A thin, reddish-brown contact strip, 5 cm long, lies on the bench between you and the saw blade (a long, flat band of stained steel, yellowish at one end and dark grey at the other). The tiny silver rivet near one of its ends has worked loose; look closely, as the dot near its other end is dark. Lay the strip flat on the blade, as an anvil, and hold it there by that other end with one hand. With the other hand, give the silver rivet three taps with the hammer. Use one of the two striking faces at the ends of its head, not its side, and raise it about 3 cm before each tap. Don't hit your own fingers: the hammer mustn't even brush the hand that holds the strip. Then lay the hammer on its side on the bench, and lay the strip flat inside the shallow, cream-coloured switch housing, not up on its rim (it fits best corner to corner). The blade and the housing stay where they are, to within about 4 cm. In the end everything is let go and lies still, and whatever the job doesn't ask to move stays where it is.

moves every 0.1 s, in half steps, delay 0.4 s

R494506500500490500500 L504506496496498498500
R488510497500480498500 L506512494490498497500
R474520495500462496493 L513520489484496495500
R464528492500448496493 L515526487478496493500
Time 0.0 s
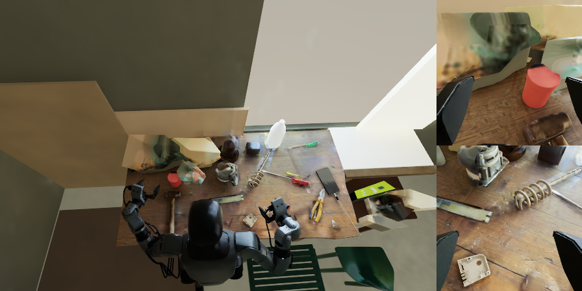C559 R564757330463556574589498546082e570757265 L428761355530526592595491471082e437769280

R459538490500436496490e511478485 L519532483474494493493
R455540489502428494493e518472493 L523538479468492490493
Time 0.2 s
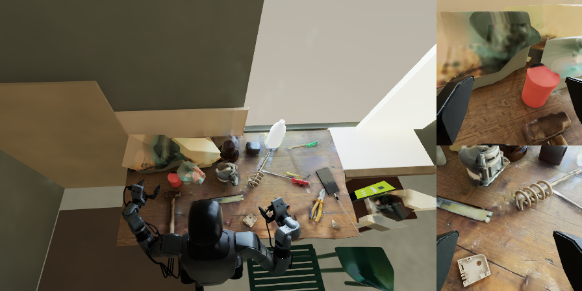C559 R563757330461556573588497548082e570757264 L428761355530527592595490472082e437769280

R449538489502424498491 L523540477468492490492
R449536489504424498494 L525542475467492488495
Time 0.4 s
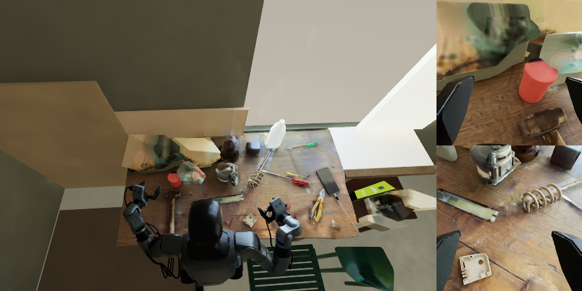C559 R560760329451556567579496561076e570756264 L429764354529532590596486474082e437769279

R451540485502424498491 L525542477467492488494
R453540483502426496493 L525542477467492488500
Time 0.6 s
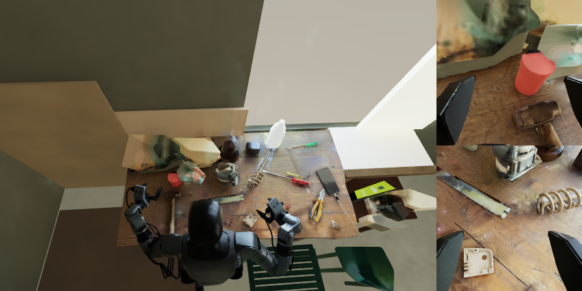C559 R558763328443558558569495572071e570755263 L431767353528538588596483477078e437769279

R451538485502426500490 L525542477467492488494
R451536485502426500493 L525542475467492488500
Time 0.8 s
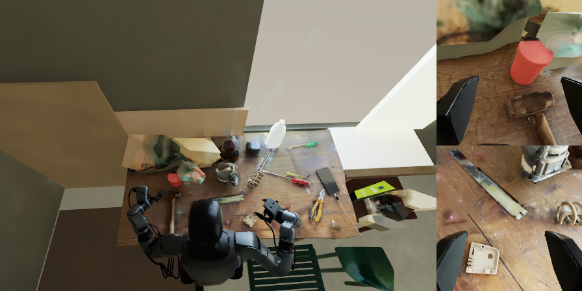C559 R553767327432559544551495586065e573753264 L432770351527545585596478481073e437770279

R453538483500426500491 L533538474467496484494
R455538481498428500493 L537532476469496482500
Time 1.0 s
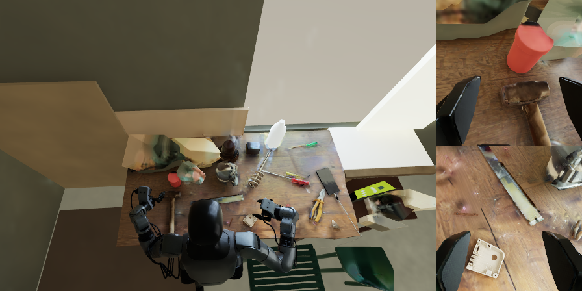C559 R550771325425561527530494595060e575751268 L434775349527553581595473486069e437769280

R457540480498428500490 L533532478471494484495
R457542478496428500493 L533534478471494484500
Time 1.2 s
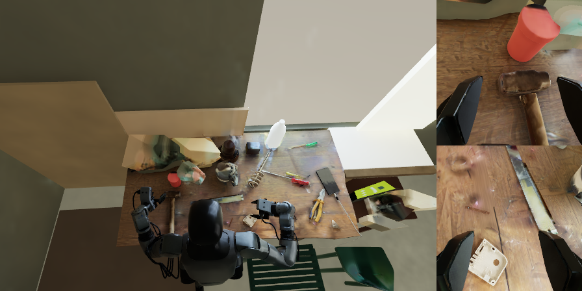C559 R545775323422562506502493600052e578748275 L435781346524563574595470495065e435768279

R459544478496428498491 L527530479475496487500
R463544476494430498494 L523524483479498489500e483482489
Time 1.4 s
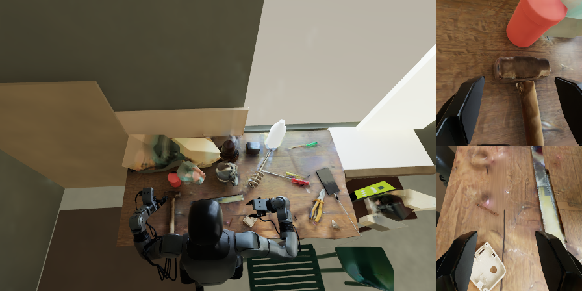C559 R541779322424563488479492597046e579746282 L438784344525569568594466499061e433766277

R465546474494430496491 L517516489484498491500e479476485
R467544476494430496493 L512512493488496493500
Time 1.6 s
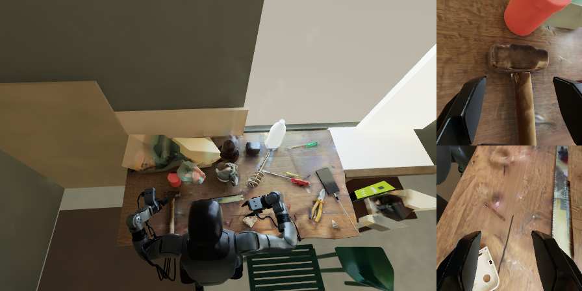C559 R537782321429564472457492590040e579744291 L440788343526574562593463505058e433765277

R475538481494440496493 L510504501494498494500
R483532483494452496500 L504500500
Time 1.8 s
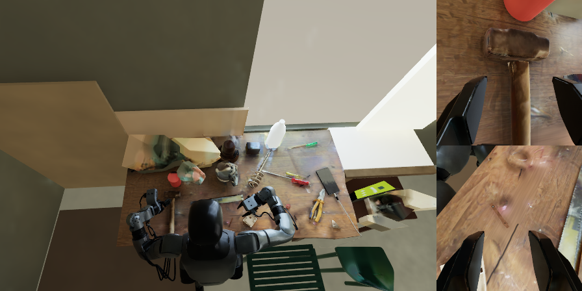C559 R534786319438565457438492578035e576744300 L442791341528577557592461508058e431764277

R489520489498468498500 Le483478487
R490512497500476498500 L500496502e481474485
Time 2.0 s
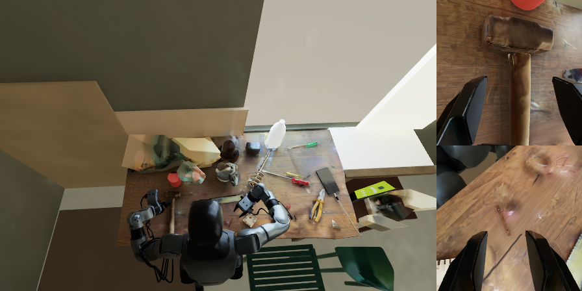C559 R530790317450566444422494562029e571744308 L443792340529579554591460511058e430763276

R494502504502488500500 L502494504
R494496508502494502500 L506494506504498496500
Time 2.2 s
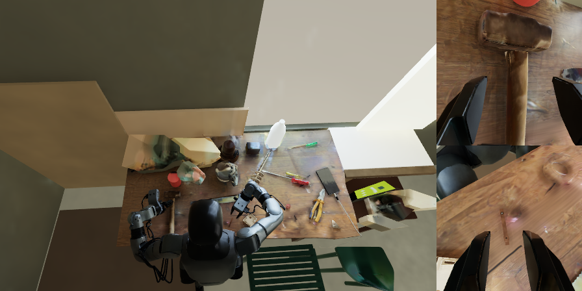C559 R529792316459565437414496551026e567744313 L444793340529580553591459512058e430762275

R494492508 L502496502
R493492510 L498496500
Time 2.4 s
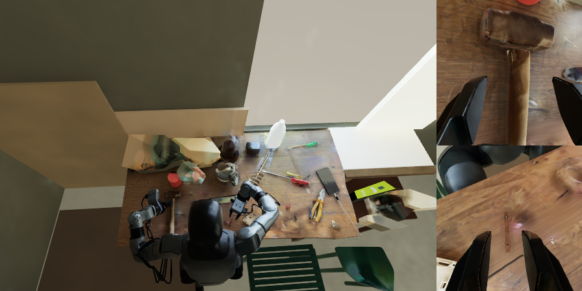C559 R528794314466565432409497542025e564745316 L443793339529581552591460512058e429761275

R491492512 L496498500
R491492512
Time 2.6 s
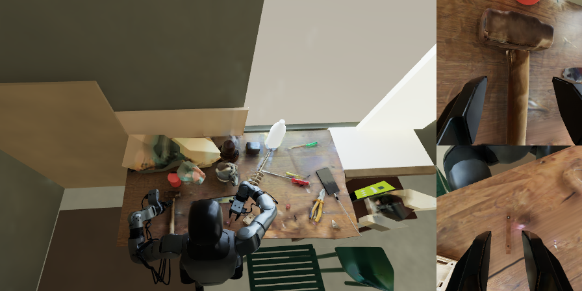C559 R529795314470565430407499538025e562745317 L444793340530580553590458512058e428760274

R494494508
R498496504
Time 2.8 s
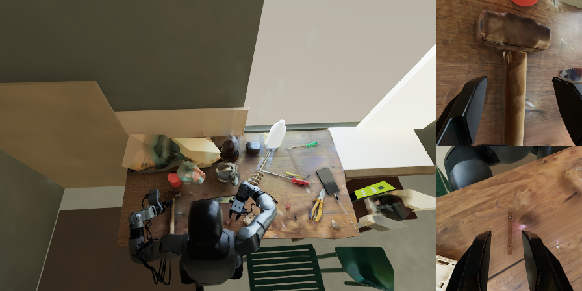C559 R529795314470565430407499538025e562745317 L444792340530579553590458512058e428760274

R498498502
hold
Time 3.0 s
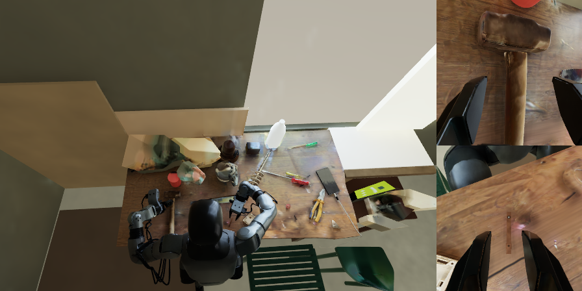C559 R528795315470565431408497538025e562745317 L444792340529579553590458512058e428759274

hold
hold
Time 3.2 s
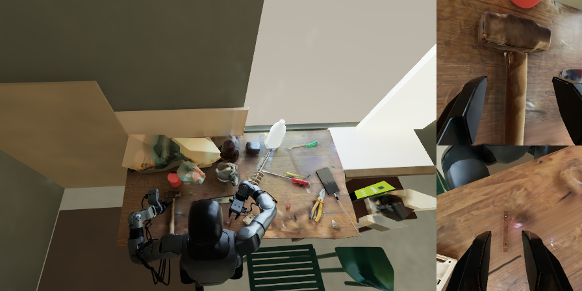C559 R528795315469565431408497538025e562745318 L444792340529579553590458512058e428759274

R502520502 L508520508500500500495
R504542504 L513538519500500500495
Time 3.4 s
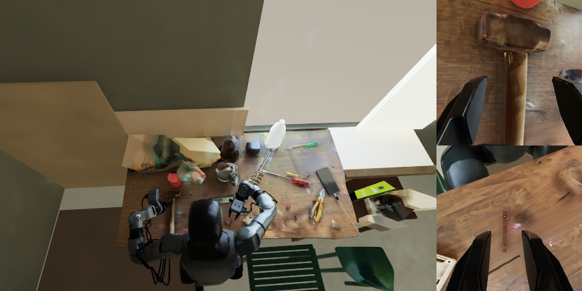C559 R528794315469565431408497538025e562745318 L444792340529579553590458512058e428759274

R508552504500502498494 L517548521500500500488
R512548503500502498494 L515552515498500502490
R510536501 L514542509498500502492
R512528501 L510530509
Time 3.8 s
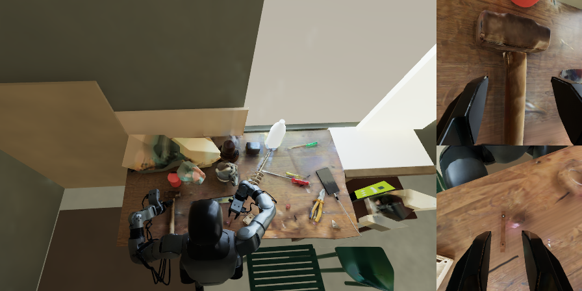C559 R527797315469565431407496538025e559747318 L445794341530579554590457512054e429761275

R510514503 L506516506
R508508500 L504508504
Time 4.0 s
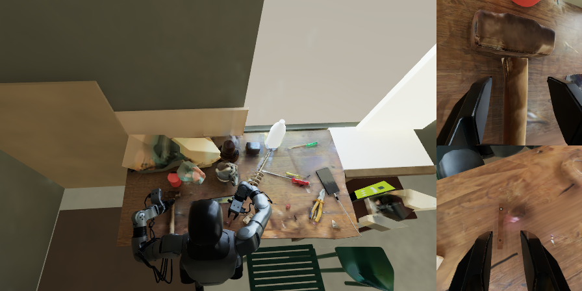C559 R527801316468565431408495538020e555750319 L447799343530579553590458512045e430763276

R508508498498502494481 L504502502500500500460
R508508498498502494481 L504500502500500500460
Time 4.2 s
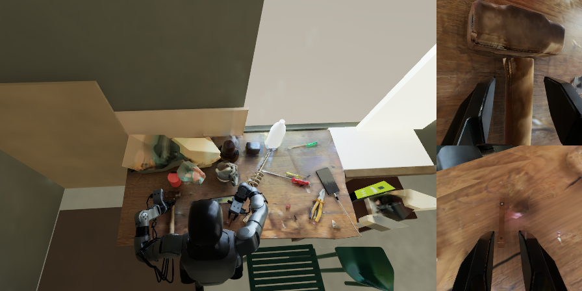C559 R527803315468565431408495538020e553751319 L447801343530579553590458512043e431764276

R506502496496504494493 L504500502502500500472
R506502494 L504500502502500500472
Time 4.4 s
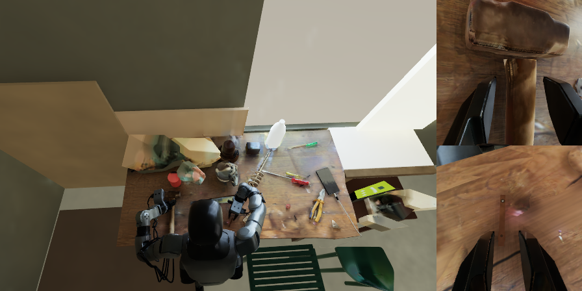C559 R527804316468565431407494537020e552752319 L448803343530580553590458512042e432764276

R506502492e496504500 L504500502500500500472
R504504494e490508499
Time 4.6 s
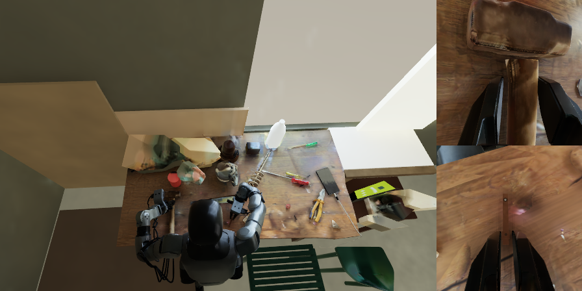C559 R528804316468565431407494537006e552752319 L447803343529580553590459512029e432765276

R506504498e490508499
R506504498e490508499
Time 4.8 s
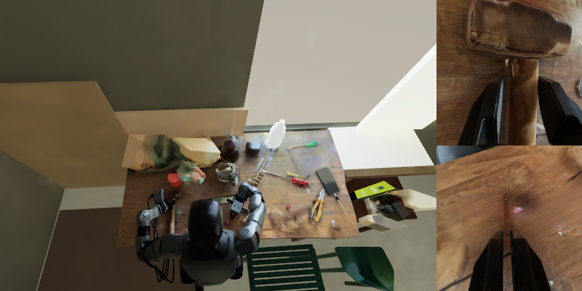C559 R528804316467565431408495539004e552751320 L448803343529580553590459512029e432765276

R504502498e490508497
R504502498e492508498
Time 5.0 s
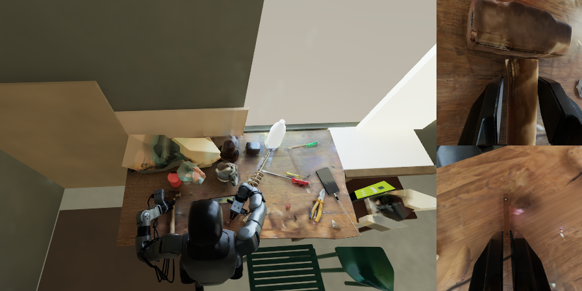C559 R528804316467565431408495539004e552751320 L448803344529580553590459512029e432765276

R504502498e490508497
Re490510497
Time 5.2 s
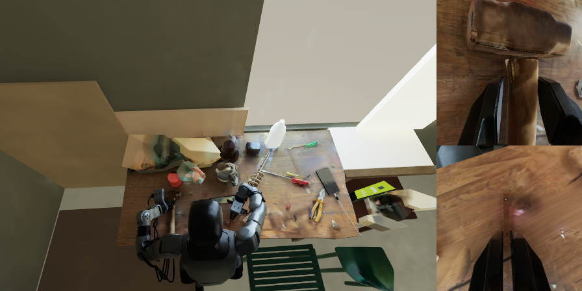C559 R528804316468565431408496539004e552751320 L448803344529580553590459512029e432765276

Re490510497
Re490510497
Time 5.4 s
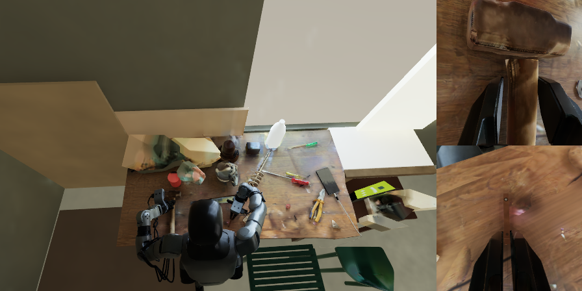C559 R528804316468565431408496539004e552751320 L448803344529580553590459512029e432765277

Re490510499
R502478504500508500497 L507474490502506504490
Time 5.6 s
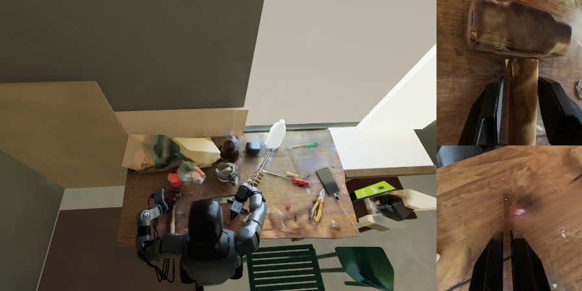C559 R528804316468565431408496539004e552751320 L448803344529580553590459512029e432765277

R499452510500516500497 L513448481502510508490
R493456524500536502497 L533444476505528524490
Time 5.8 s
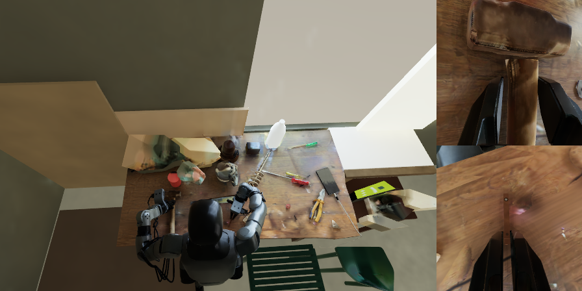C559 R528804316468565431408496539004e552751320 L448803344529580553590459512029e432765277

R482476531498552504497 L551446491512542533490
R483492545500566504497 L562458497518552541490e474466531
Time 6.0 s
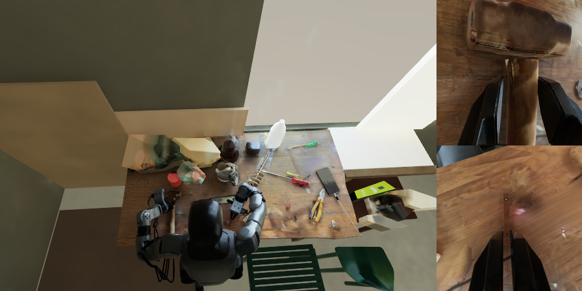C559 R528804316468565431408497540004e553750320 L448803343529580553591459513029e432765276

R485494553502572504497 L567470492516554543490e474464539
R485494555502572504497 L566476494518550543490
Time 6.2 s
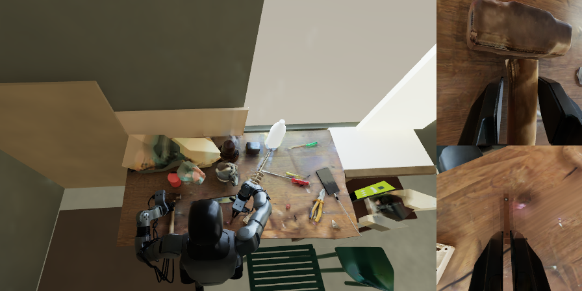C559 R530799318464567434411498546004e558745320 L449801340526584548593465509029e431764276

R485492555502572504497 L574476498522550539490
R485492555502572504497 L568480498524550539490
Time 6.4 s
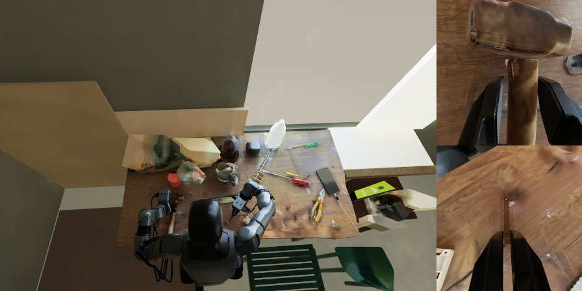C559 R529798322451567443423499564004e562742319 L455796338522585547597480490029e429761279

R487494555502572502497 L562482499526550541490e510486569
R487496553500570502497 L562484503530550540490e518488571
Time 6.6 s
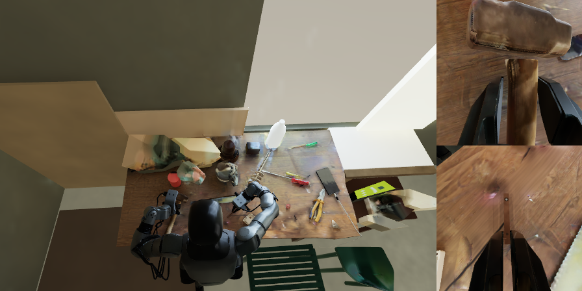C559 R528798326440567456439499580004e565740317 L460794338517586548596495474029e427759283

R489498553500570502497 L564486506532548538490
R490510543502552504497e513506485 L564490510536548534490
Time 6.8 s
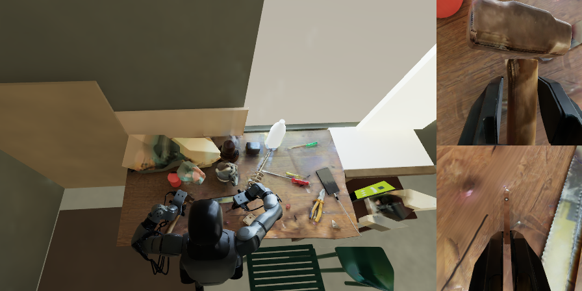C559 R527798332432568471458498591004e568738315 L467792337515585551590509458029e428758289

R490524530502536504497e503522490 L559488519542548534490
R491520524506518504497 L556484529550546531490e543498552
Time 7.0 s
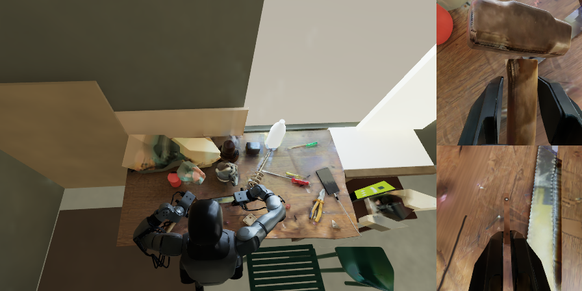C559 R526798335429568482473498596004e569736314 L472791337514583554583520448029e429758293

R493512522506508502497 L560480537555546527490e541492550
R495504514 L562480541557546523490
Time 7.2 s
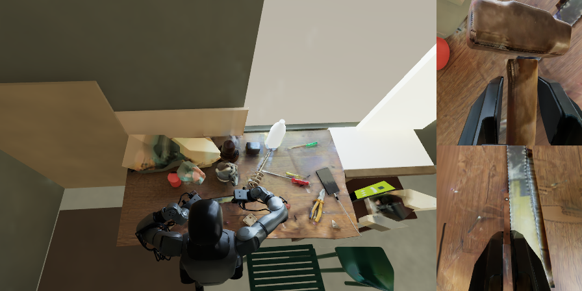C559 R526799339427568496493498600004e571735312 L479790337515580558571532437029e432758300

R497500510 L572482540555548517490
R500498506 L569478548559548511490
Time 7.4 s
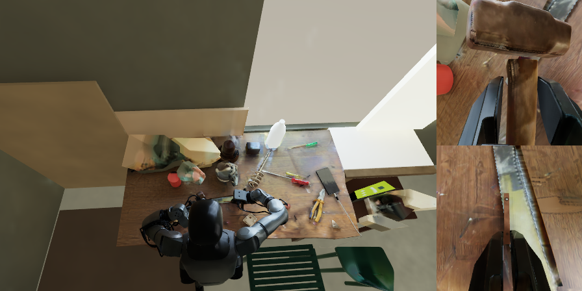C559 R525803341427568503503499600004e571738312 L487790337519574565552548430029e437759306

R500498504 L573468558566548506490
R498498504 L573468548558542499490
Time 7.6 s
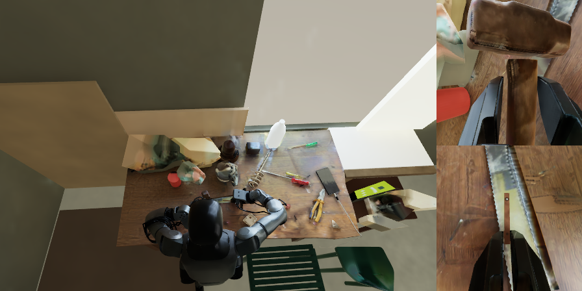C559 R524803342426567504504498600004e570739312 L493789339524566571537561430029e441759309

R498498504 L566472538550536497490
R500498504 L543474524532522494490
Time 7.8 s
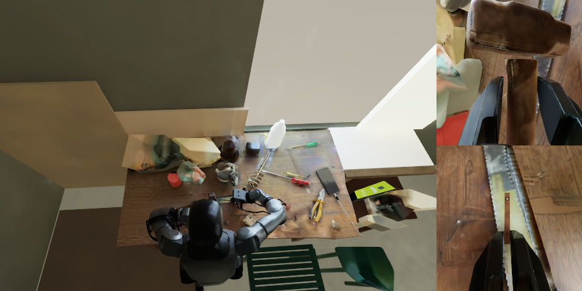C559 R524803342426567504504498600004e570739312 L498791340531559575522572434029e443757312

L527468522523512489490
L517466519517504489490
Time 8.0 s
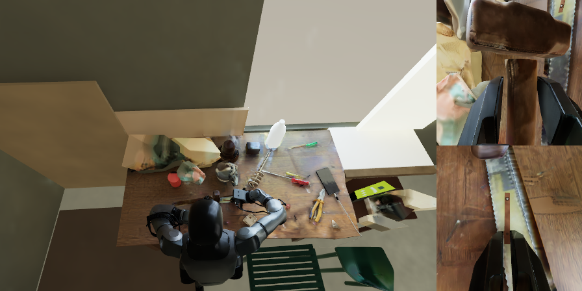C559 R524803342426567504504498600004e570739312 L504790344540548578511582444029e445754316

L517462519517502489490
L517460519517500487490
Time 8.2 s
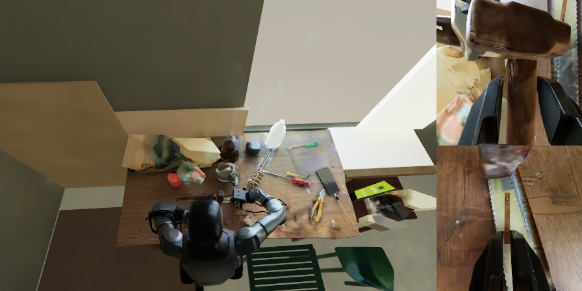C559 R524803343426567505504497600004e570739312 L507791344545545577506585447029e446753317

L517460519517500487490
L515464517515500489490
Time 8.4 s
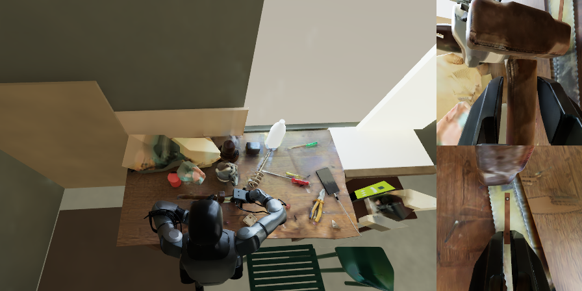C559 R524803343426567505505497600004e570739312 L507792344547544576504585448029e446752318

L511474511510500493490
L506488504
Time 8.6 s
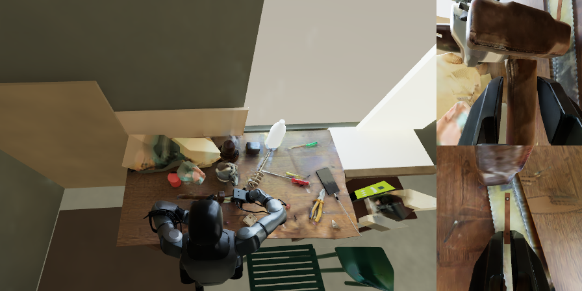C559 R524803343426567505505497600004e570739312 L507791345547543577505586449029e446752318

L502496500
hold
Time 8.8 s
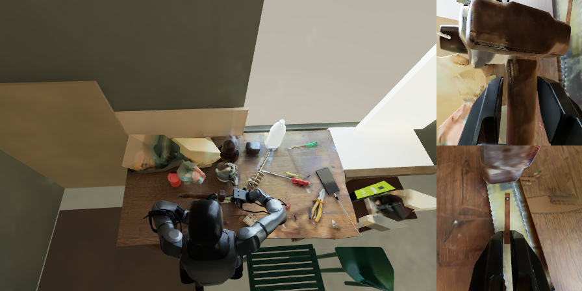C559 R524803343426567505505497600004e570739312 L508789346548539578507587452029e447752318

hold
hold
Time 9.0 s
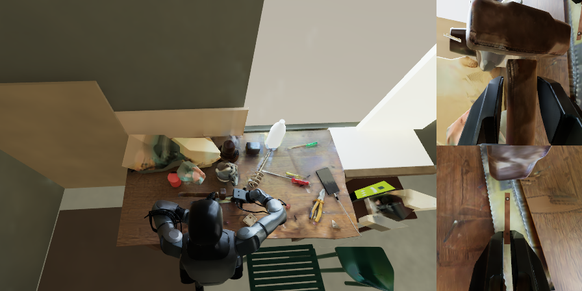C559 R525803343426567506505497600004e570739312 L509787347549536579509589454029e447752318

hold
L502502498
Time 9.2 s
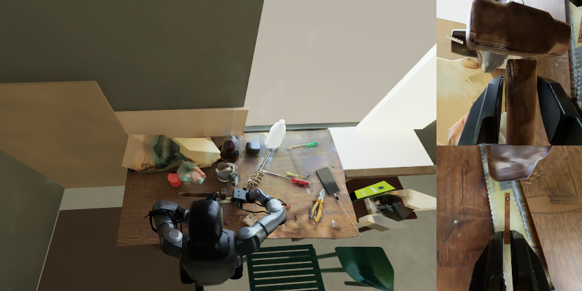C559 R525803343426567506505497600004e570739312 L509786347549535580509589455029e447752318

L506500496
L508500496
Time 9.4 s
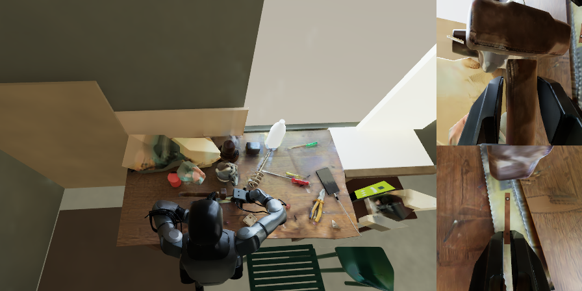C559 R525803343426567506505497600004e570739312 L509786347549535580509589455029e447752318

L508500496
L502544498
L498586498
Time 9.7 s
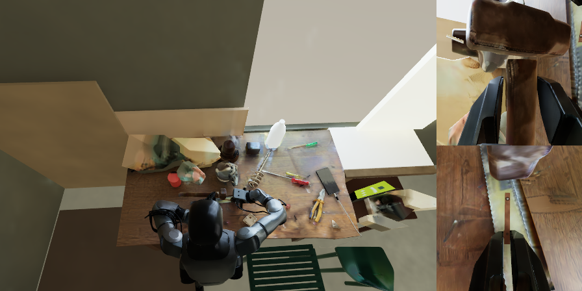C559 R525803343426567506505497600004e570739312 L510786347549535580509589455029e447753318

L496576500
L498540500
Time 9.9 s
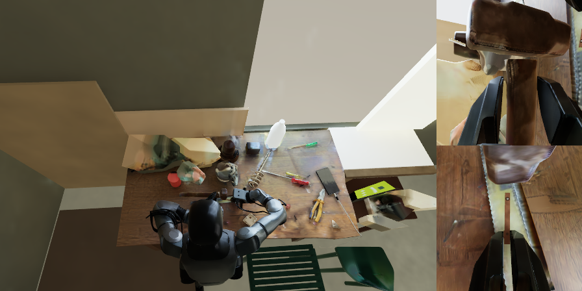C559 R525803343426567506505497600004e570739312 L511786346550534580509589456029e448753318

L498476496498502504490
L496434494496502506490
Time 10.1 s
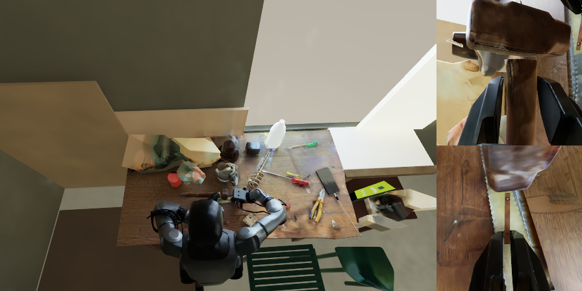C559 R525803343426567506505497600004e570739312 L511789346549535580510589455029e449755317

L498438494496502502490
L502466498
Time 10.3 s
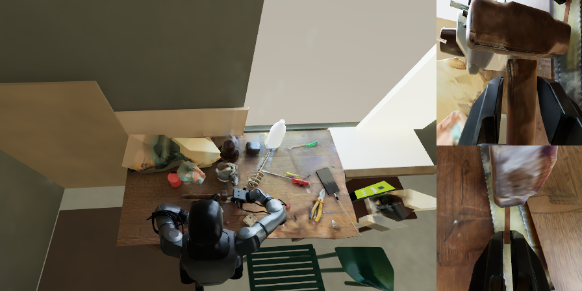C559 R525803343426567506505497600004e570739312 L511794347549533581511589457029e449757316

L498542496
L496590498496500504490
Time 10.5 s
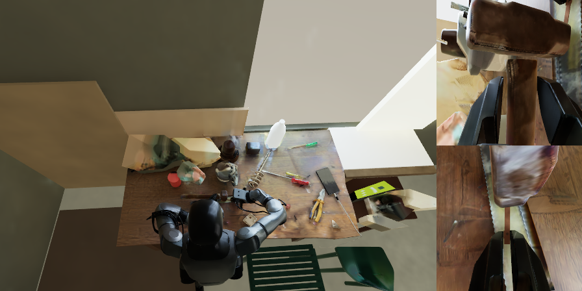C559 R525803343426567506505497600004e570739312 L511790346549535580509589455029e449755317

L496576498
L498540498e499518486
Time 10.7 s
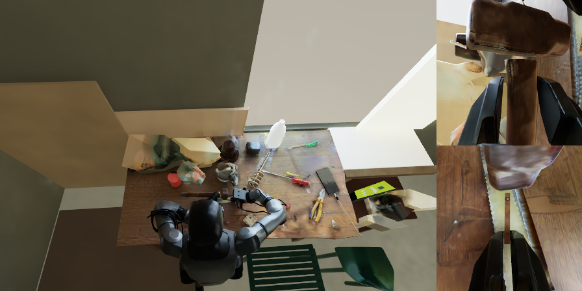C559 R525803343426567506505497600004e570739312 L512785346550533580510589457029e449754318

L496476496496502504490e490496499
L496434494494502506490
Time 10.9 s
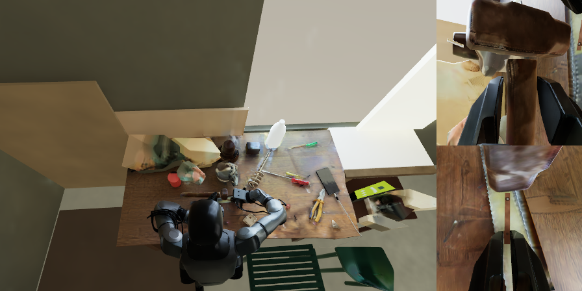C559 R525803343426567506505497600004e570739312 L511789346549534580510589456029e449754318

L498438494
L502464498
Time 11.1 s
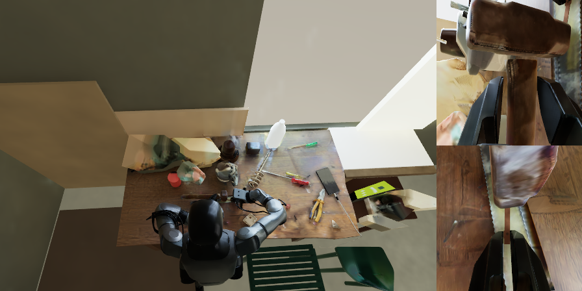C559 R525803343426567506505497600004e570739312 L511794347549532581511590458029e449757316

L498542496
L498588498
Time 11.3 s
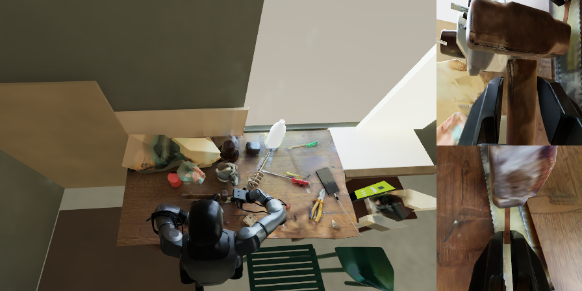C559 R524803343426567506505497600004e570739312 L511792346549535580509589456029e449756316

L498576500
L500538498
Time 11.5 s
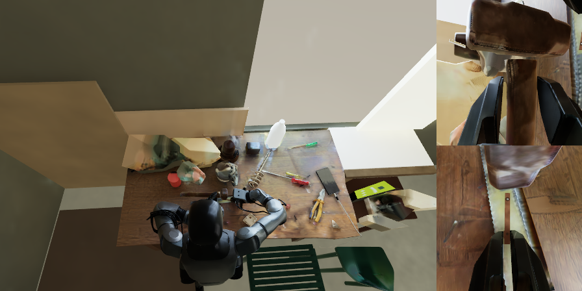C559 R524803343426567506505497600004e570739312 L511786346550534580510589456029e448755317

L496476496
L496434492496502504490
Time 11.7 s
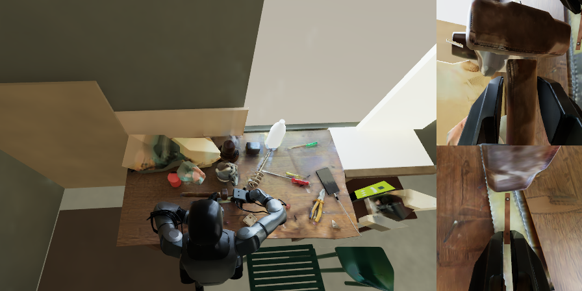C559 R524803343426567506505497600004e570739312 L511789346549535580510589455029e448755317

L500438492
L502466496
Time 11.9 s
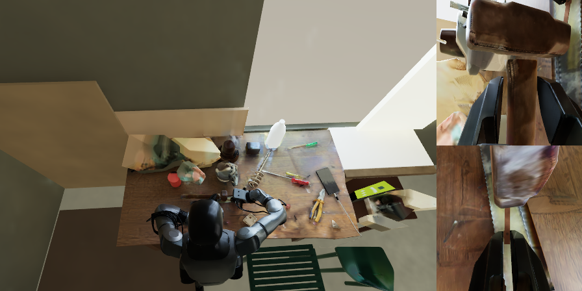C559 R524803343426567506505497600004e570739312 L511794347549533581511590457029e449757316

L498500498
L496506498
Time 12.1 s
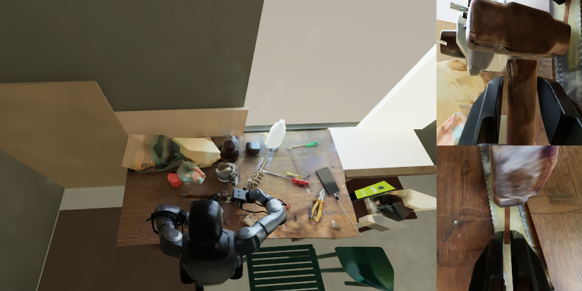C559 R524803343426567506505497600004e570739312 L511792346549535580509589456029e449756316

L500504498e500506496
L500504498
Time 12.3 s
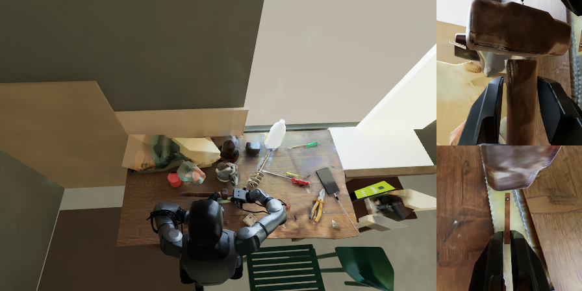C559 R524803343426567506505497600004e570739312 L511786346550533580510589456029e448755317

hold
hold
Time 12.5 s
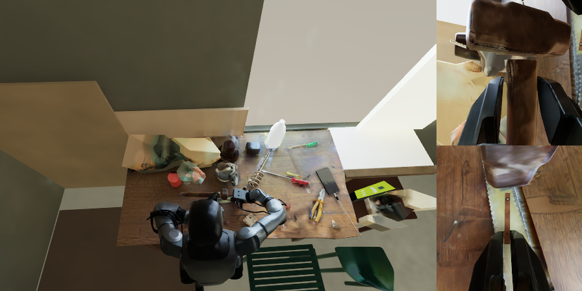C559 R524803343426567506505497600004e570739312 L511785346550534580509589456029e448754317

hold
hold
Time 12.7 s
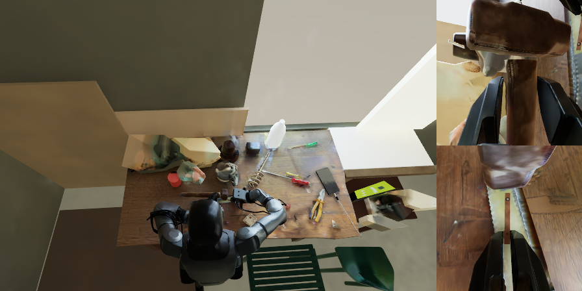C559 R524803343426567506505497600004e570739312 L511786346550535579509589455029e448755317

hold
hold
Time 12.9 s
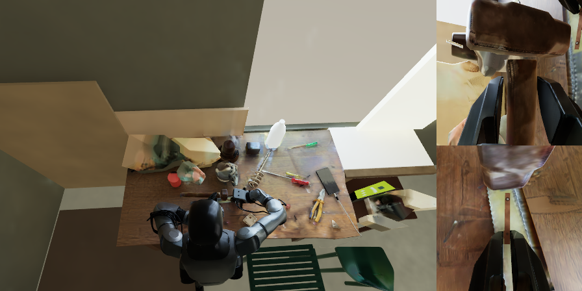C559 R524803343426567506505497600004e570739312 L511786346550536579509589455029e448755317

hold
hold
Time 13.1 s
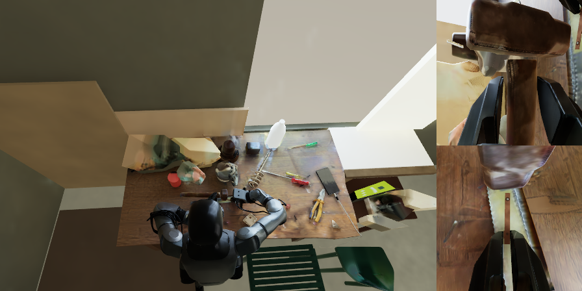C559 R524803343426567506505497600004e570739312 L511786346550535579509589455029e448755317

L478502491486486499490
L457504482472472496490
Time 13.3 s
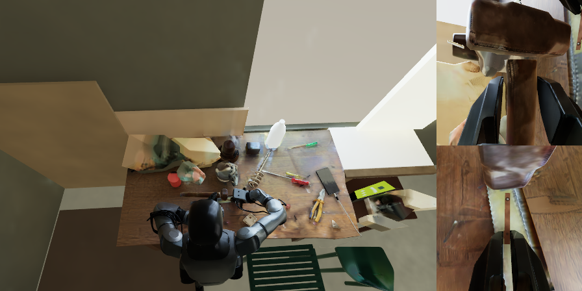C559 R524803343426567506505497600004e570739312 L511786346550535579509589455029e448755317

L433506474456458494490
L423502472452452491490
R500486500 L421498476451448487490
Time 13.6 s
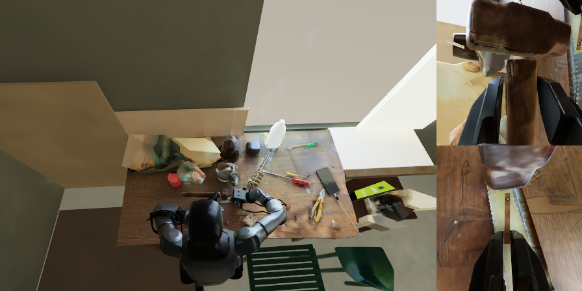C559 R524803343426567506505497600004e570739312 L511786346549536579510588454029e448756316

R500470500 L426500470449450483490
R509460486500496498497 L428512466445452477490
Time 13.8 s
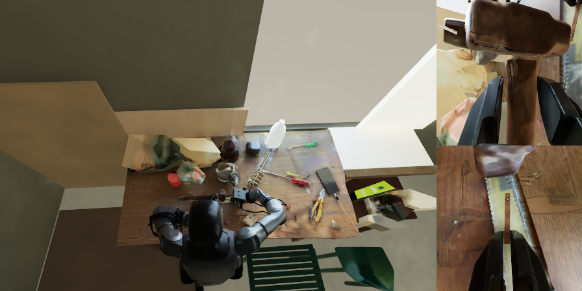C559 R524803343426567506505497600004e570739312 L507787344542543580516583446029e447759313

R520460471500492496497 L430518464446452471490e435464478
R534478456498486494497 L436516470450452465490e428456470
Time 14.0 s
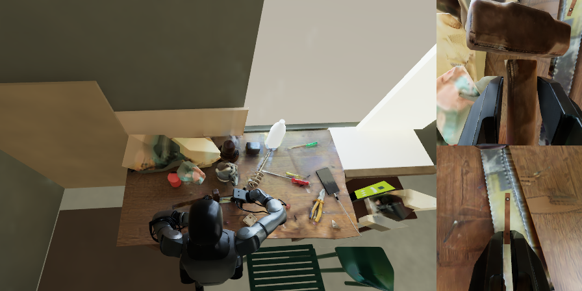C559 R525803343426567506505497600004e571739312 L499787343529553580528575440029e446763308

R541494444498482492497 L444514471452452459490
R545500442498480492497 L455516474455452451490
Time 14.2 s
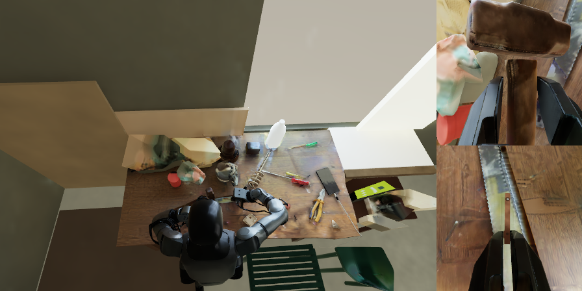C559 R526799343427568507505496600004e572735311 L490787341518564575546561436029e442763306

R549502439499482490497 L451516481459452450490
R551504439499482490497 L448512495467450448490e452460431
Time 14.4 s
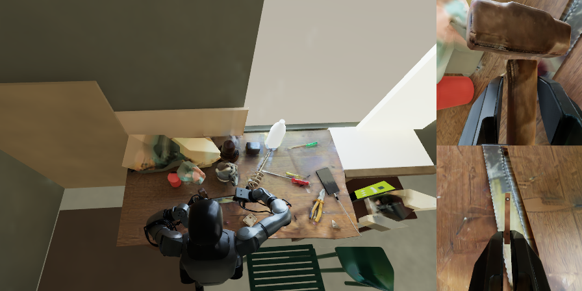C559 R529796341428569505503496600004e574732309 L481788341510572569561550439029e436760303

R553504439499482490497 L446510503471448446490e460458434
R551504439498480492497 L447508513479446443490
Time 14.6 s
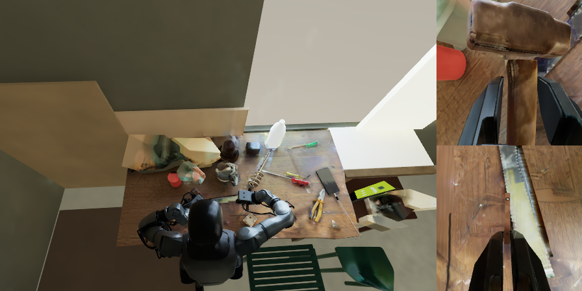C559 R532796337429571503499496600004e575730307 L476789339509577563573538442029e432757299

R553504441499482490497 L453508517481446437490
R551504445499484490497 L449506525489446439490
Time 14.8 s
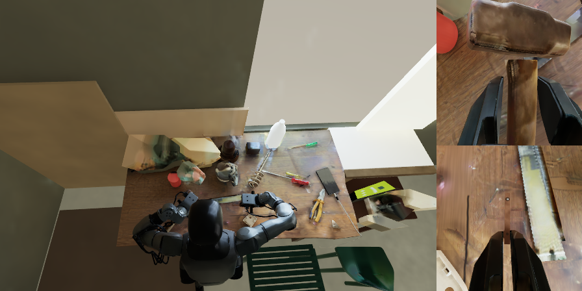C559 R538796331432574499494496600004e577728304 L469792338511584553588517455029e426754292

R547504449498486492497 L446502533493446440490
R538506458498488494497 L456514530497454446490
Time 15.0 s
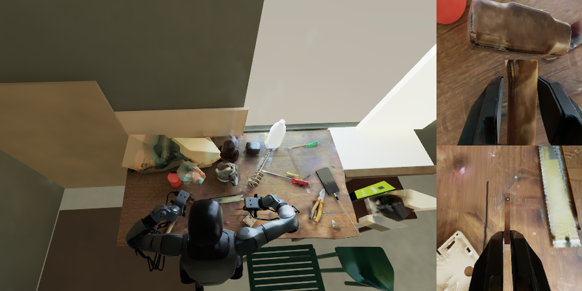C559 R543796327434575495488496599004e578727302 L462794338514586549595502470029e423751285

R530504466498492494497 L467526524499462452490
R519504477496496496497 L489528513502478466490e517534487
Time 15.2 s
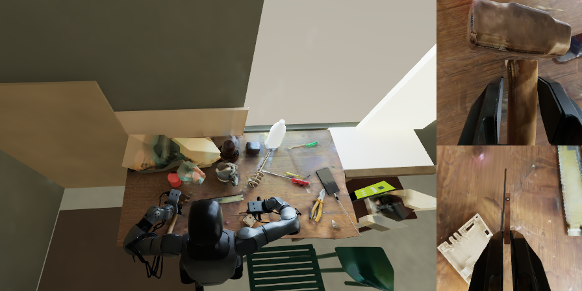C559 R547796322437577492483496599004e579726300 L456796339519586547598486487029e422750280

R511504483 L500528504501492480490e516532493
R505506486 L510512501501500486490
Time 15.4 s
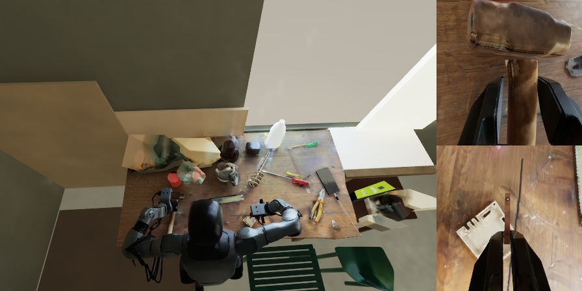C559 R550796320438578491480496598004e579725299 L451797341521584549597476500029e423750278

R505506488 L510504497499504490490
R505506488 L510502493496502492490
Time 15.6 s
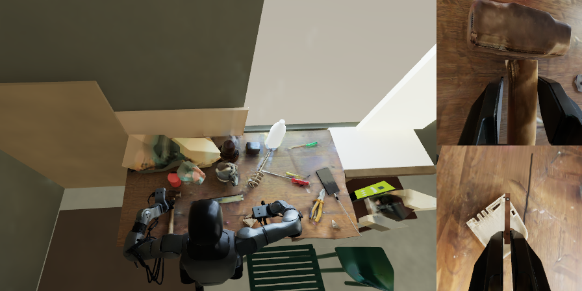C559 R552796318439579490478496598004e579725298 L447800343524582552593466511029e424753276

R505506488 L511504491496502492490
R502504492 L511502491496502492490
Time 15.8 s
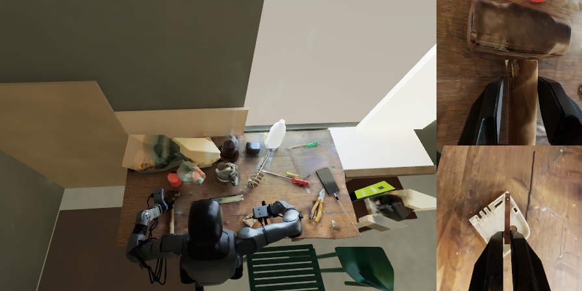C559 R552796318439579490478496597004e580725298 L447802344526580554592462513029e425756276

R502502494 L511502491496502492490
L511502491496502492490
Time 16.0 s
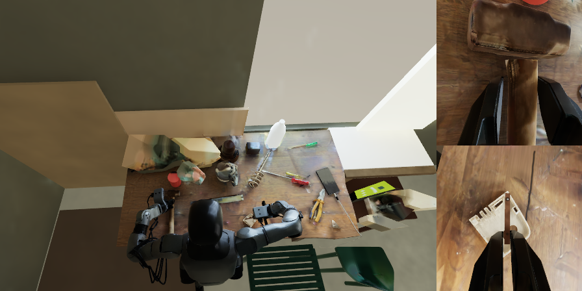C559 R552796317439579489478496597004e580725298 L447802345526580554592462512029e425756276

L511502491496502494490
L508502492496502496490
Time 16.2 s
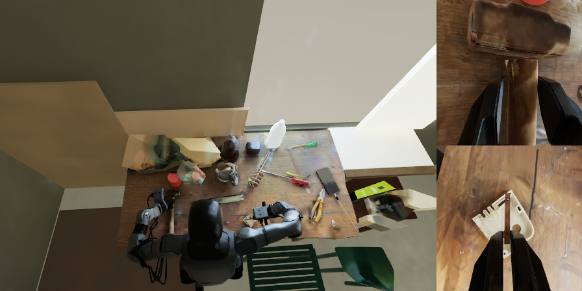C559 R553796317439579489478497598004e580725298 L447802345526580554592462512029e425756276

L508502494
L506502494
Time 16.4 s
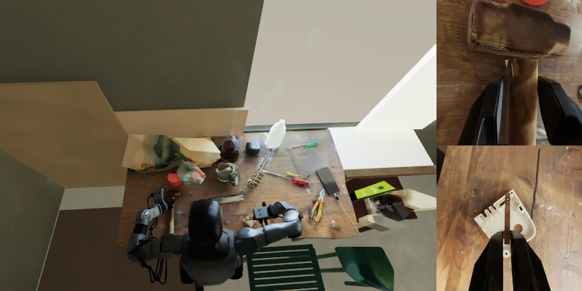C559 R553796316439579488478498598004e580725298 L447802345527580554591461512029e425756276

L506502496
L504502496
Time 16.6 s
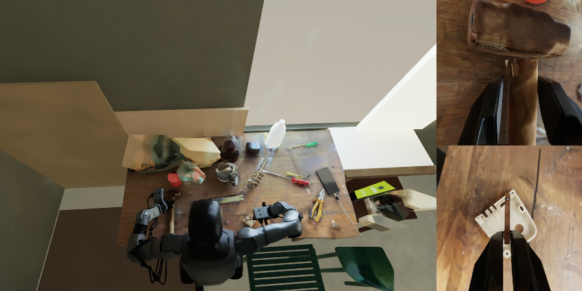C559 R553797316439579488478498598004e580725298 L447802344528580554591460512029e425756276

L504502496
hold
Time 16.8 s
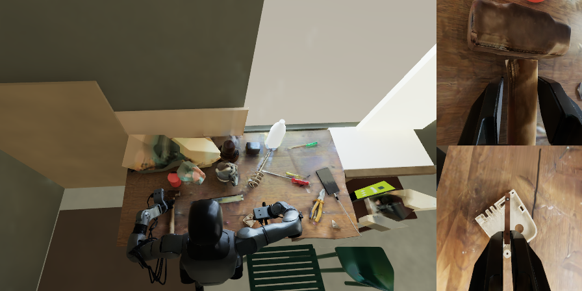C559 R553797316440579488478498598004e580725298 L447802344528580554591460512029e425756276

hold
hold
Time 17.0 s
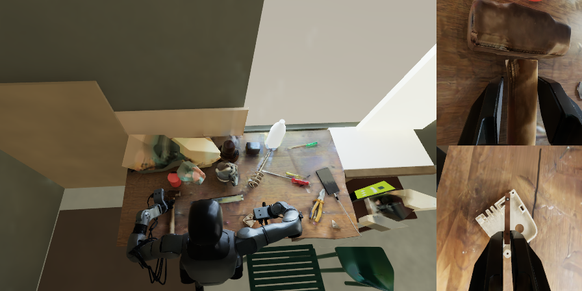C559 R553797316440579488478498598004e580725298 L447802344528580553591460512029e425756276

hold
hold
R504514504 L500502500500500498514
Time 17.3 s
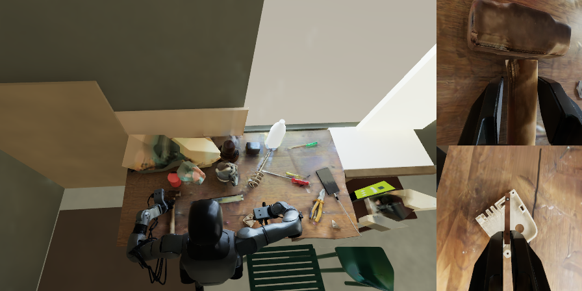C559 R553797316440579488478498598004e580725298 L447802344529580553591459512029e425756276

R508528508 L500500500500500498508
R506528508 L498500500500500500512
R503520510 L490498503500496504505
R500510508 L484484499502496504513
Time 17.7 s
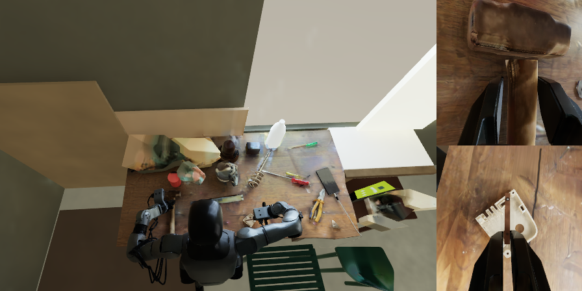C559 R553797316440579488478498597004e580726298 L448802344529580553590459512029e425756276

R498504506 L480468495502498502510e497494490
R498500504 L472446492502500502508e491482487
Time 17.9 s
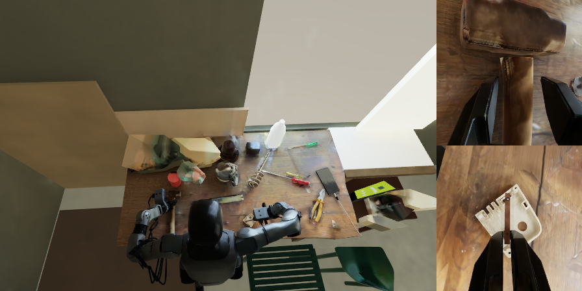C559 R553800316440579487477499597004e579728299 L449802343531579552590457511038e425756276

R498500504 L466432490
R498500504 L469434488
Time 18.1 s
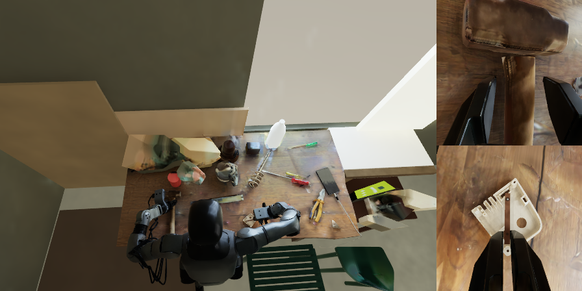C559 R554802316440579487477499597004e579729300 L448802343530580552590458512047e425756275

R498500504 L474442493
R498500502 L486462501
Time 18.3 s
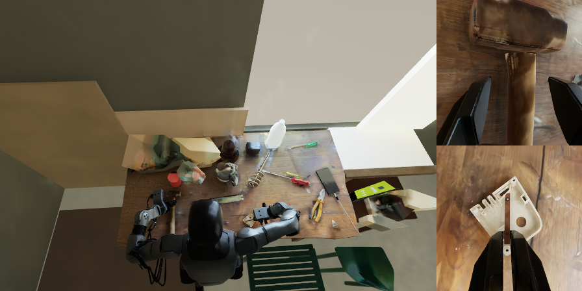C559 R554802316440579487477498597004e579730300 L446799342530580552590458512053e424754274

L492480504
L494490506
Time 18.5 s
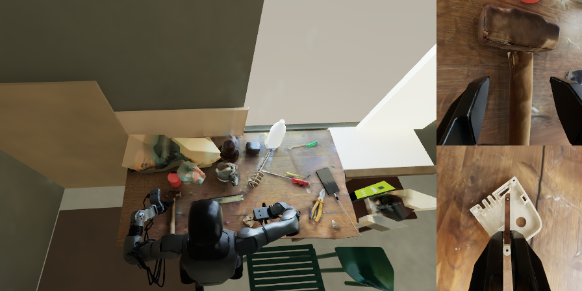C559 R554802316440579487477498597004e579730300 L444795341530580552590459512054e423752273

L494494504
L494496504e502506500
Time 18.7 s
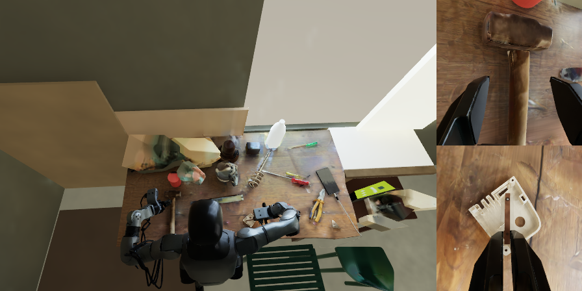C559 R554802317440579488478498597004e579730300 L442790340530580552590458512054e422749272

L494496504
L496496504
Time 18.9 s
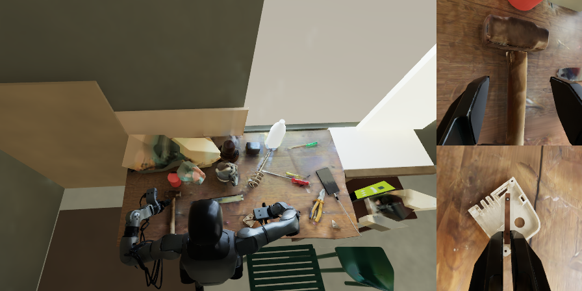C559 R554802317440579488478498597004e579730300 L442789340531579552590458512054e422749272

L494498502
hold
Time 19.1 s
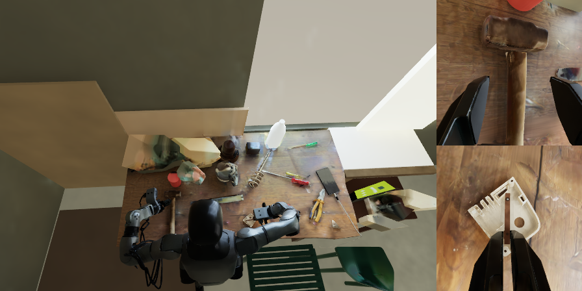C559 R554802317440579488478498597004e579730300 L442789340530580552590458511054e422749272

hold
hold
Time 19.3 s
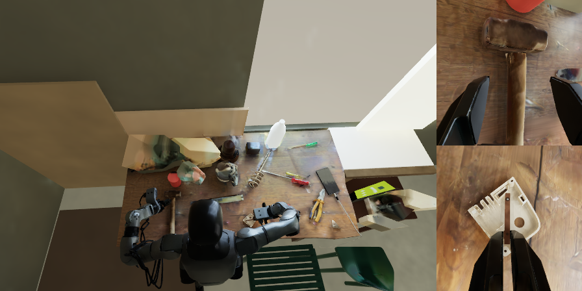C559 R554802317440579488478498598004e579730300 L442789340530579553590458511054e422749272

hold
R500500500500502500514
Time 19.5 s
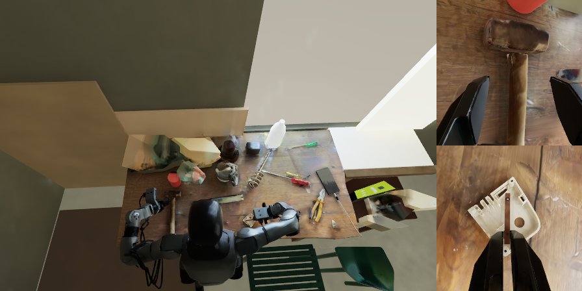C559 R554802317440579488478498598004e579730300 L441788340530579553590458512054e422749272

R500500500500502500507
hold
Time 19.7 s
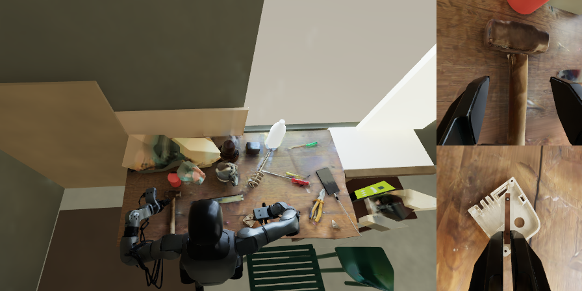C559 R554802317440579488478498598004e579730300 L441788340530580553590459512054e422749272

hold
hold
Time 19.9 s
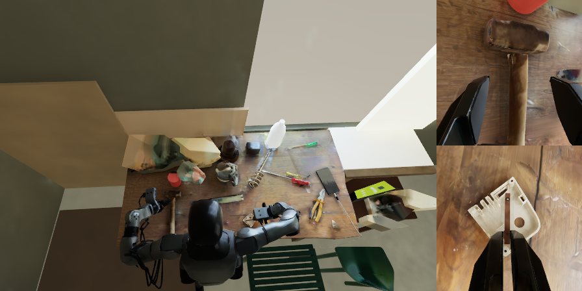C559 R554802317440579488478498598005e579730300 L441788340530580553590459512054e422749272

hold
hold
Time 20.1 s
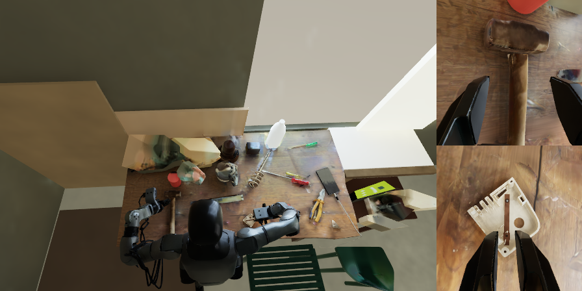C559 R554802317439579488478498598011e579730300 L441788340530580553590459512054e422749272

R500480500
R500460500
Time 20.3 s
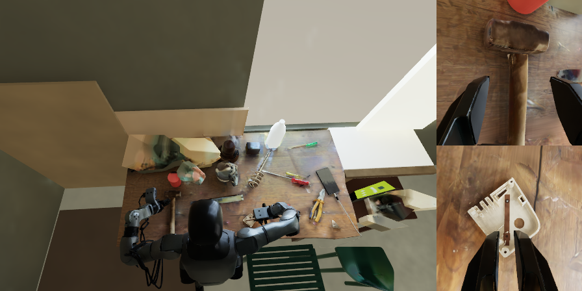C559 R554802317439579488478498598011e579730300 L441788340530580553590459512054e422749273

R496446502500498500520
R492444500500498502520
R492464500500498502511
R494484500
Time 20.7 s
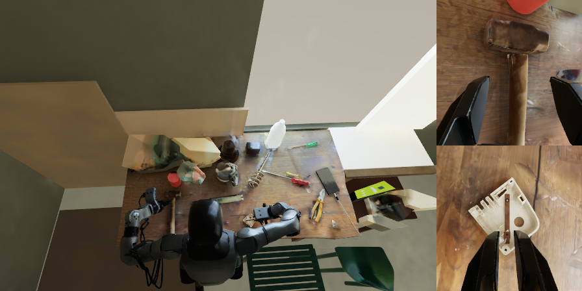C559 R554800317440579489479498598011e579728299 L441788340530579553590458512054e422749273

R494498502
R496498504
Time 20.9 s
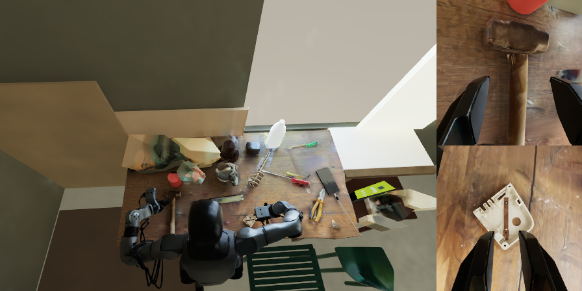C559 R554795317440579489479498598024e580724297 L441788340530579553590458512054e422749273

R498498504
R498498504
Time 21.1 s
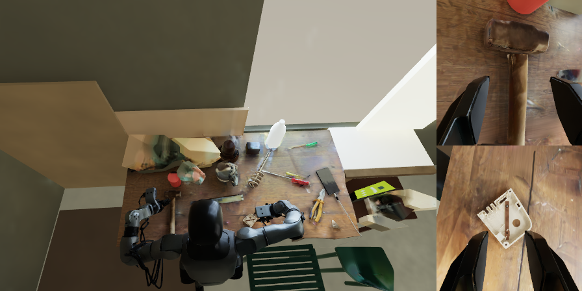C559 R554792317440579489479498598030e580722296 L441788340530579553590458512054e422749273

R498498504
hold
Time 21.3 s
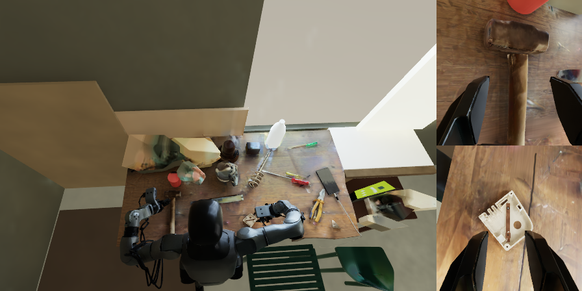C559 R554792316440579489479498598030e580722296 L441788340530579553590458512054e422749273

hold
hold
hold
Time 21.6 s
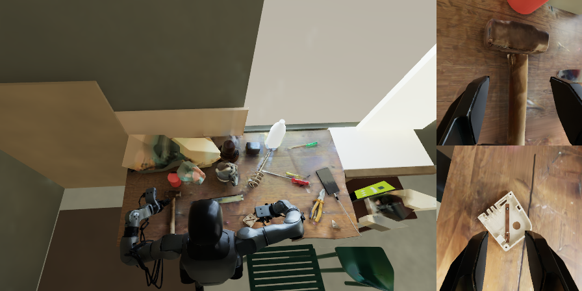C559 R554792317440579489479498598030e580722296 L441788340530579553590458512054e422749273

hold
hold
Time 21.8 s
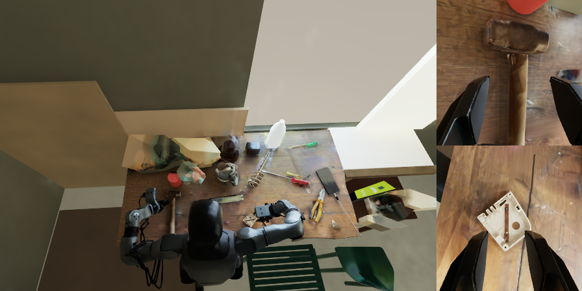C559 R554792317440579489479498598030e580722296 L441788340530579553590458512054e422749273

hold
hold
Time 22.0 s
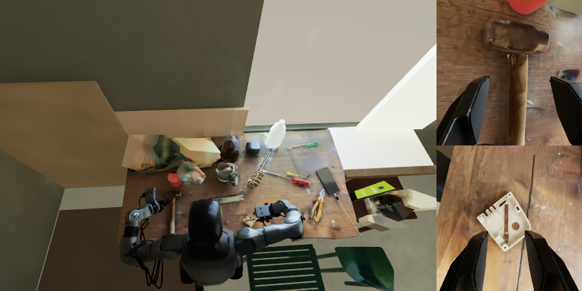C559 R554792317440579489479498598030e580722296 L441788340530579553590458512054e422749273

hold
hold
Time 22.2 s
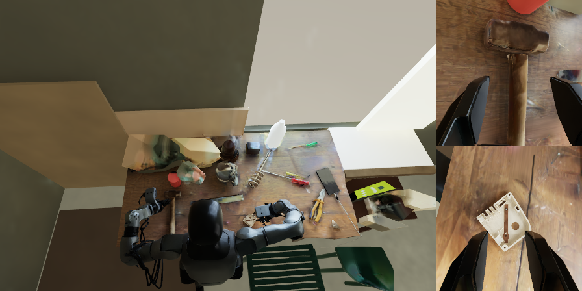C559 R554792317440579489479497598030e580722296 L441788340530579553590458512054e422749273

hold
hold
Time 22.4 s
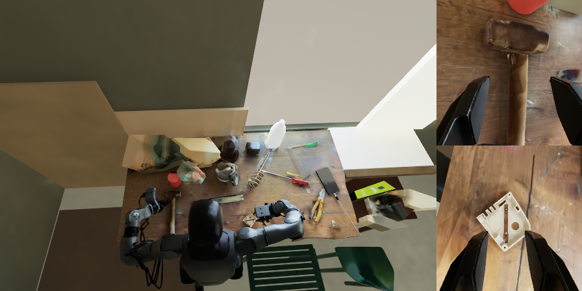C559 R554792317440579489479497598030e580722296 L441788340530579553590458512054e422749273

hold
hold
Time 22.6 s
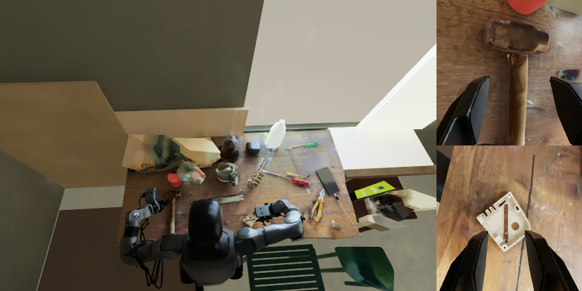C559 R554792317440579489479497598030e580722296 L441788340530579553590458512054e422749273

done
